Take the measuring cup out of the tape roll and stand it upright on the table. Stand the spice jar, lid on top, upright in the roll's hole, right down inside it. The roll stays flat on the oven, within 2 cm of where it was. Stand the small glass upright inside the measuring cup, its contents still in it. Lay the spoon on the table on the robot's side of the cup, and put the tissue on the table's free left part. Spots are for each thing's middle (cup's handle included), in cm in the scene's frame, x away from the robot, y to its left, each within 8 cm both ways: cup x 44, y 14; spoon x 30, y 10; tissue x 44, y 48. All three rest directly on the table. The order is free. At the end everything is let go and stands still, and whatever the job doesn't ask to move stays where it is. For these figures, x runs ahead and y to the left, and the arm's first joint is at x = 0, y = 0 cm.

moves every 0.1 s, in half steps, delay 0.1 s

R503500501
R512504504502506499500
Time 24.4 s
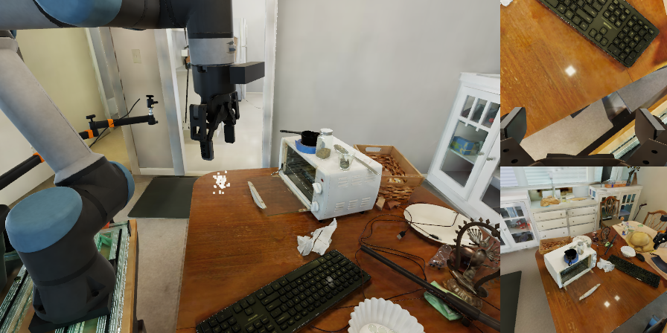C527 R487550373502600499462500408085

R526508507504512499500
R540514510506520500500
R553520516508524499500
R566526520511530500500
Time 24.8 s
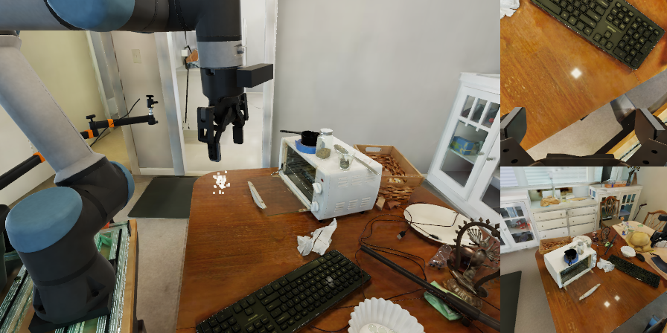C527 R492552374503600502454503411085

R576532524513536499500
R584538528513542501500
R590546532513544501500
R595552534516548502500
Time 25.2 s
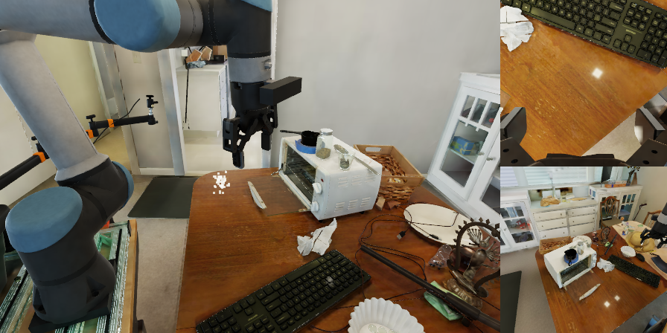C527 R506557378505600508435509424085

R599558539519550504500
R598566543519552505500
R597574546520552507500
R595580547519554510500
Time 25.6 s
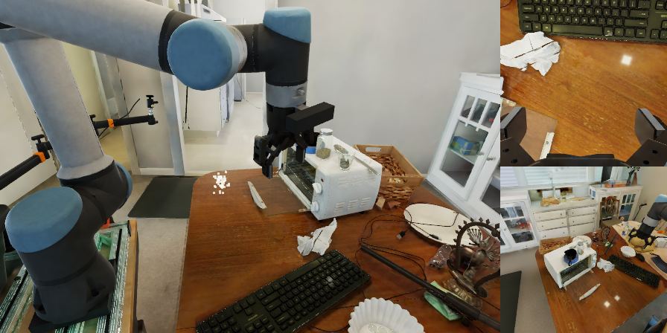C527 R523568385507598517415514449085

R592584550520554512500
R587588552520554514500
R581592554520554514500
R574596553521552515500
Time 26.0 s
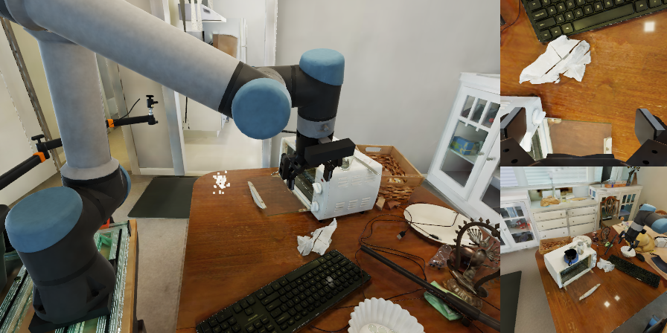C527 R540582393508596527402513482085

R566596554519548516500
R556596551519546516500
R549590550517544517500
R542586546517540517500
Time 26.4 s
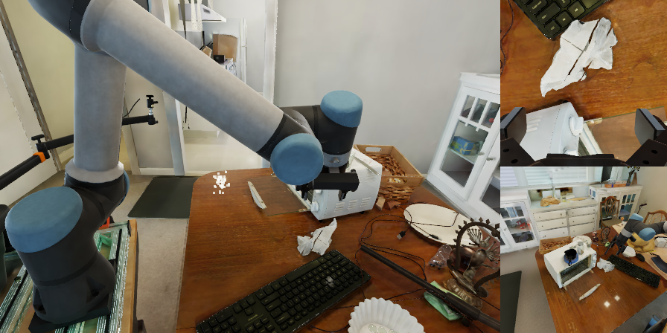C527 R552599402508593536401504514085

R534580545515536518500
R526574539515530516500
R519564533512526515500
R513552527509520512500
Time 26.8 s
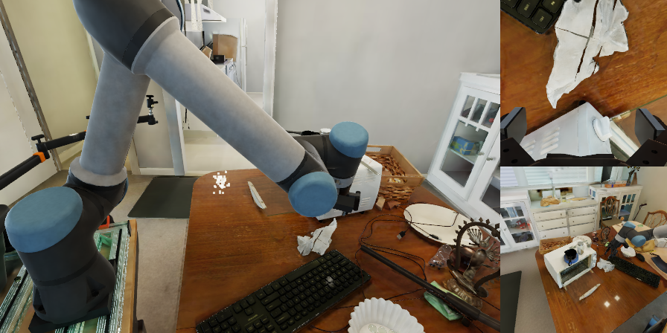C527 R559612409508590542407492535085

R509540522505516509500
R504526516504510505500
R499514509
R497506503
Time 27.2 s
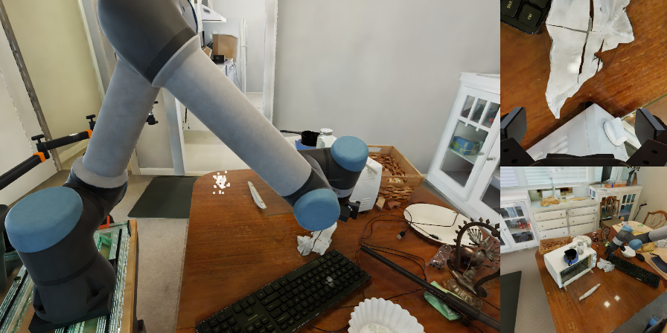C527 R561618412508589545411487543085

R494506502
R494506502
R494506502
R496504501
R496502501
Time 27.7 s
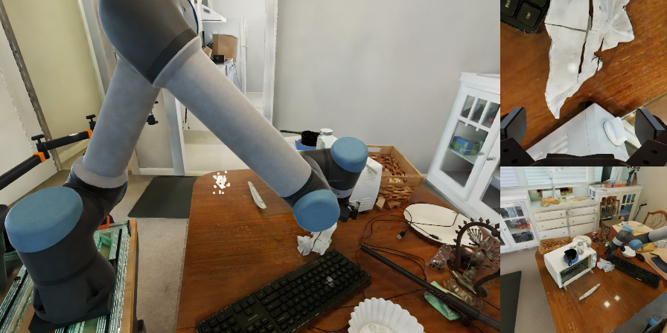C527 R561619412508589545411486543085

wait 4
R498508501
R498514501
R498524501
R498528501
R496532500
R496532500
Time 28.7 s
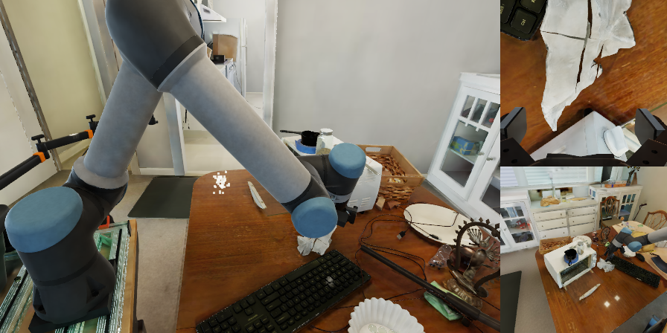C527 R560623413508589545411486543085

R497532499
R498532501500502500500
R498532501
R498532501
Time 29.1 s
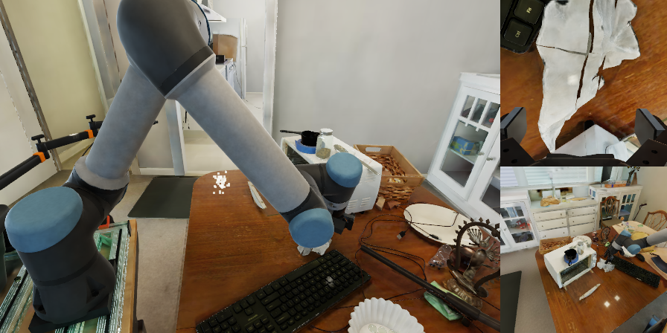C527 R559629413508589545411486544085

R499532498
R501532497
R501532497
R502532499
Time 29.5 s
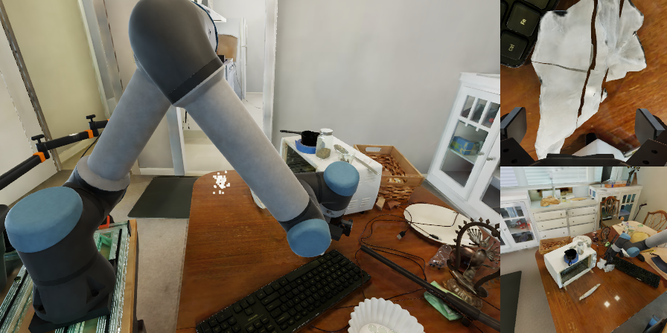C527 R559634413508589545411486544085

R502530499
R501530497
R501530497
R501528497
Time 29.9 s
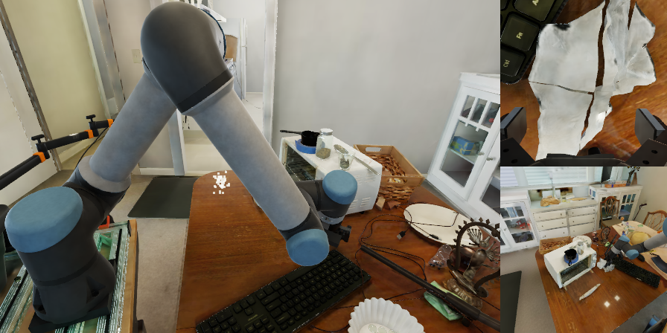C527 R559640413508589545411486544085

R501522497
R504516499
R504506499500500500483
R504498499500500500483
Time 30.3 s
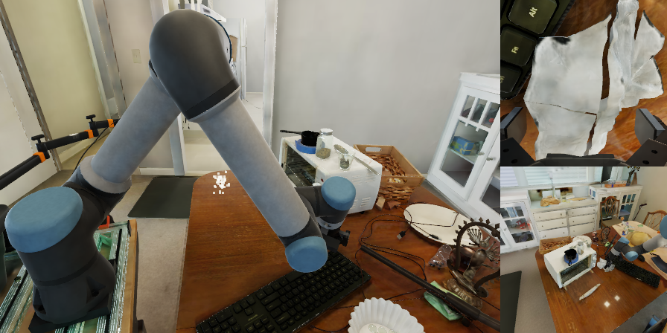C527 R559643413508589545411485544084

R503490497499500498462
R506486498499500498476
R506484498499500498479
R506484498499500498491
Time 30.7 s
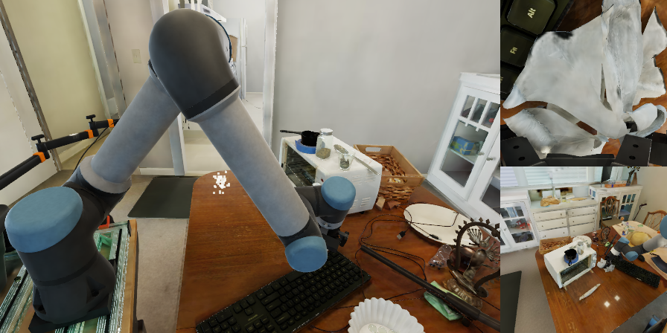C527 R559643413508589545411485544049

R506480498
R506478498
R504474499
R504474499
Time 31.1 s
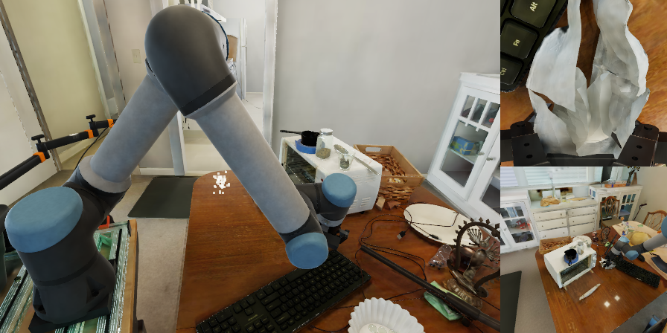C527 R559641413508589545411485544045

R501468497
R499466496
R493462494
R491464493
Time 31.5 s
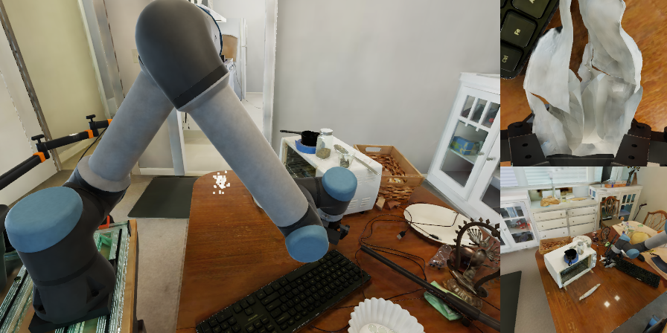C527 R558636413508589545411485544045

R487466490
R486470491
R485470489
R485470489
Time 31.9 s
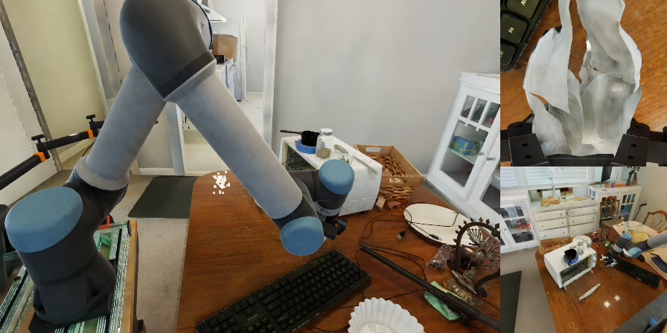C527 R555632412508589545411485544045

R485468489
R483470489
R483470489
R485470489
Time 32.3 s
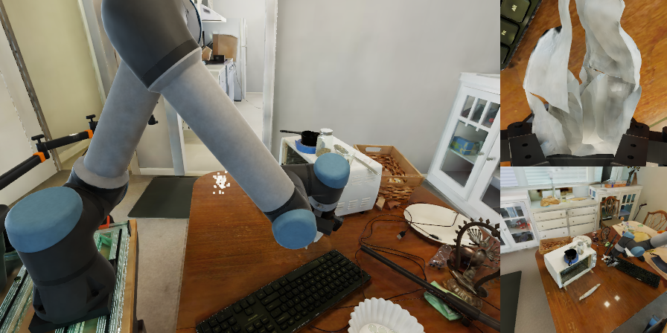C527 R552627411508589545411486544045

R485470489
R485470489
R483470489
R483470489
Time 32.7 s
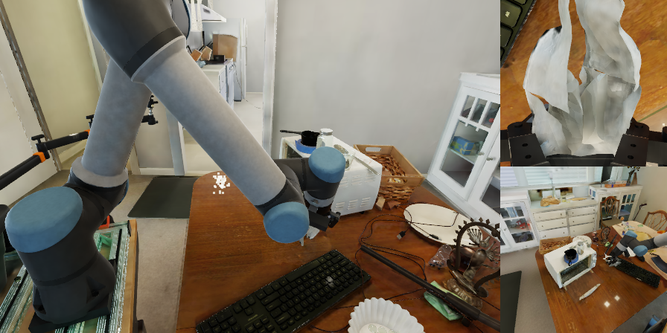C527 R548623410508589545411486544045

R483470489
R483470489
R491478493
R498488494
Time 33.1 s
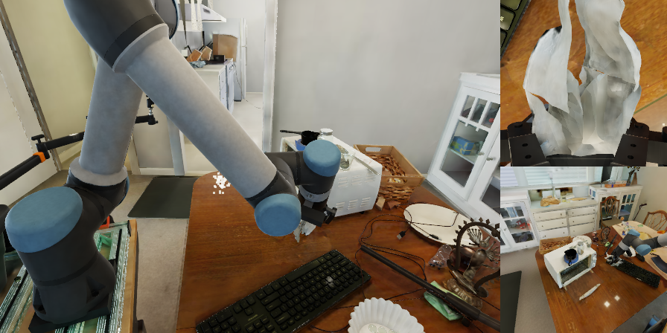C527 R545619409508589545411486544045

R505494496
R505494496
R503496497
R502496499
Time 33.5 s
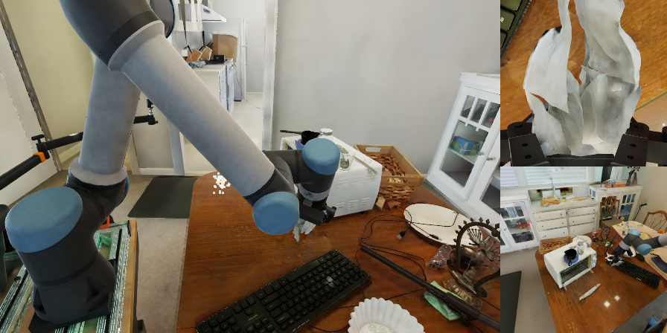C527 R545618408508589545411486544045

hold
hold
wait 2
R496500517500496500500
R477502563500484500500
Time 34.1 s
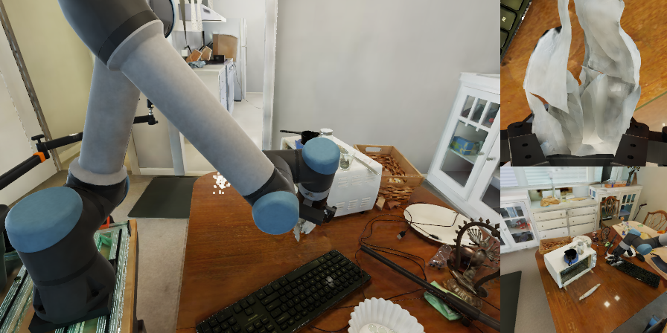C527 R545618408508589545411486544045

R447506628500468500500
R409512690500450500500
R371518730501438502500
R332520748501428502500
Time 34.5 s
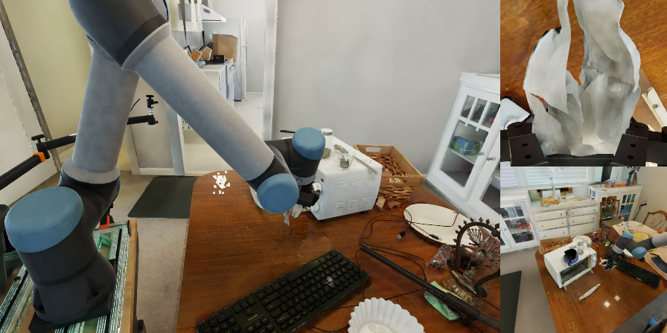C527 R534618432499589546404487524045

R379514663501452502500
R360514653500452500500
R335516654498448501500
R350516638498452501500
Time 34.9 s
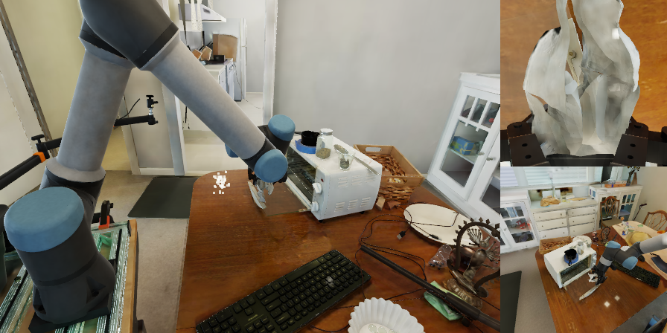C527 R509620464484589543401486491045

R353516613498456501500
R355516595500460500500
R324516609500452500500
R383512565501470502500
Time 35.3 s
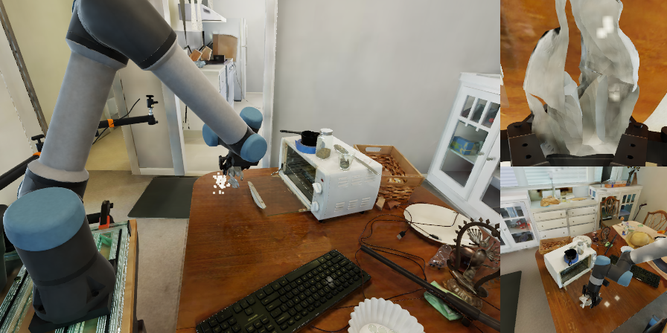C527 R480622487472589536408487463045

R447508529499486503500
R486508508
R498506501
R496506500
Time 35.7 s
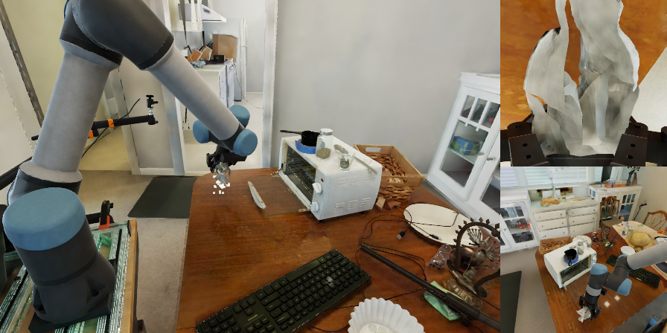C527 R470623493468589534412486454045

R496506500
R496506500
R497504499
hold
hold
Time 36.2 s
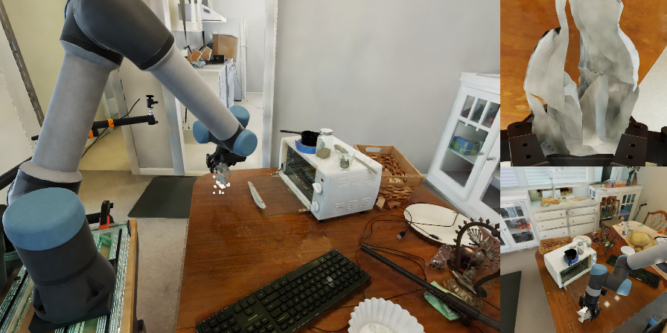C527 R470623493468589533412486454045

hold
R500508500
R500514500
R500524500
R500528500
R499532498
R499530498
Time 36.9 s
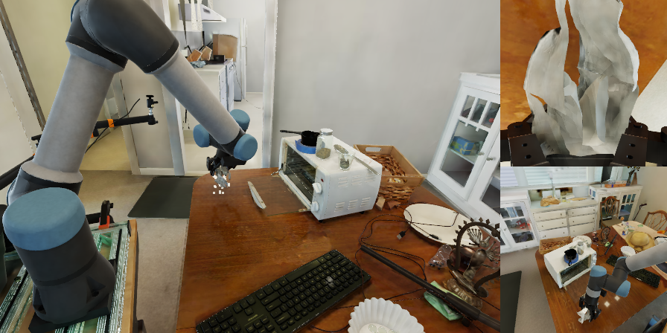C527 R470627493468589533412486454045

R499530498
R500532500
R499532498
R499532498
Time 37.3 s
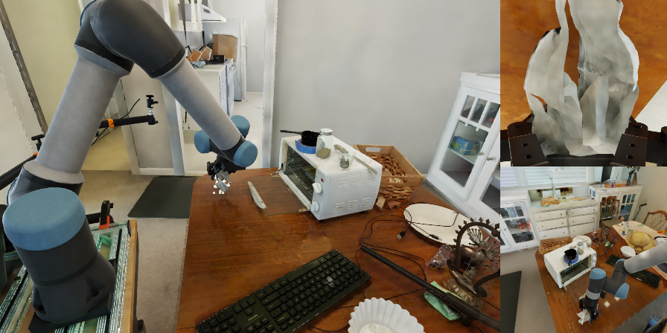C527 R470632493468589533412486454045

R499530498
R499532498
R499526498
R499520498
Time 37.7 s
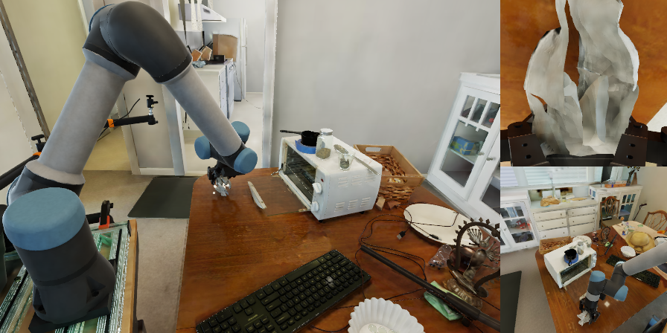C527 R470638493468589533413486454045

R499514498
R499512498
R499508498500500500539
R499506498500500500539
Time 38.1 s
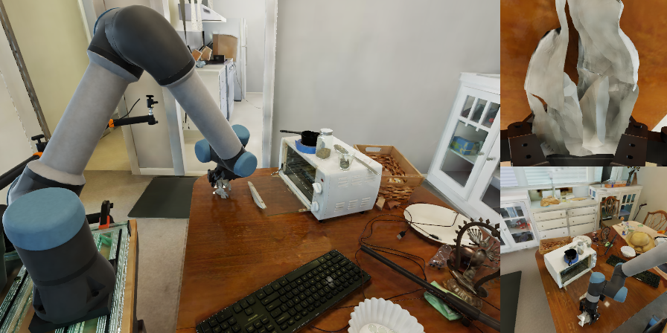C527 R470640493468589533413486454046

R499502498500500500538
R499502498500500500525
R499500498500500500513
R500498500
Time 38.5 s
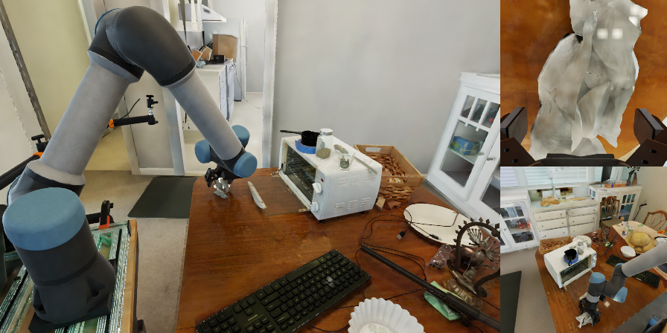C527 R470640493468589533413486454084

R500492500
R500486500
R502476499
R503472501
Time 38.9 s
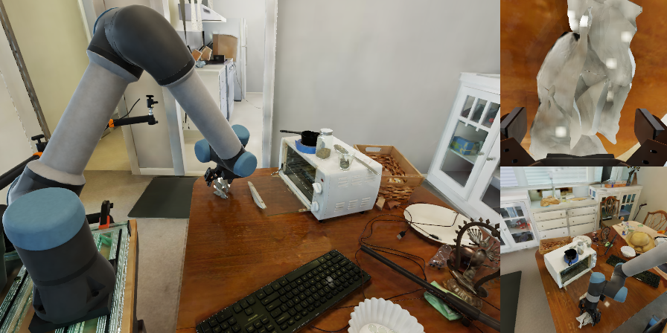C527 R470640493468589533413485454084

R503468501
R503466501
R503464501
R503466503
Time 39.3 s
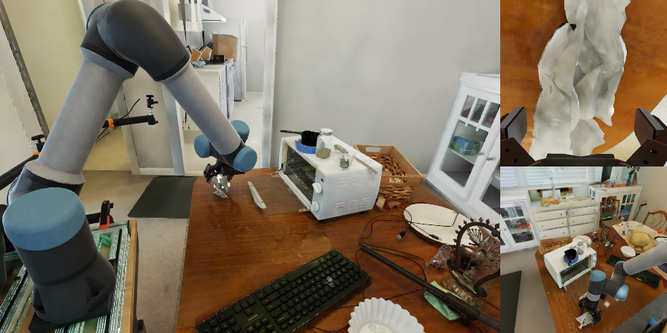C527 R469635492467589533413485454084

R503466503
R503466503
R503464503
R505464502
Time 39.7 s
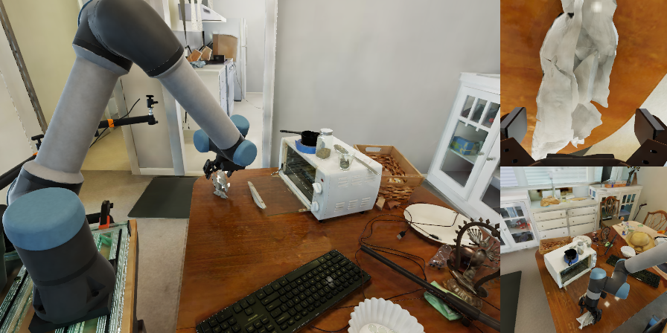C527 R469631492467589533413485454084

R506474504
R506482504
R506490504
R503492503
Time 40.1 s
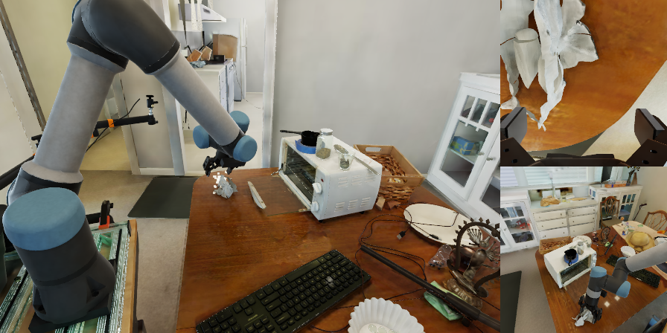C527 R469628492467589533413485454084

R503492503
R503492503
R503494503
hold
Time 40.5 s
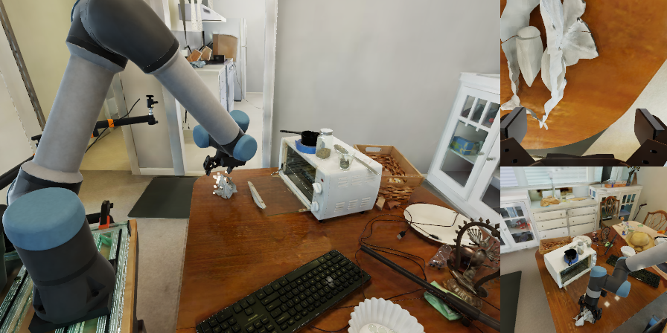C527 R470627493468589533413485454084

hold
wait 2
R509494501499498496500
R533478507496492491500
R566454515493482481500
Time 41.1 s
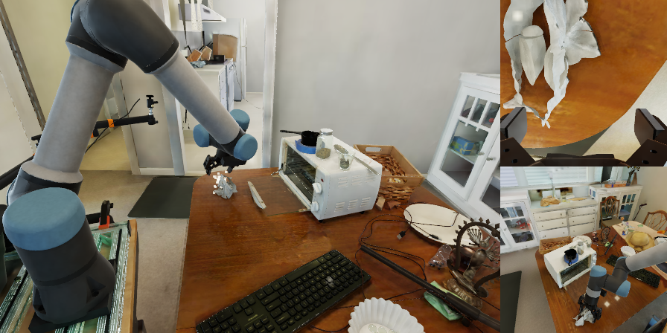C527 R471626493469589532413486453084

R596424521490472474500
R614396518488464468500
R622370510485458467500
R619350503483454466500
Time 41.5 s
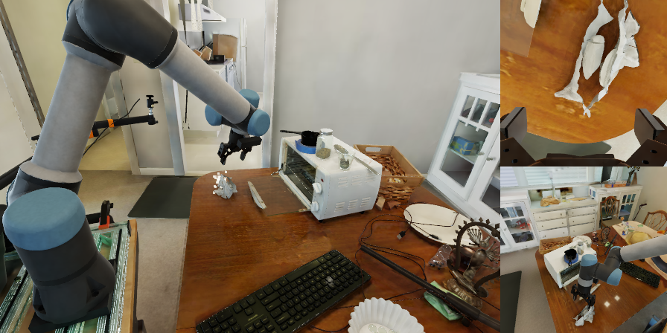C527 R488612496478595522421496439084

R611338493481454467500
R595338485480458471500
R575352477482464477500
R552378480485470482500
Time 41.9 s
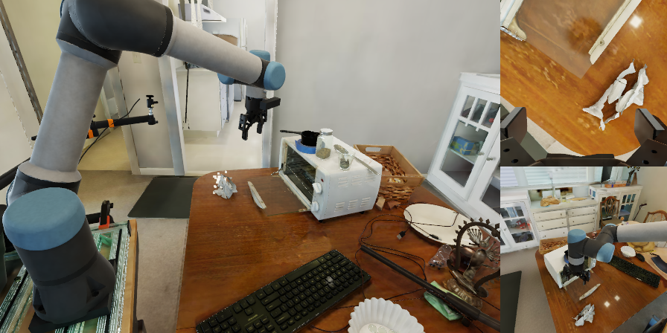C527 R507584494494600506440501420084

R532420483489480489500
R514464492494492496500
R503492497
hold
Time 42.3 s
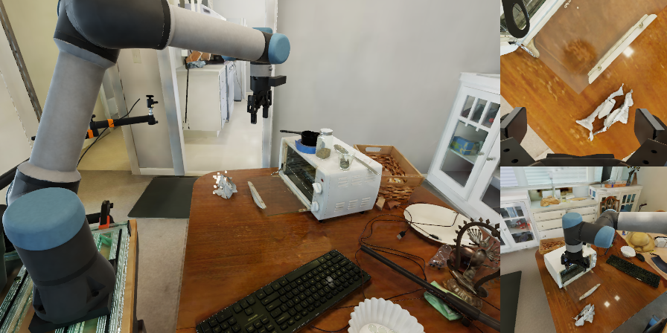C527 R512571492499600500449499414084

hold
hold
R522500502500496500500
R574496508500486500500
R637496509500476500500
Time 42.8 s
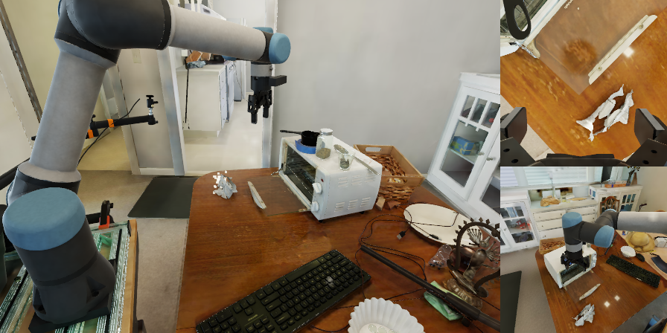C527 R514570492500600500450500413084

R673502504500470500500
R667512493500472500500
R620514490500480500500
R559514492498490501500
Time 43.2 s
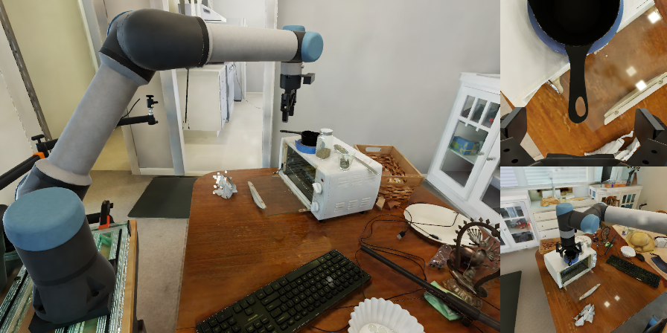C527 R541569493500600500465500406084

R518510495
R501510497
R502508499
R502508499
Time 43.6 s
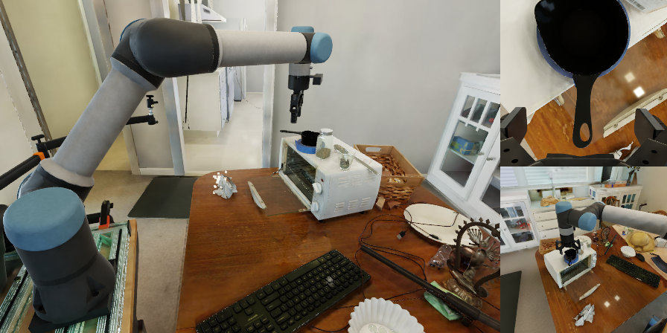C527 R546570492500600500468500405084

R502506499
R500504500
hold
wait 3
R501508497500500500462
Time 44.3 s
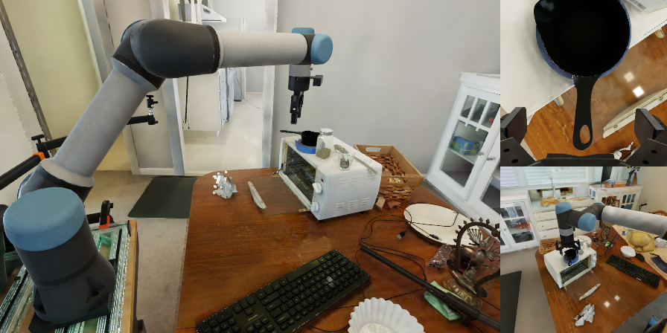C527 R546571492500600499468499405084

R501514497500502500462
R503522497500502500464
R503524497500502500479
R503528497500502500494
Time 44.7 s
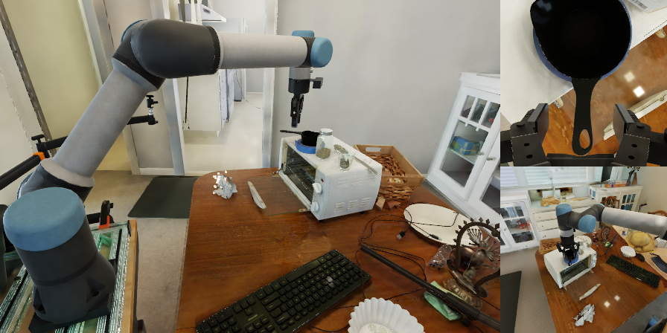C527 R546573492500600499467499406049

R502530495
R501530497
R501532497
R500528500
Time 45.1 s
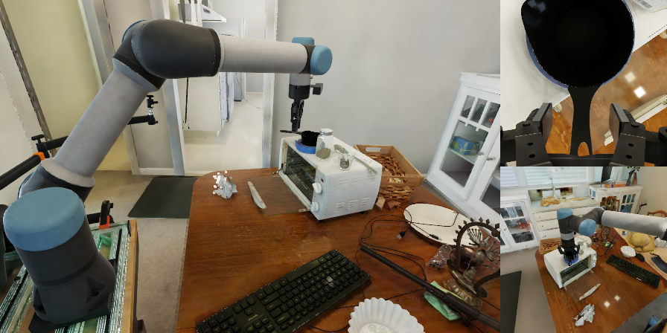C527 R547578491500600499466499406046

R499526498
R499520498
R499518498
R500508500500500500487
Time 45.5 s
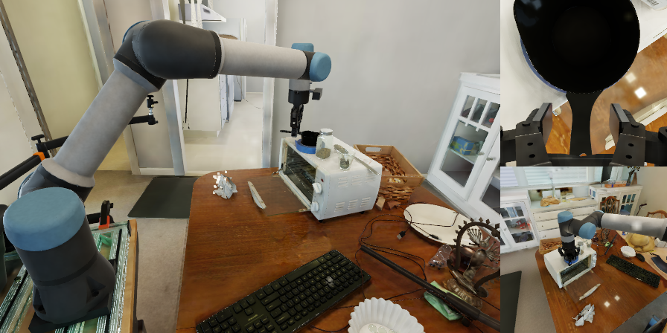C527 R547582491500600499466499406046

R500502500500500500487
R500498500500500500460
R500496500500500500467
R500494500500500500469
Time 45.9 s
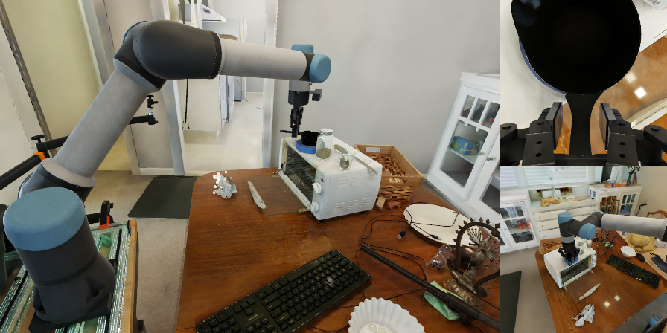C527 R547583491500600499466499406027

R500494500500500500477
R500492500502500499477
R503490501502500499477
R503484501
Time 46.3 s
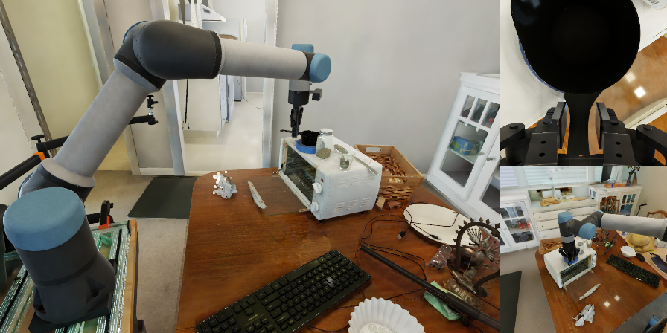C527 R547582491500600499466499406023

R501478502
R500472500
R500464500
R500458500
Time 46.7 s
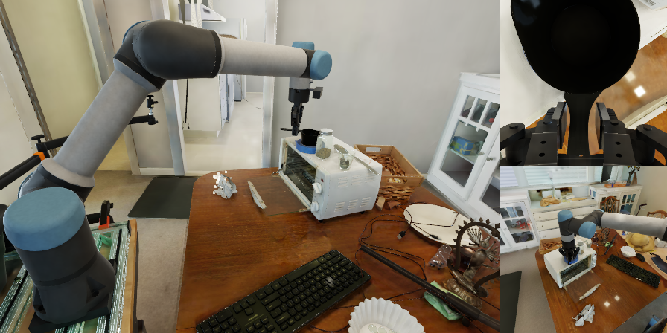C527 R547580491499600499466499406023

R500456500
R496456500
R491456499
R484460498
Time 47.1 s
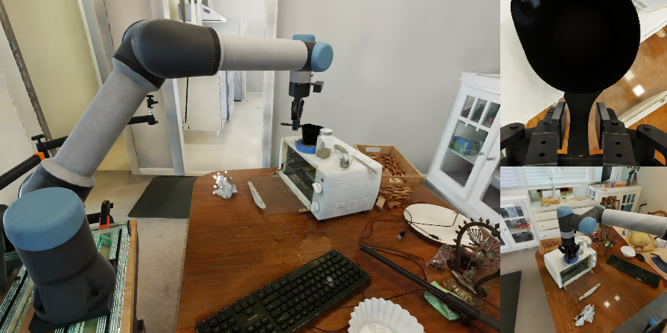C527 R546575491499600499466499406023

R479462495
R474466495
R474468495
R473470496
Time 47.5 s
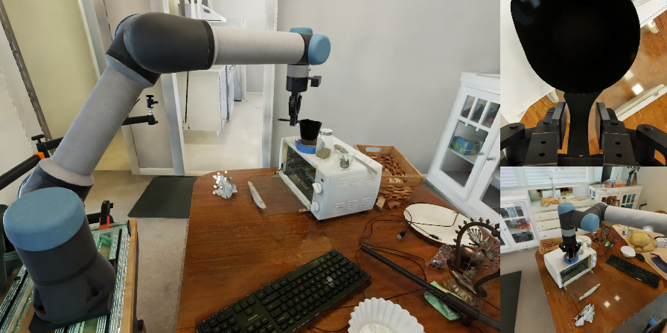C527 R543570489499600500466499406023

R472470494
R470470495
R470472495
R470472495
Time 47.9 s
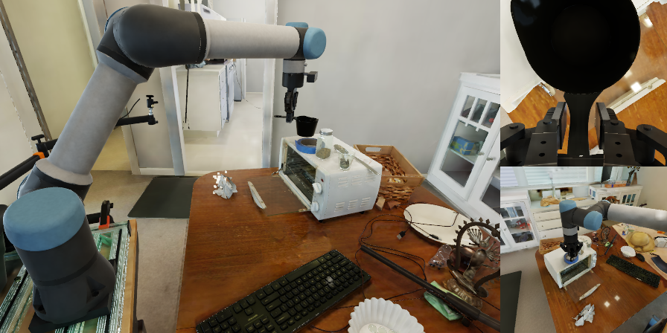C527 R539567488500600500466500406023

R470472495
R470472495
R470472495
R470474495
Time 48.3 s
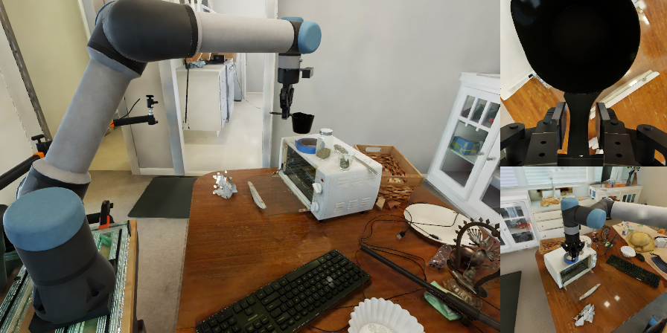C527 R535563487500600500466500406023

R472472494
R470474495
R470472495
R470474495
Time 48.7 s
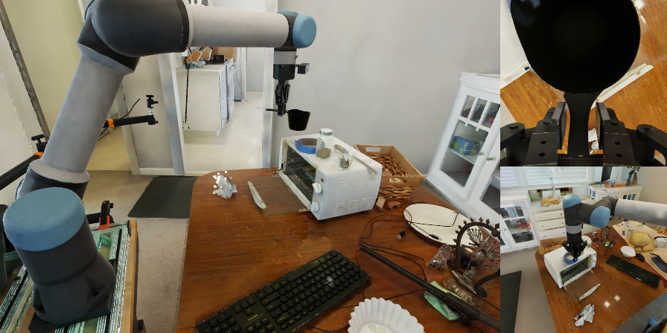C527 R531560485500600500466500406023

R472474494
R479480495
R487486499
R492492501
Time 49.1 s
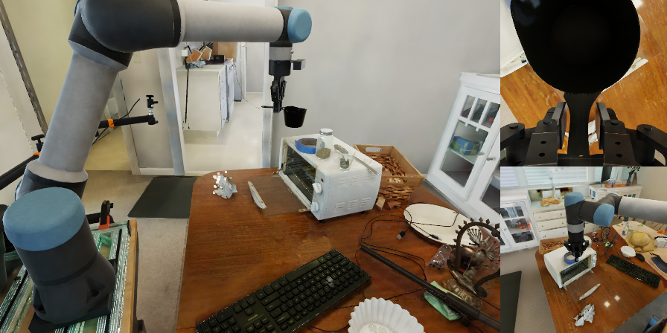C527 R527557484500600500466500406023

R494494502
R494492502
R496494501
R496496501
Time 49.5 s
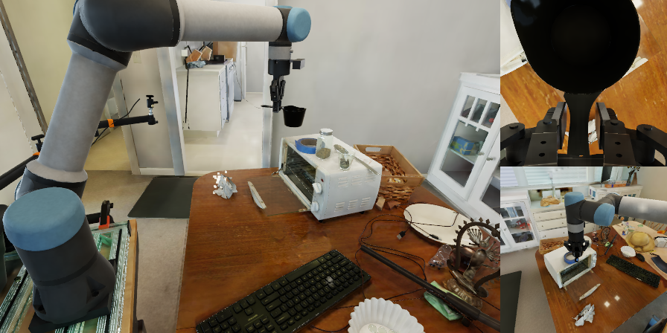C527 R527557484500600500466500406023

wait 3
R501504497
R502516489500504500490
R503538475500508500490
R503558458500514500490
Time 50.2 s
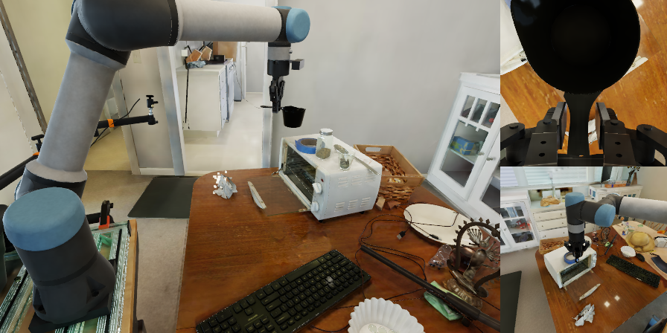C527 R526558484500600500465500406023

R502578444500518500490
R494592429500520500490
R485604418500524500490
R475612407500526500490
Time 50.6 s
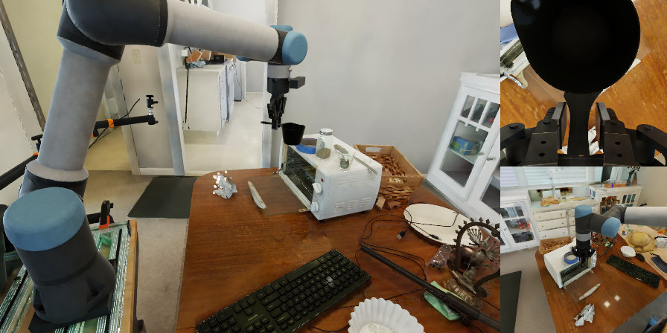C527 R525572474500600500456500410023

R465616398500528500490
R452618392500528500490
R438616389500528500490
R427612389500528500490
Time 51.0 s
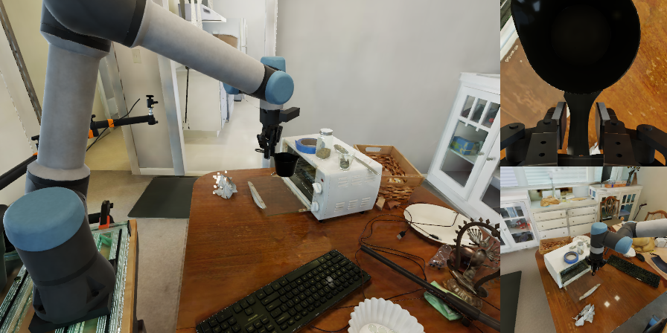C527 R518593456500600500441500419023

R419604392500526500490
R415594398500524500490
R415580409500522500490
R421568419500520500490
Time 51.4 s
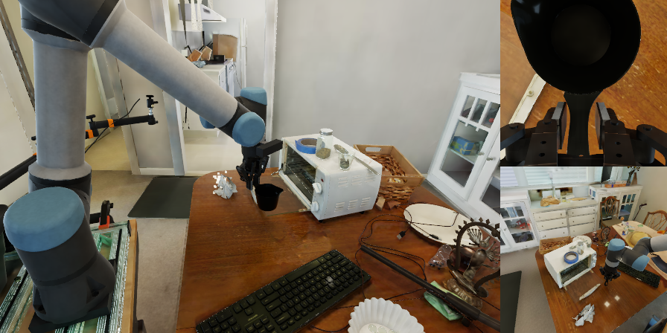C527 R503611438500600500429500429023

R431554432500518500490
R446540450500514500490
R467522470500508500490
R486510486
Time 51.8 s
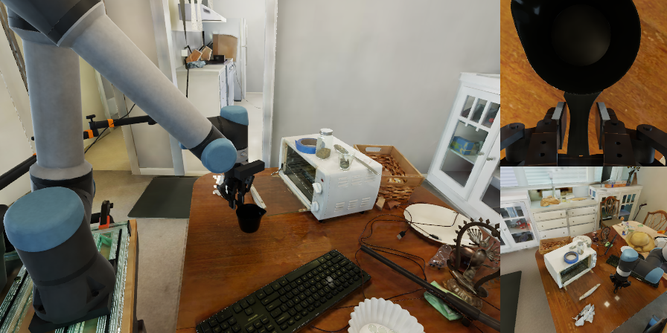C527 R491620427500600500423500436023

R498502494
R501502497
R501502497
R501502497
R500502496
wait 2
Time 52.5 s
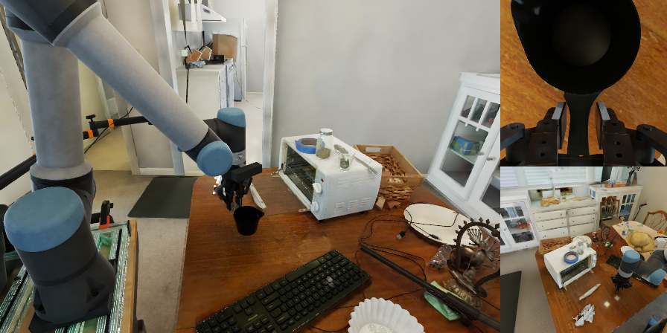C527 R490621426500600500422500437023

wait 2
R503506501
R505510502
R510518503
R512522504
R517524504
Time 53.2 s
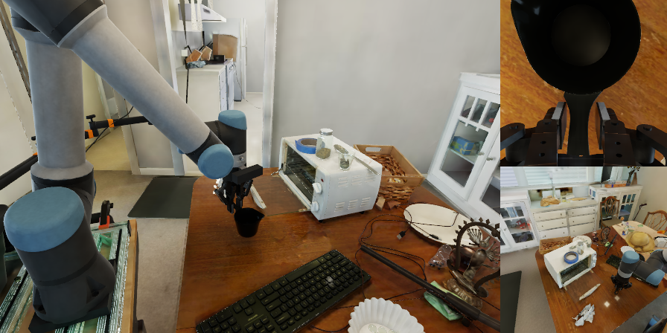C527 R491623426500600500422500437023

R517524506
R517522506
R517524506
R515522505
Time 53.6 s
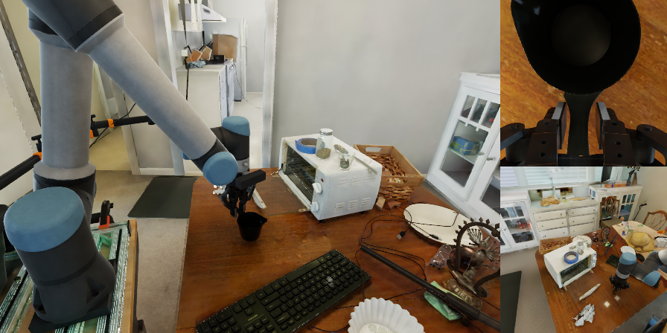C527 R493627426500600500422500437023

R513524506
R508518503
R507516502
R505510502
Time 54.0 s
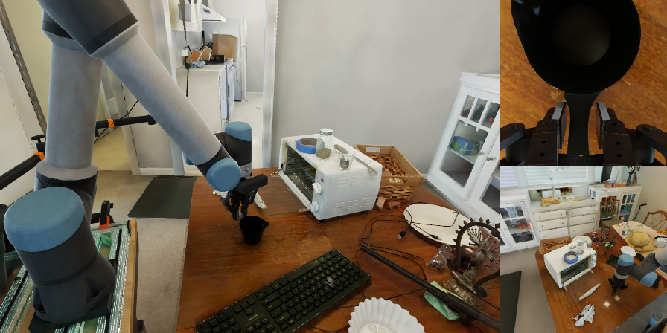C527 R494631427500600500422500437023

R503512501
R501508502500500500520
R501504502500500500520
R501500502500500500520
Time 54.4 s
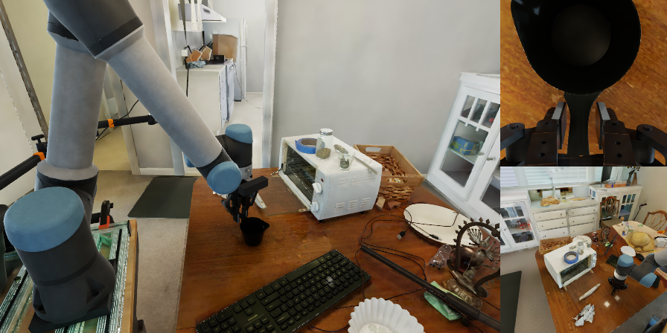C527 R495633427500600500422500437027

R501500502500500500512
R501494502
R501488502
R501478502500500500510
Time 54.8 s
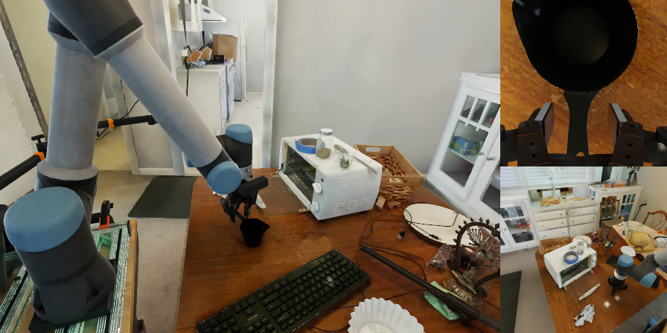C527 R495633427500600500422500437043

R503472501500500500510
R503468501500500500521
R503468503500500500513
R503468503499500498523
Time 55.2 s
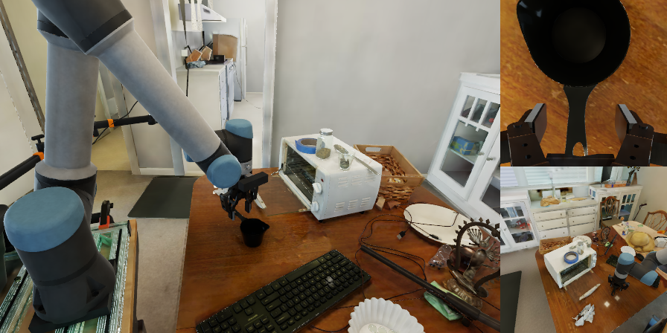C527 R494628427499600500422499437060

R505468502499500498513
R503478501501500497512
R503488503
R503496503
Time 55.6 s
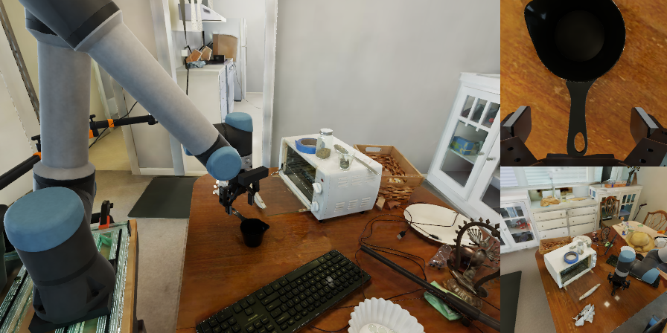C527 R495624427500600500422500437078

R503496501
R503496501
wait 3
R512490504
R546464512500502500500
R586424522
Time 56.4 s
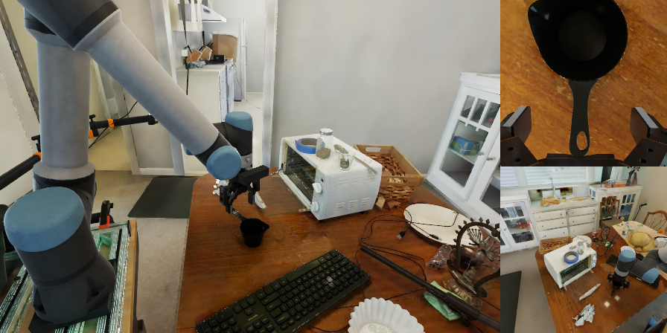C527 R496623427500600500422500437078

R620384526500506500500
R632354526
R626338520500508500500
R608338512
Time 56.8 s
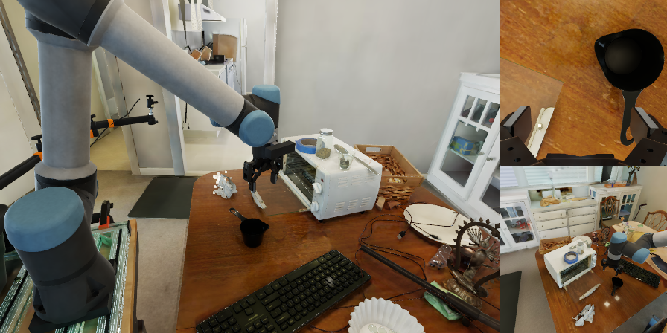C527 R516603432500600500420500440078

R579360504
R549404500500502500500
R521454498
R506488498
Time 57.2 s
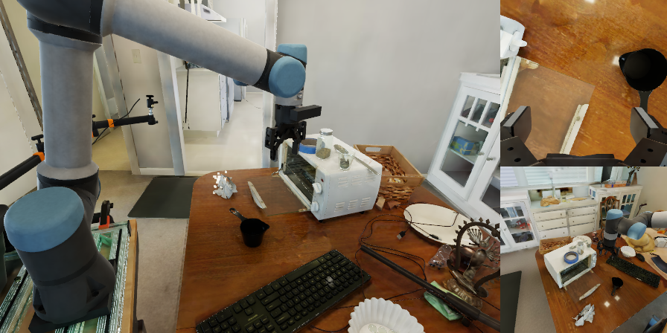C527 R529580433500600500419500441078

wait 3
R509498501
R535490508
R570480520500502500500
R605474528
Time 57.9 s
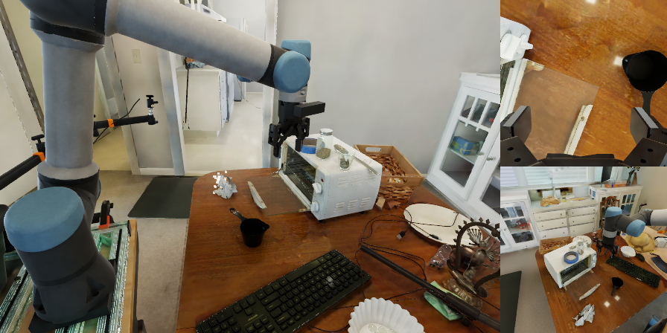C527 R533578434500600500419500442078

R626472532
R639476532500502500500
R640480534
R634486530500504500500
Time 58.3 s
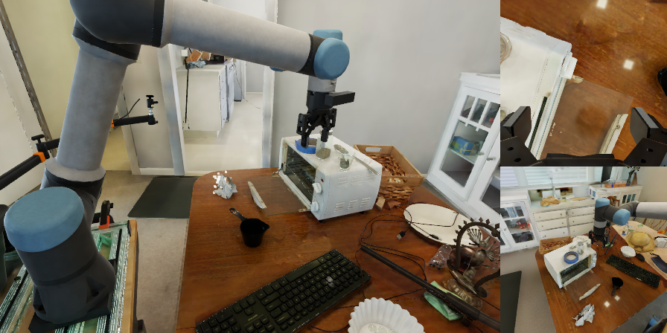C527 R555572439500600500418500443078

R619492525
R599500517
R574506514
R546508508
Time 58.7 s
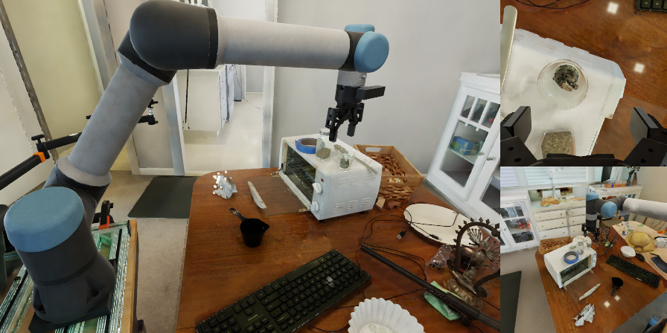C527 R575570444501600500417501444078

R520508503
R506506500
R502506499
R502506499
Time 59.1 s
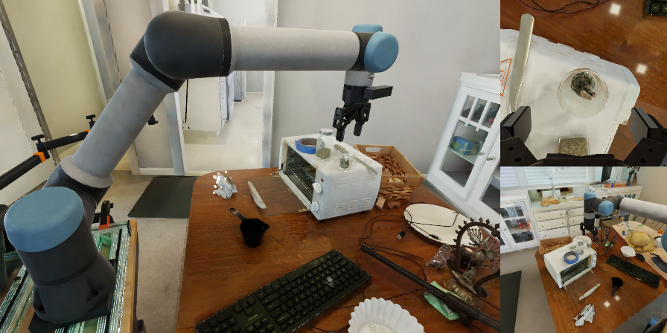C527 R579570444501600500417501444078

R502508499
R502508499
R500506500
hold
hold
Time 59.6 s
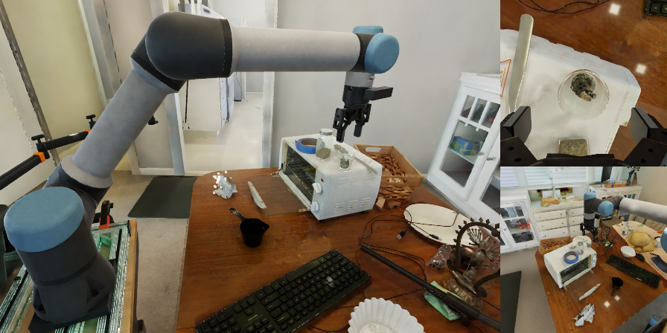C527 R580571444500600500417500444078

hold
R500506500500502500494
R501512497500502500494
R501522497500502500495
R500528496
R500532496
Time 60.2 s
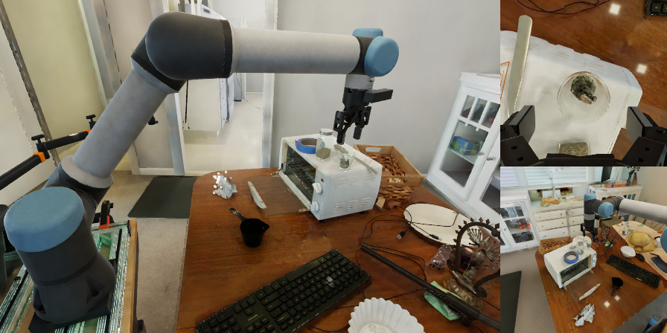C527 R580573444500600500417500444072

R500530494
R500530496
R499532496
R499528498
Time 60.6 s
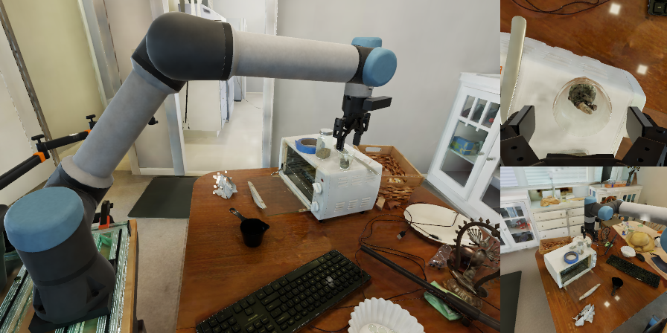C527 R580578443500600500417500445072

R499526498
R500520500
R500518500
R497510499499500503487
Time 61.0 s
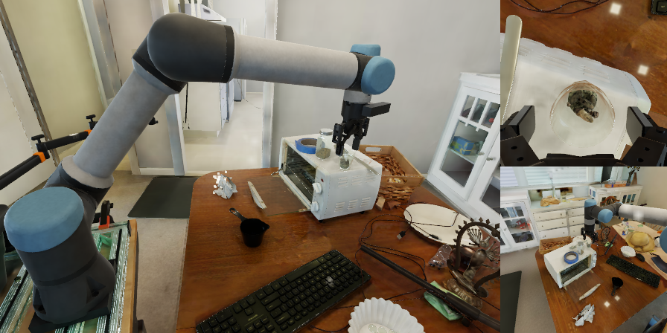C527 R580581443500600500417500445072

R497504499499500503487
R497500499500500500460
R500496500500500500460
R500494500500500500460
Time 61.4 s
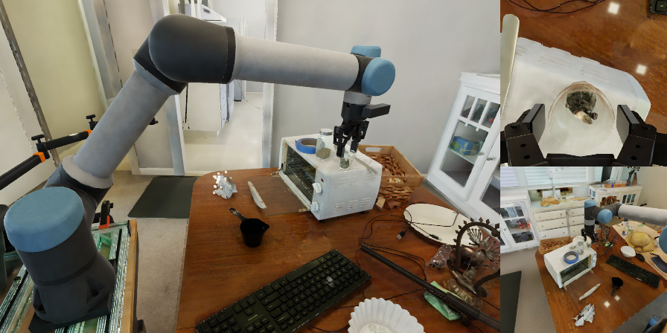C527 R580582443500600500417500445053

R500492500500500500460
R500494500500500500460
R500492500500500500460
R500484500
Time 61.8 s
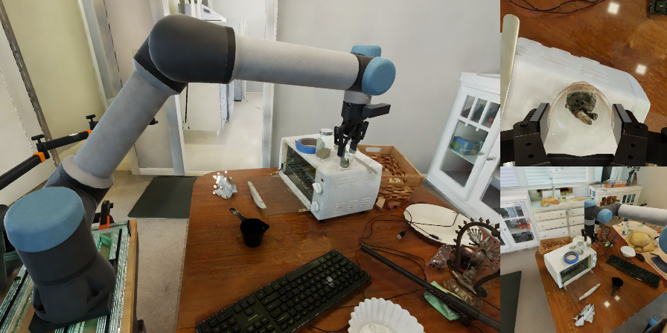C527 R580582443499600500417499445048

R500482500
R498472501
R496466500
R490464497
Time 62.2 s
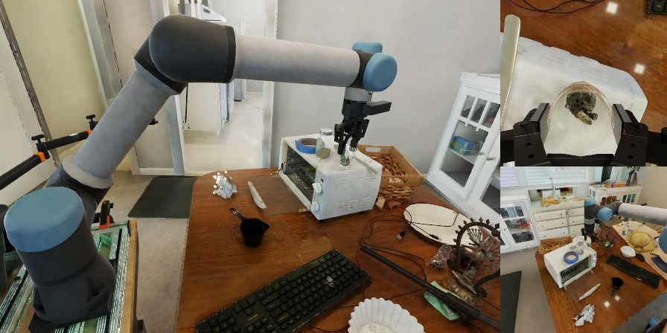C527 R580580443499600500417499445048

R485464495
R481466495
R478468493
R476472492
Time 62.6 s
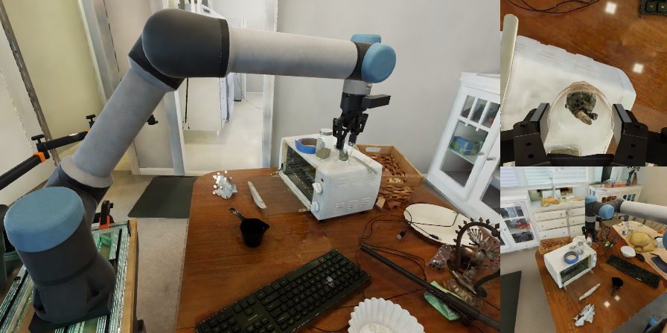C527 R577575442499600500417499445048

R474474493
R474474493
R476474492
R476474492
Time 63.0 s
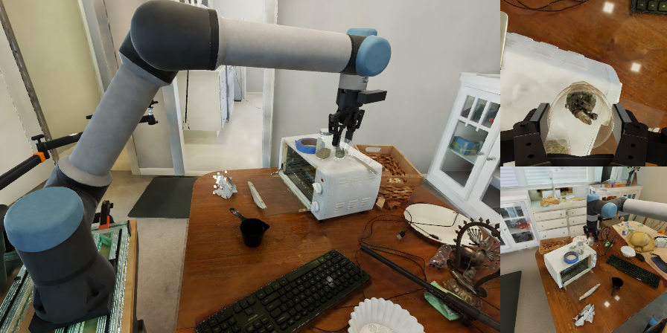C527 R573572441499600500417499445048

R474474493
R474474493
R474474493
R474474493
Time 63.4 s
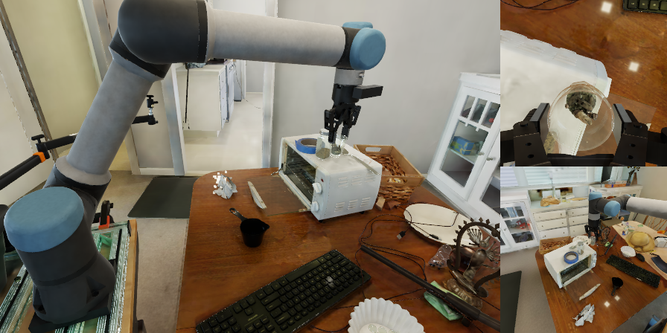C527 R569568440499600500417499445048

R474474493
R481482495
R490488497
R496494500
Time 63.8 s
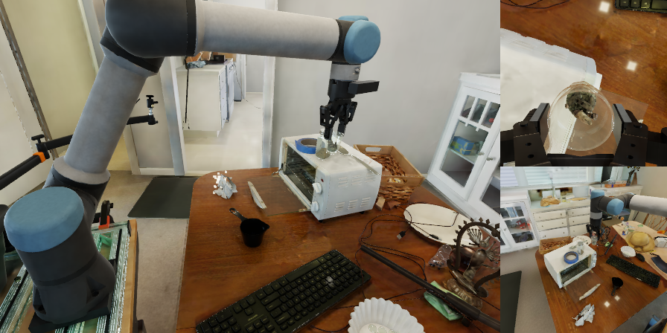C527 R566566439499600500417499445048

R498494501
R498494501
R498492501
R498494501
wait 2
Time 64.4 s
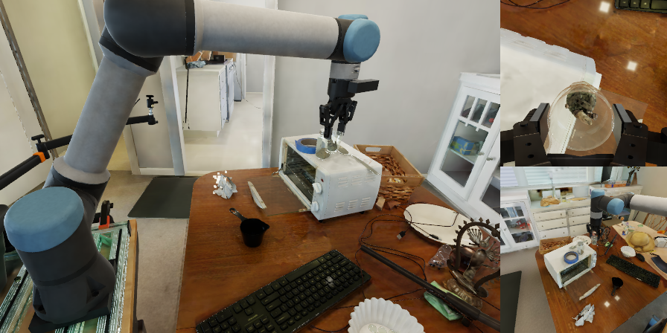C527 R566565439499600500417499445048

hold
R496502500
R485514495500504500490
R471528486500508500490
R453544478499512498490
R437556471499516498490
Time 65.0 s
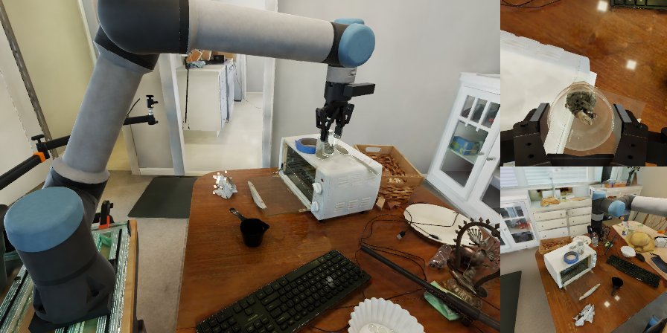C527 R562568437499600500415499447048

R422568464500518500490
R406576457500522500490
R393584451500522500490
R382586449499524498490
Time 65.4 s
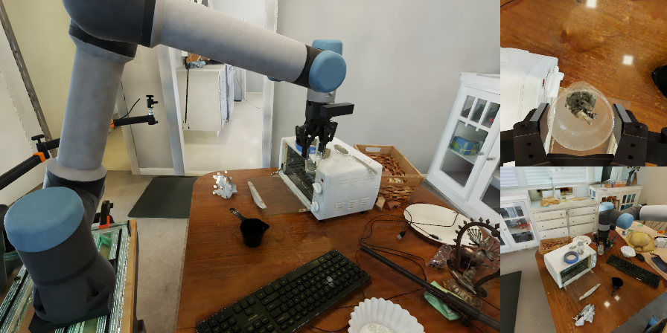C527 R547580431499600500410499457048

R376586447500522500490
R373582449500522500490
R376578452502520499490
R385570457502520499490
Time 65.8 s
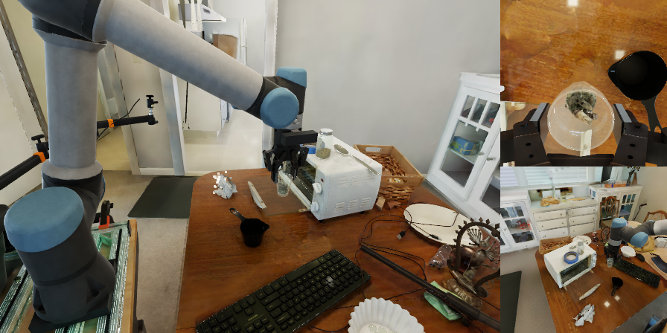C527 R525596422499600500405499470048

R399558462500516500490
R424542470500512500490
R452526480499508498490
R479512491
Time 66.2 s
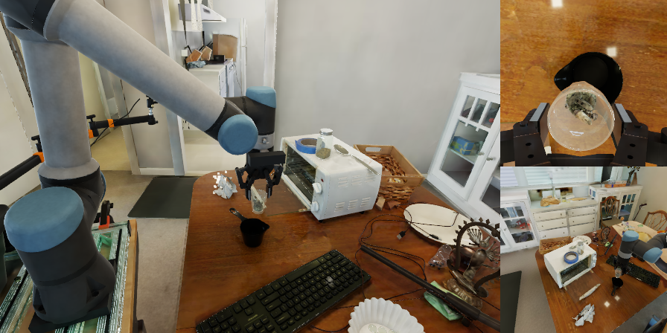C527 R508605416500600500402500478048

R495504498
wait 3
R502508499
R502514499
R502524499
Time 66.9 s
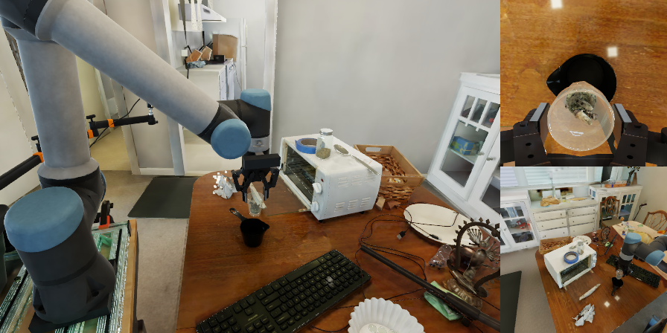C527 R506607415500600500402500480048

R499530498
R499534498
R499534498
R501534497
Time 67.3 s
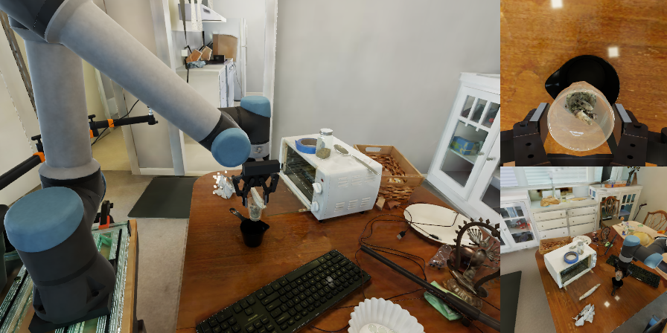C527 R506611415501600500402501480048

R501534497
R501534497
R499534498
R499534498
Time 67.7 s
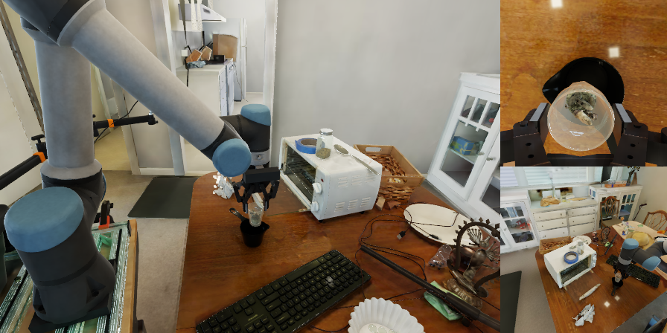C527 R507617415501600500402501480048

R499534498
R499534498
R499534498
R499534498
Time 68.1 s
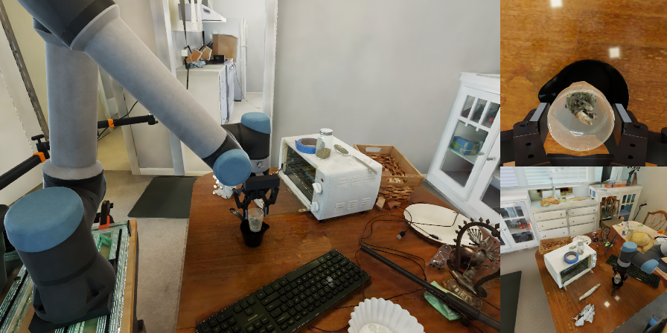C527 R507622415501600500402501480048

R499534498
R499534498
R499534498
R499524498
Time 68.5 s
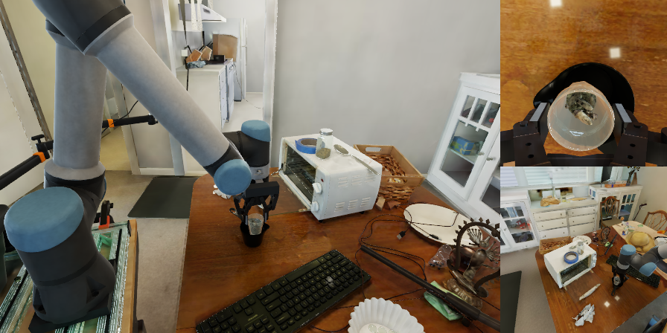C527 R507627415501600500402501480048

R497518499
R497514499
R497518499
R499516498
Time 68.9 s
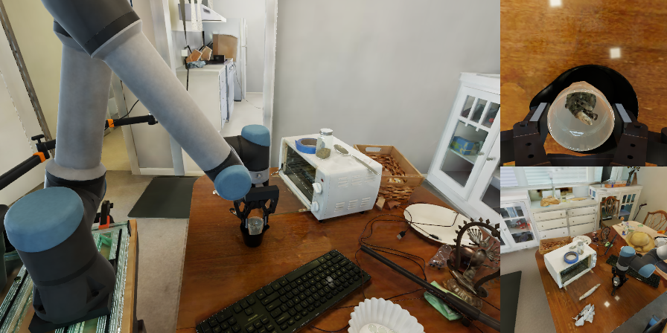C527 R507630415501600500402501480048

R499512498499500503514
R499508498499500503509
R499504498501500502509
hold
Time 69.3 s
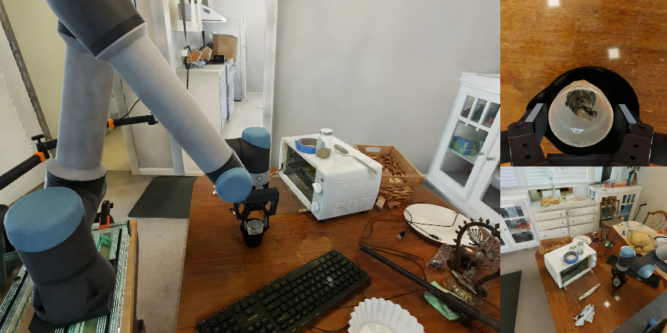C527 R507632415500600500402500480056

R500496500
R500490500
R500480500
R502472499
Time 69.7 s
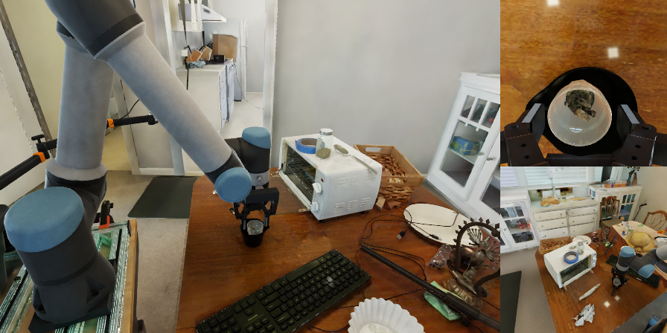C527 R506631415499600500402499480057

R503468501499500498508
R503468501499500498508
R505468502500500500520
R504468500500500500513
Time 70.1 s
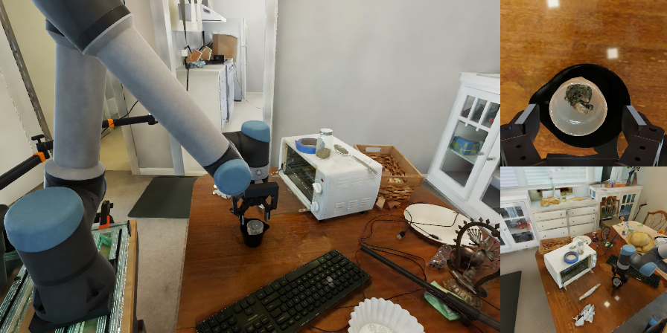C527 R506626415500600500402499480066

R505478502502500499511
R503488501
R503496501
R502496499
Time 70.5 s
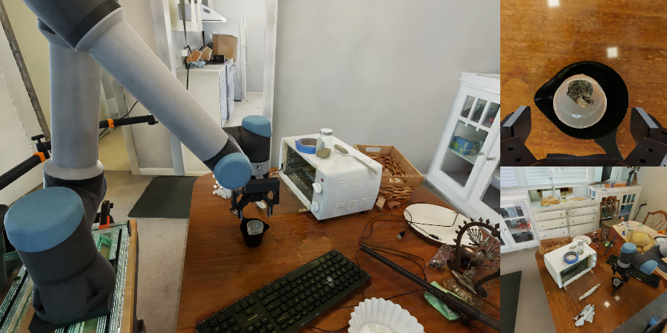C527 R506623415500600500402500480078

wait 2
R508492505
R529476514500496500500
R557452531500490500500
R583424549500486500500
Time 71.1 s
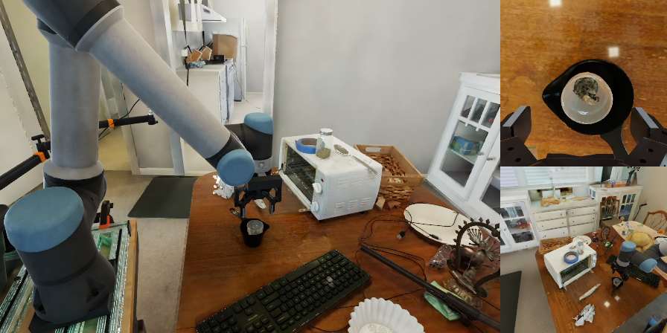C527 R509620416500600500402500479078

R597400563500482500500
R601376572500480500500
R596360576500478500500
R584350577500478500500
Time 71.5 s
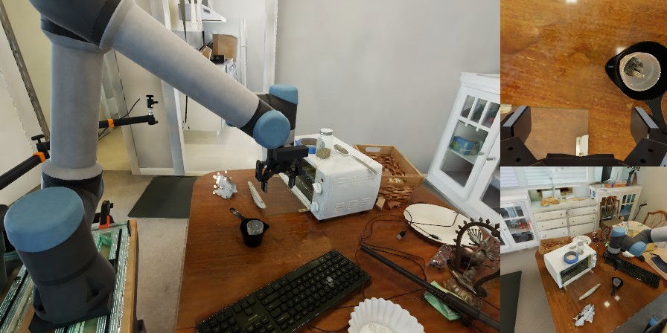C527 R526602427500600500405500469078

R569348572498480501500
R551356564498480501500
R536374553500484500500
R520402541500486500500
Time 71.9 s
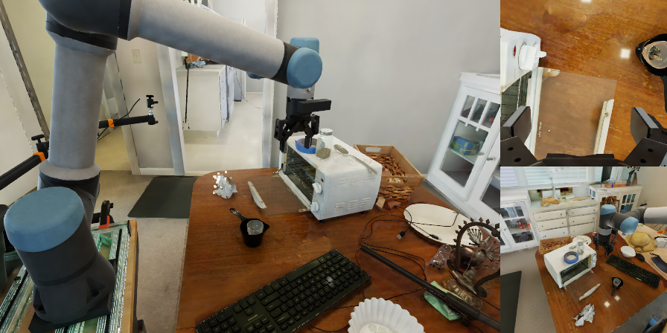C527 R538574439500600500410500457078

R510440526500492500500
R503474514
R502496506
R500502504
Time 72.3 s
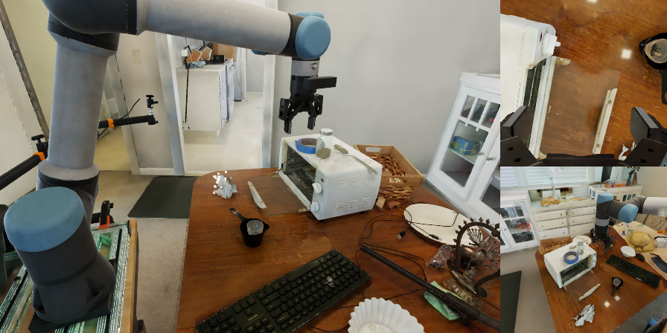C527 R540564443500600500412500453078

R501502504
R500504504
R500504504
hold
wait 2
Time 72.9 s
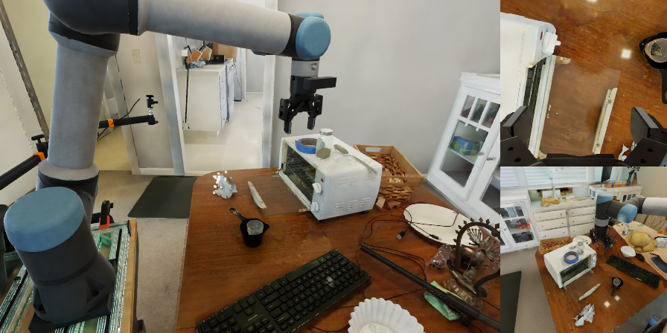C527 R540564443500600500412500453078

R508498505
R529494519500496500500
R556490538500490500500
R579490559500486500500
R590494570500484500500
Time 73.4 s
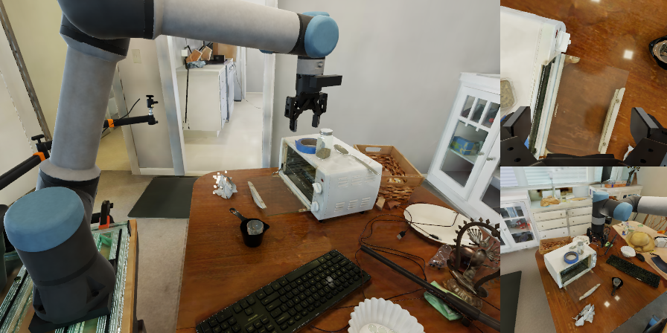C527 R546563448500600500414500450078

R590500577500484500500
R582506573500482500500
R571510567500484500500
R554512552501486502500
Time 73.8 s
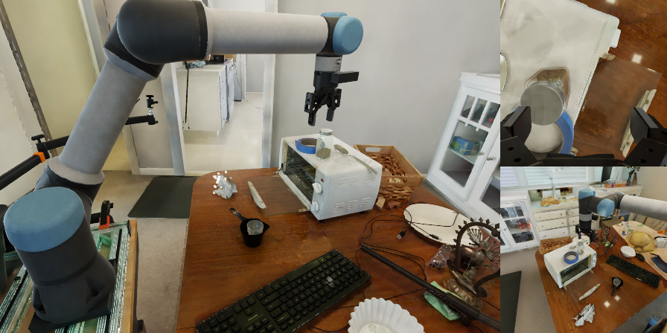C527 R562563461500600500419500441078

R533510534499492503500
R513506516
R502502506
hold
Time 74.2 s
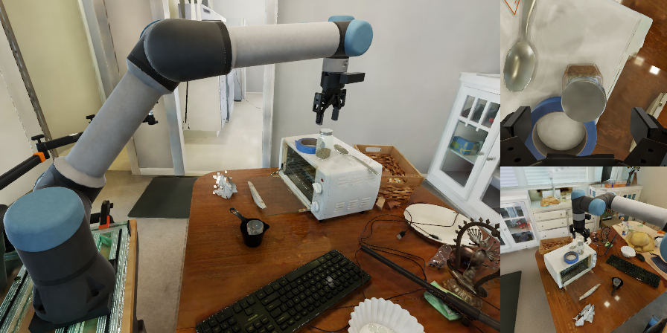C527 R568564466499600500422499437078

hold
hold
R501508497500500500488
R500512496500498500488
R500522494500496500490
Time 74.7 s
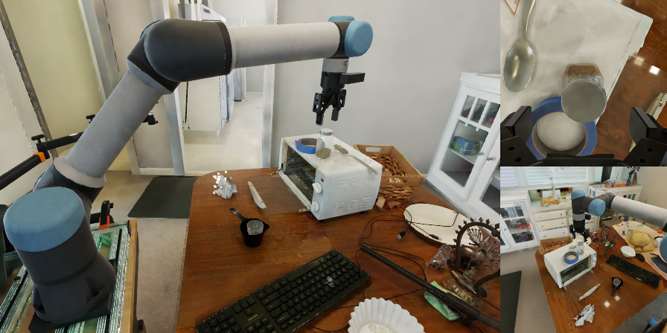C527 R568565466499600500422499437071

R501522491
R501526491
R502524493
R500522496
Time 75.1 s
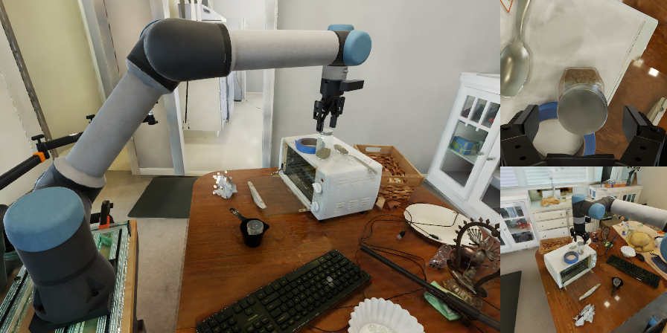C527 R568570466499600499423499436066

R502522495
R500524496
R500526496
R500526496
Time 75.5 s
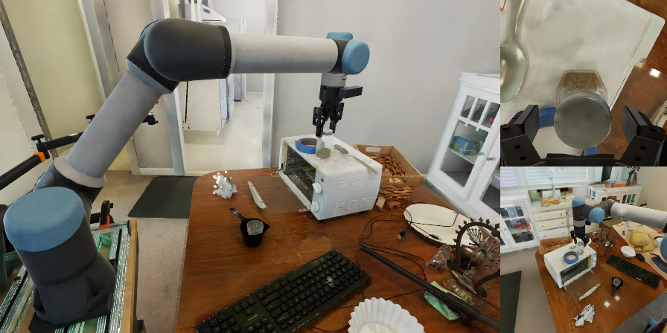C527 R568575466499600499423499436066

R500526496
R500524496
R500522496
R501518497
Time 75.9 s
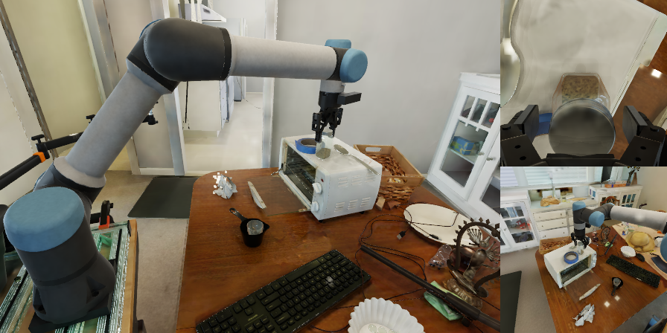C527 R568579466499600500423499436066

R500518496
R500512496500500500485
R500506496500500500485
R501498497500500500460
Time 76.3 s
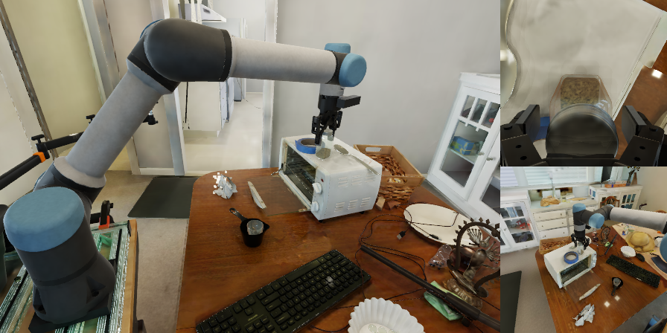C527 R568581466500600500423499436058

R501494497500500500460
R501494497500500500460
R500494496500500500460
R501492497500500500460
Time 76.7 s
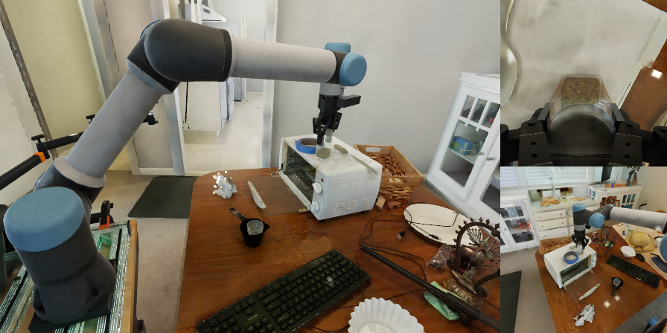C527 R568581466499600500423499436040

R503490497500500500460
R503484497
R503482497
R501474497
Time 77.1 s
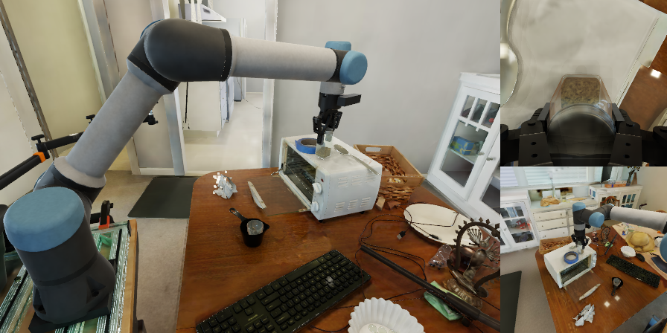C527 R568580466499600499424499436040

R503468497
R503464497
R503462497
R501460497
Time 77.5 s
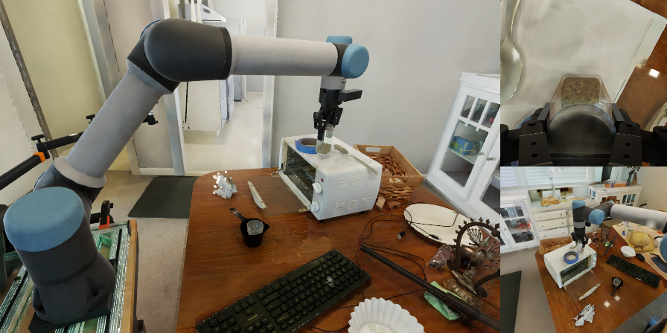C527 R568576466499600499424498436040

R501460497
R503458497
R503458497
R501470497
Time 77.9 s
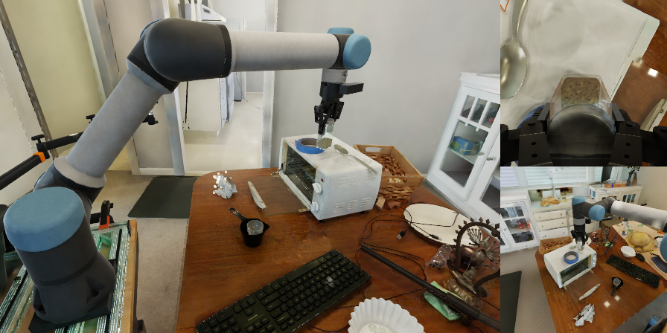C527 R568571466499600499424498436040

R501482497
R501490497
R501488497
R501488497
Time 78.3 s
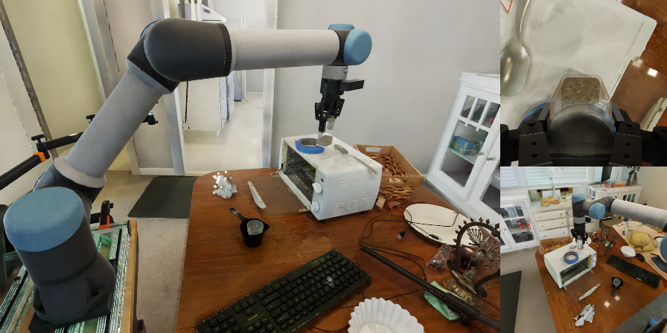C527 R568569466499600499424499436040

R501492497
R501496497
hold
hold
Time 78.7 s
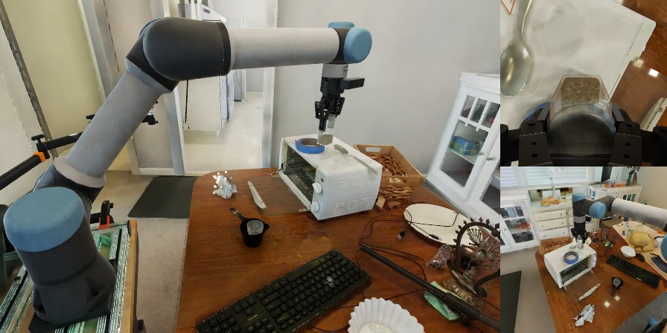C527 R568568465499600500423499436040

hold
R495500526
R481500583
R464502634
R460506629
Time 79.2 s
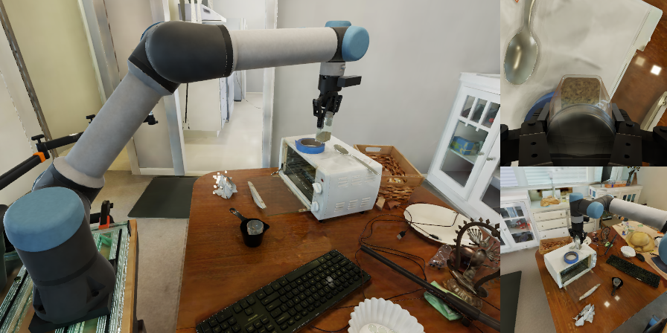C527 R566567473500600500423500436040

R474508572
R490508523
R498510505
R498508505
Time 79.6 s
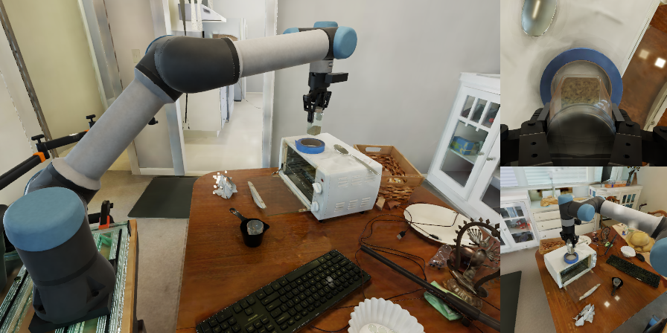C527 R562567485500600500423500436040

R498508505
R499506503
R499504503
hold
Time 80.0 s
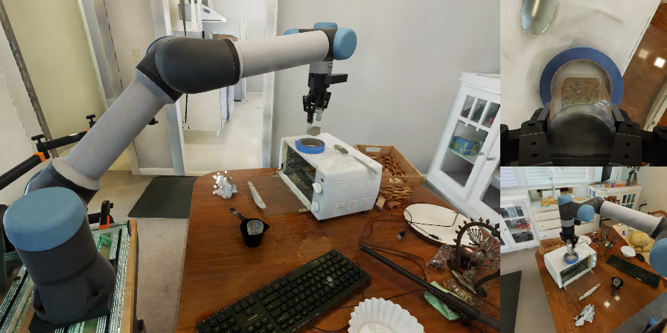C527 R562567486499600500423499436040

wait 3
R500506500
R498512501
R498520501
R496524501
R498524501
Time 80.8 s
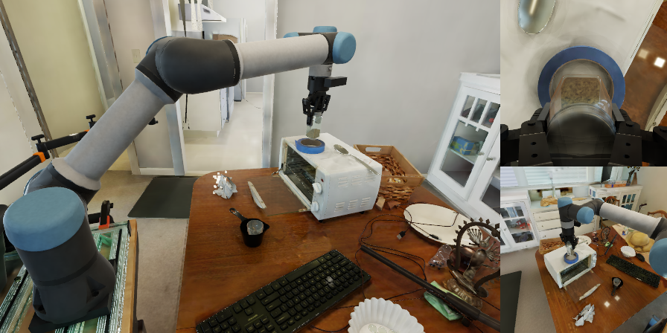C527 R562570486499600499423499436040

R496522501
R498520501
R497522499
R497520499
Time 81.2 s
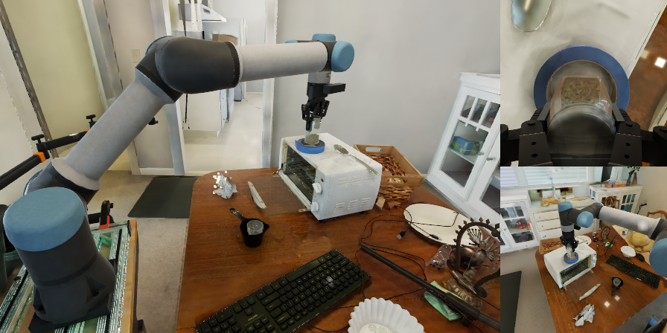C527 R562576486499600499423499436040

R497520499
R499512498
R499508498
R499504498
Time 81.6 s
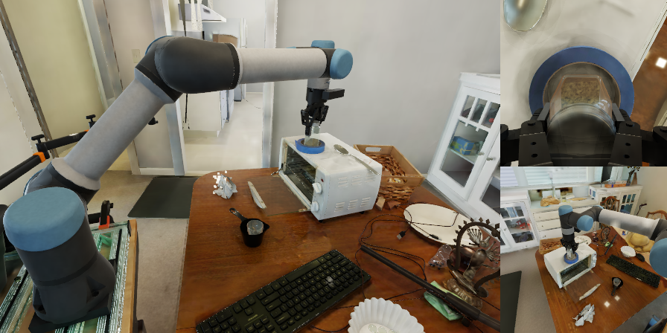C527 R562580486499600499423499436040

R499506498
R499500498501500497520
R499498498501500497520
R497498499500500500520
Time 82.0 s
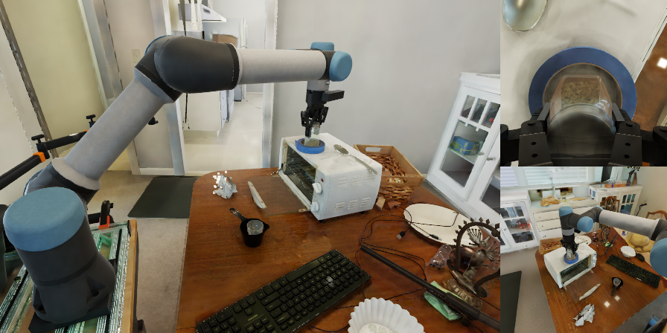C527 R562581486500600500423500436044

R497496499500500500513
R499490498
R499486498
R499476498
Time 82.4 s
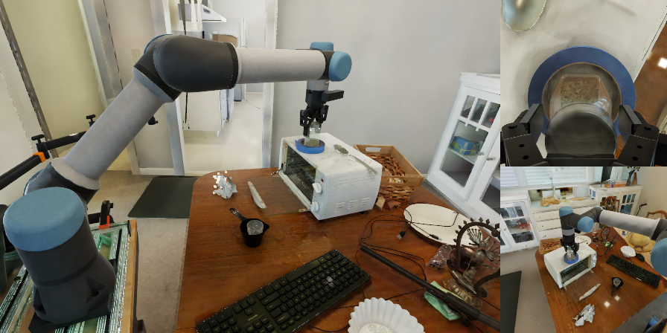C527 R561580486500600500423500436060

R499470498
R500464500500500500505
R502462499500500500505
R502464499500500500507
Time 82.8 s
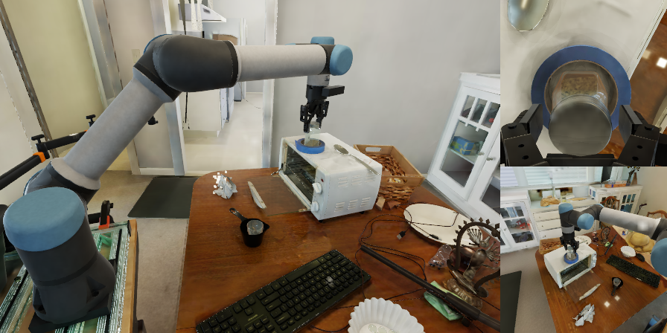C527 R561576486500600500423500436063

R499468498
R499470498500500500505
R501470497
R502466499500500500505
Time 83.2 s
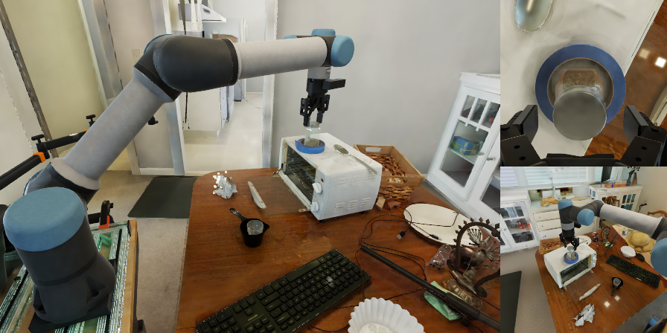C527 R561571486500600500423499436069

R502468499
R502470499500500500505
R502472499
R502472499500500500505
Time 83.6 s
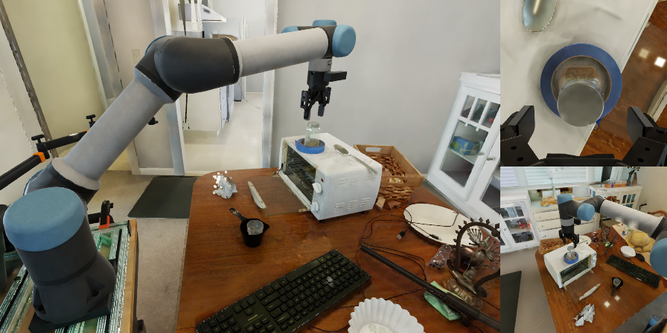C527 R561565486500600500423500436074

R502474499
R502484499
R499494498
hold
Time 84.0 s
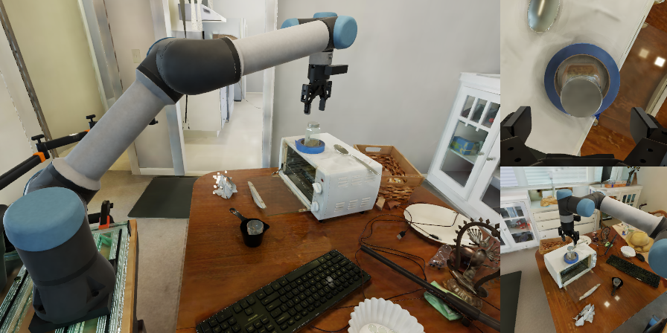C527 R561561486500600500423500436078

hold
hold
hold
R547522473500510500500
R646574407500530500500
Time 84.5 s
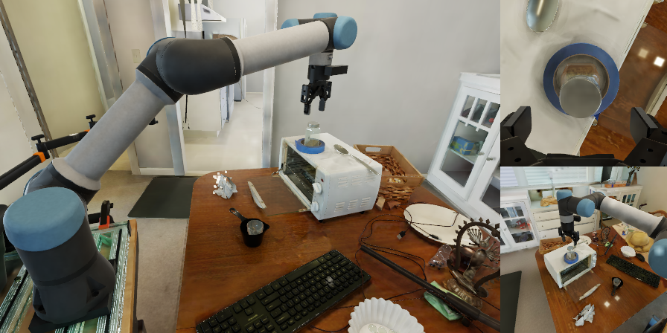C527 R562561486500600500423500436078

R728626336500546500500
R671600367500534500500
R611574399500524500500
R540530459500510500500
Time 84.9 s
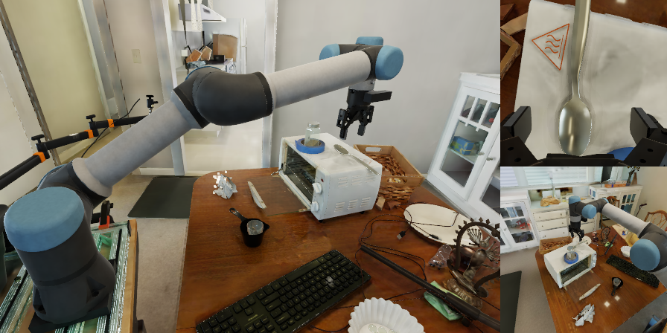C527 R591577465500600500412500453078

R533522468500508500500
R503502497
hold
hold
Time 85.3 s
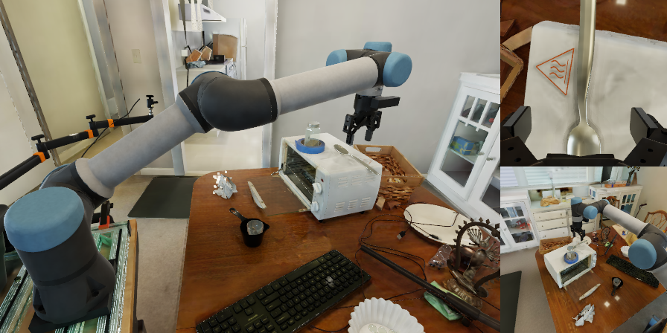C527 R596580461500600500410500456078

R501504497
hold
hold
hold
hold
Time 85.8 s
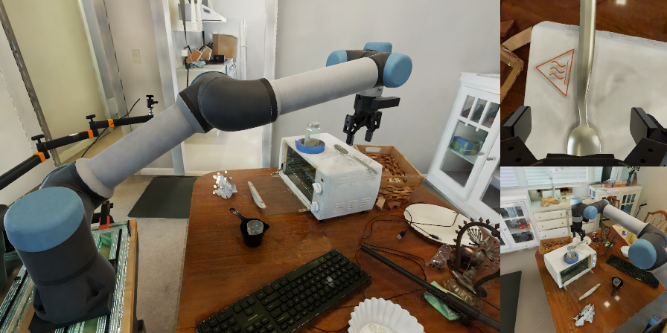C527 R596580461500600500410500456078

R500506500500500500460
R500514500500502500460
R500522500500502500461
R497524499500502500476
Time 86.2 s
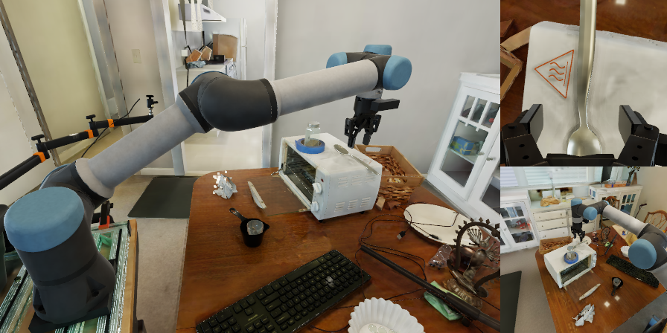C527 R596583461500600500410500457052

R497524499500502500491
R497522499
R500520500
R500520500
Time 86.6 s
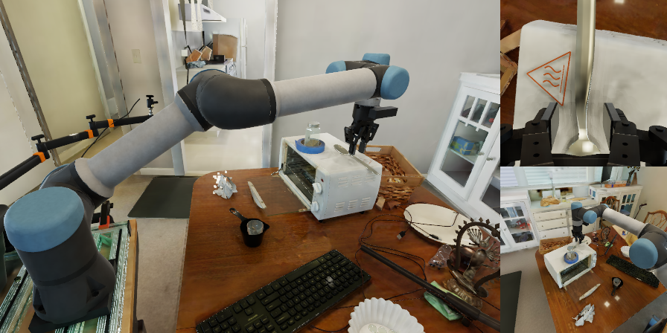C527 R595588460499600500409499458036

R500518500
R500516500
R499510498
R500506500
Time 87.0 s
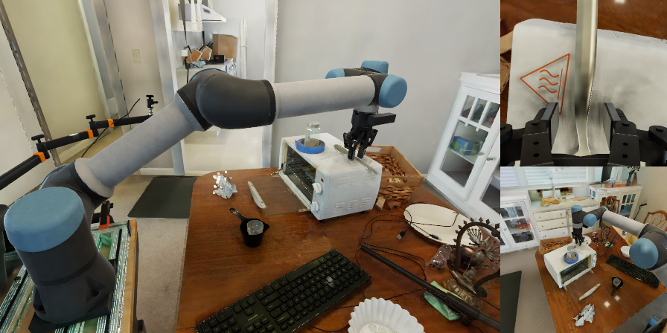C527 R596593460499600500409499458036

R497496499499502498487
R498494501500502500487
R497492499500502500465
R498492501500500500477
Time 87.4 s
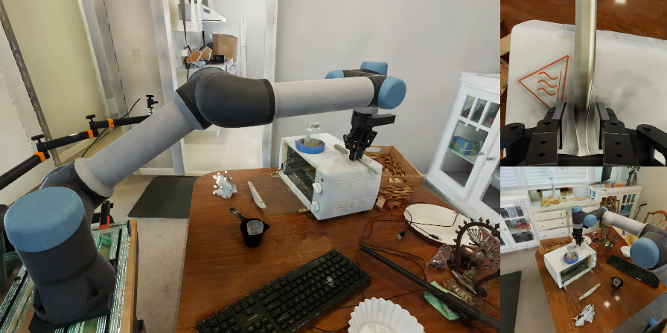C527 R596593460500600500409499458022

R498492501500500500479
R498492501500500500488
R499490503500500500488
R500492500500500500488
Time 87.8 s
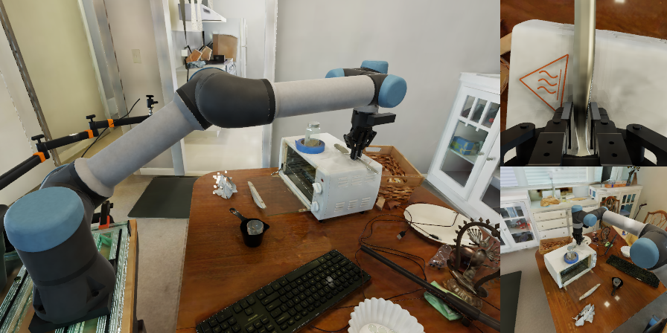C527 R595593460499600500409499458012

R501484502
R498482501
R498472501
R497470497
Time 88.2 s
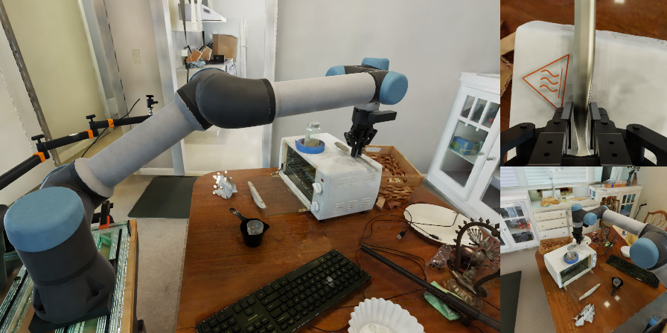C527 R595591460499600500409499459012

R496466491
R493470483
R494476485
R496482491
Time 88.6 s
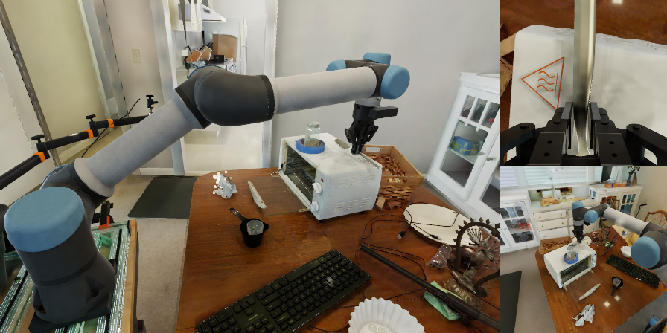C527 R595587458499600500409499459012

R499488496
R499488496
R498488494
R498488494
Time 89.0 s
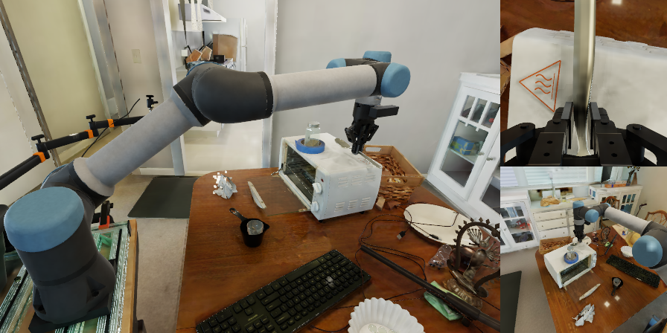C527 R594586457499600500409499459012

R498488494
R498486494
R498488494
R498488494
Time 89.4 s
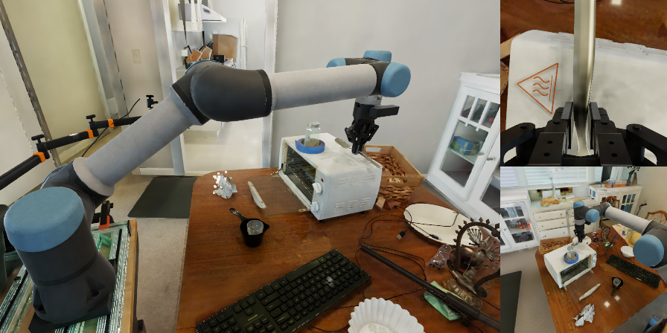C527 R594585456499600500409499459012

R499488496
R499488496
R499488498
R499490498
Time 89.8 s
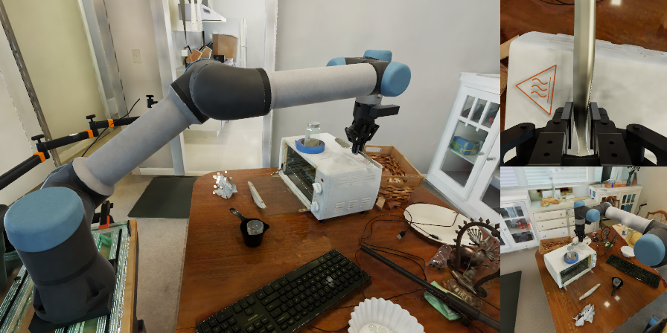C527 R594585456499600500409499459012

R500490500
R500490500
R500492500
R500494500
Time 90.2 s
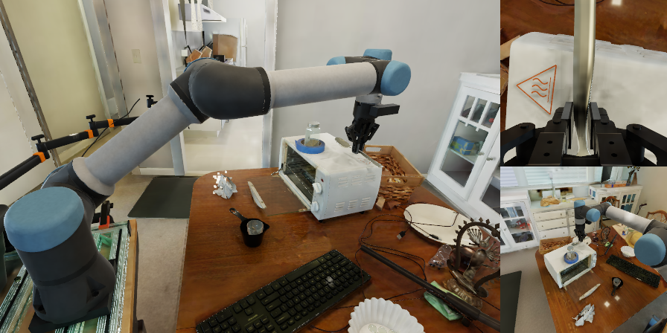C527 R594584456499600500409499458012

hold
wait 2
R497500499
R494498496
R488498492
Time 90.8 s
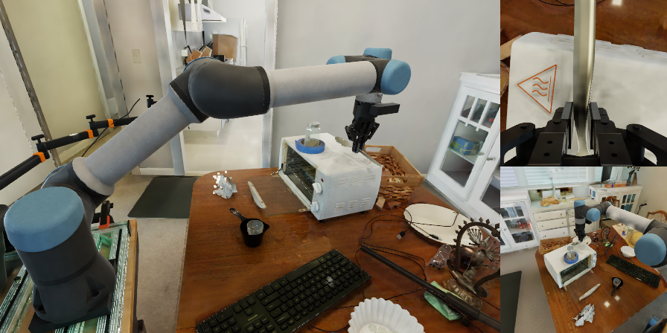C527 R593584456499600500409499458012

R484498487
R476498482499502498490
R469498476
R458498469499504498490
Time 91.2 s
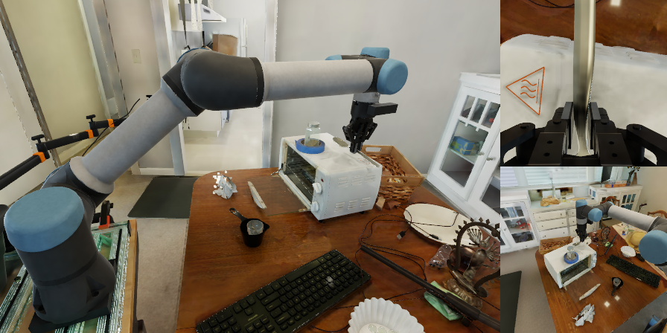C527 R590583453500600500409500459012

R450498466
R440500461498504501490
R429504457498504501490
R418510450
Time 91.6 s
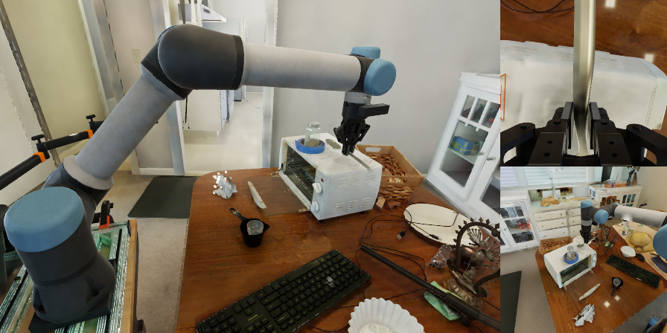C527 R581583447500600499408500461012

R409512447499506498490
R399516445
R390520442497506499490
R378526440498504501490
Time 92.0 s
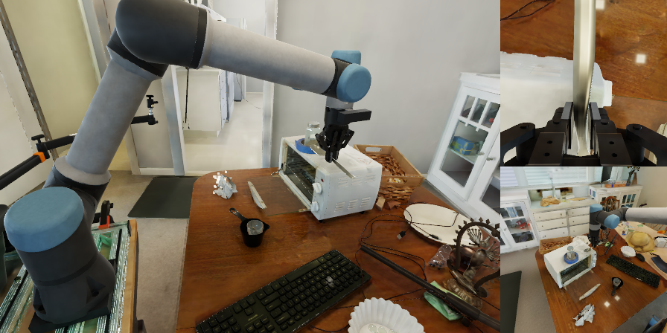C527 R564585438501600499407500463012

R370530437498506501490
R361536436
R358540437499506498490
R353544437
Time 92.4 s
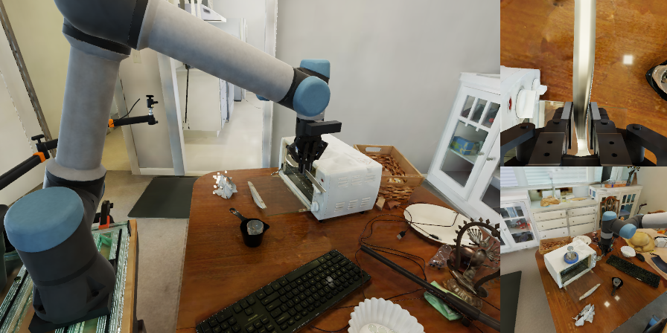C527 R541591427500600498406500466012

R352548439497506499490
R352550439
R353554443498506501490
R359554446
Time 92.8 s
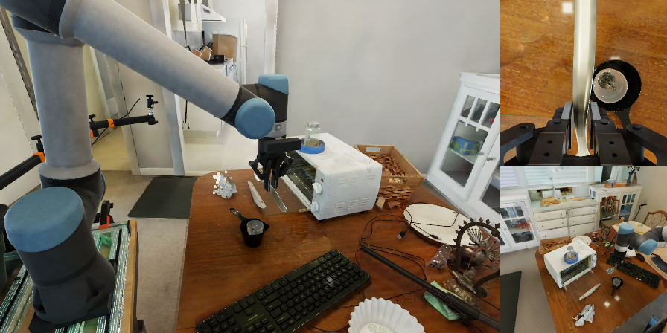C527 R514599416501600497405500468012

R365554450500506500490
R373550455
R383548459
R396544465498502501490
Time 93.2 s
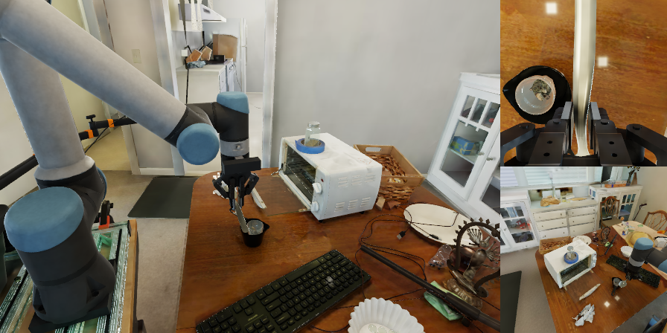C527 R490608407501600497404500471012

R411538470
R429532476
R447524484500502500490
R468518489
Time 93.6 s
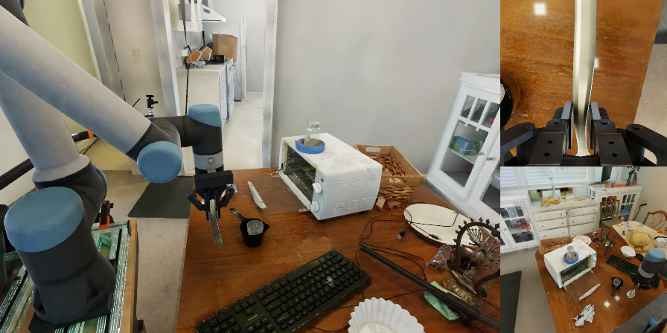C527 R475614402501600496404500472012

R485508495
R495504498
R496502500
R497504499
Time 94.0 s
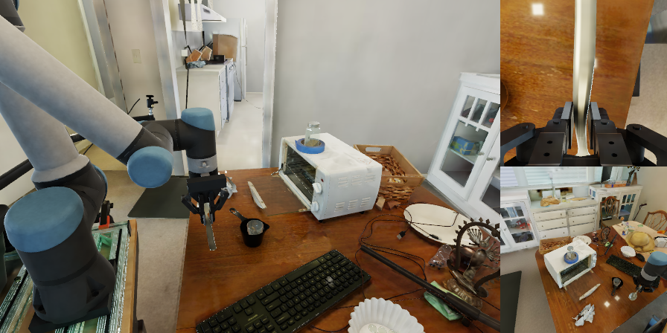C527 R472615401501600496404500472012

R497504499
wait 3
R498508501
R498514501
R500524500
R500530500
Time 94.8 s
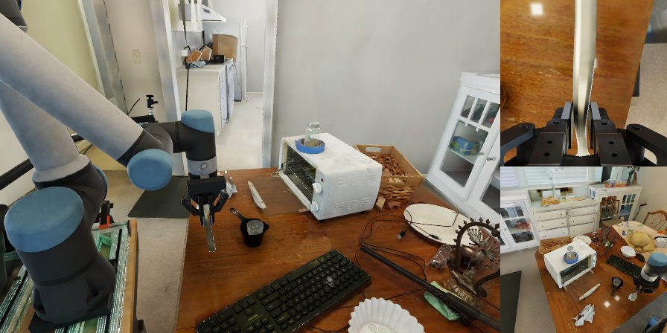C527 R472617401501600496404500472012

R500532500
R498532501
R500532500
R500532500
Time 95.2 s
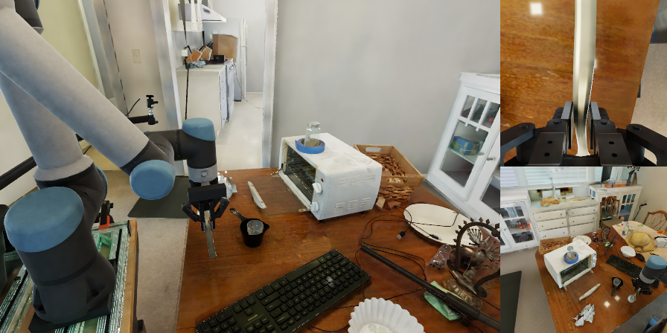C527 R472622401501600496404500472012

R500532500
R498532501
R498532501
R500532500
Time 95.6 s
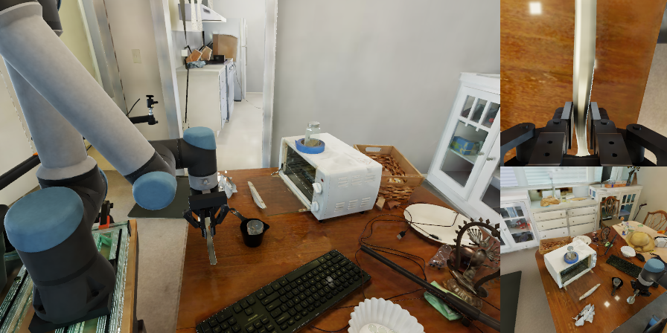C527 R472628401501600496404500473012

R500532500
R500532500
R498532501
R498532501
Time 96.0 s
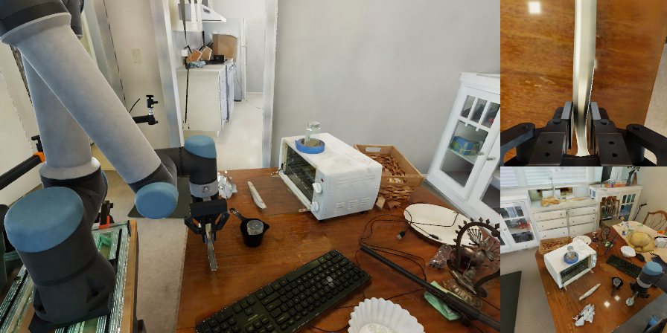C527 R472634401501600496404500473012

R498532501
R500532500
R500528500
R500522500
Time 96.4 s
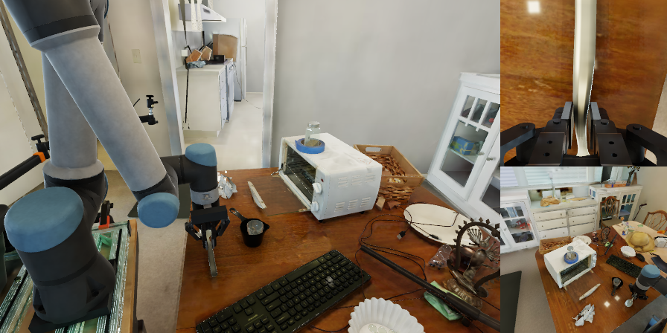C527 R472639401501600496404500473012

R498516501
R500514500
R500510500500500500520
R500504500500500500520
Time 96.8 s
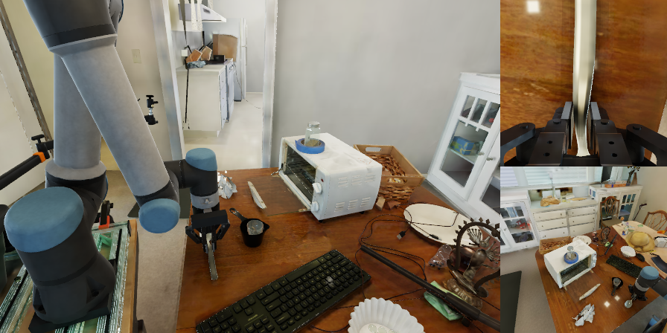C527 R472642401501600496404500473012

R500500500500500500520
R500500500500500500510
R500494500
R500486500
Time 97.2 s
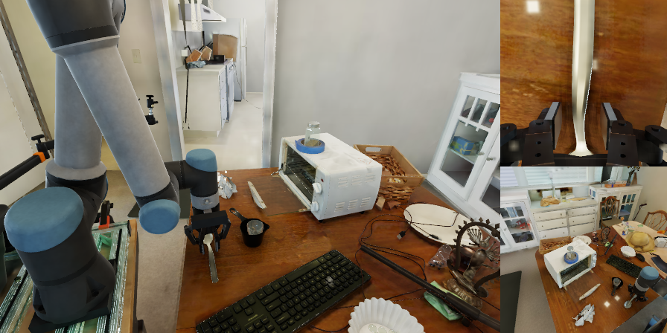C527 R472642401501600496404500473032

R500476500500500500508
R501472502500500500508
R503470501500500500516
R504468500499500498509
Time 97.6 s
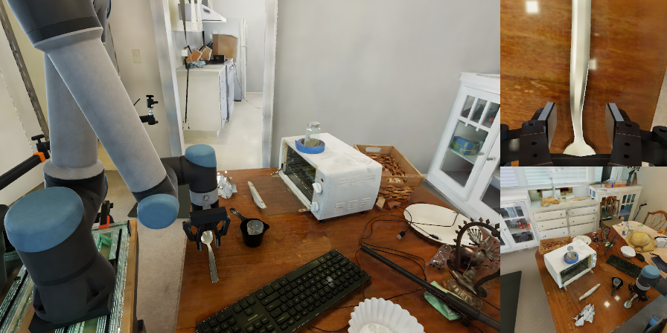C527 R472639401500600496404499473040

R504468500499500498517
R505468502499500498509
R505468502500500500517
R505466502500500500509
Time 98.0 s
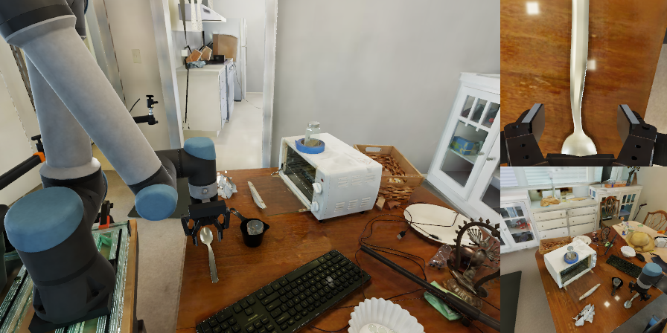C527 R471634401500600496404499473058

R505466502499500498517
R505468502501500497509
R505468502501500497517
R507468502502500499509
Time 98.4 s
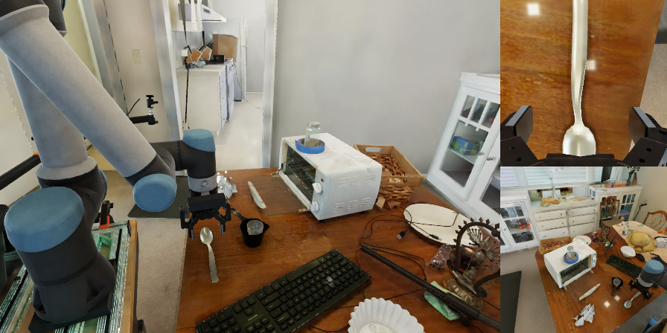C527 R471628401501600496404499473076

R507476502500500500508
R505488502
R504496500
R504496500
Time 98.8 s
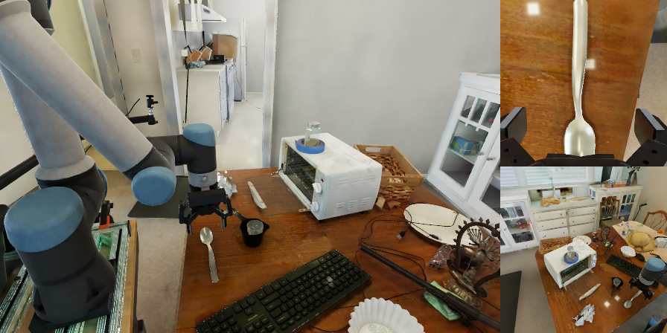C527 R472625401500600496404499473084

R504498500
R503498503
hold
hold
hold
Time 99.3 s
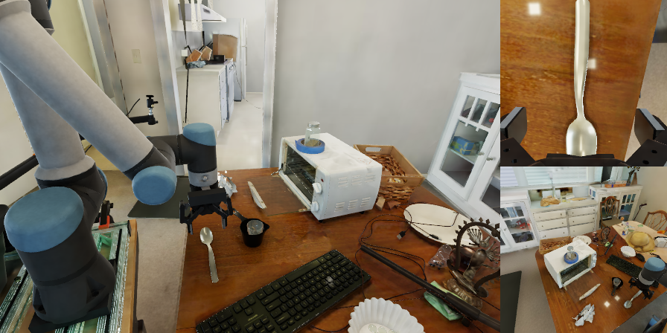C527 R472625401500600496404499473084

hold
hold
hold
hold
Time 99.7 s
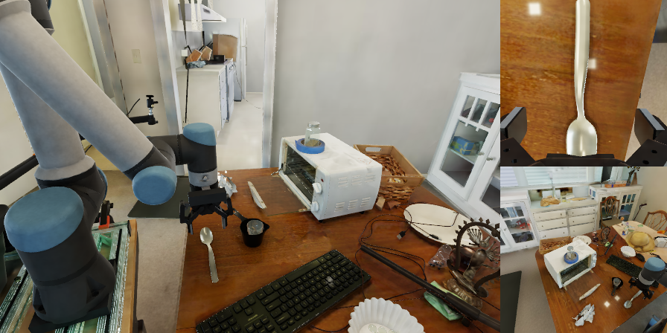C527 R472625401501600496404499473084

hold
hold
hold
hold
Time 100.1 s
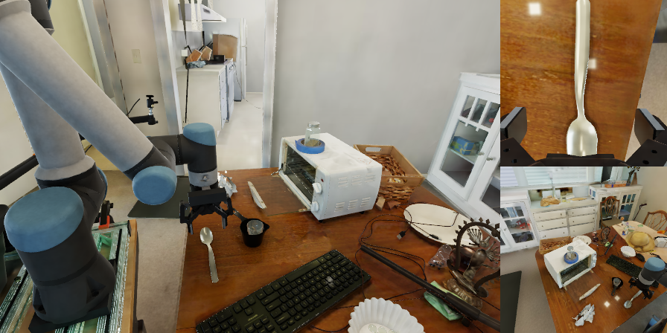C527 R472625401501600496404499473084

hold
hold
hold
hold
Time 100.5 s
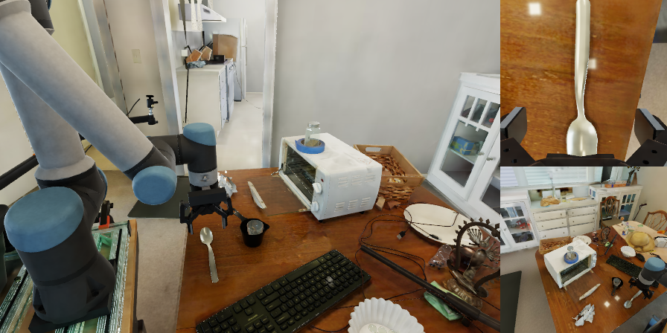C527 R472625401501600496404499473084

done
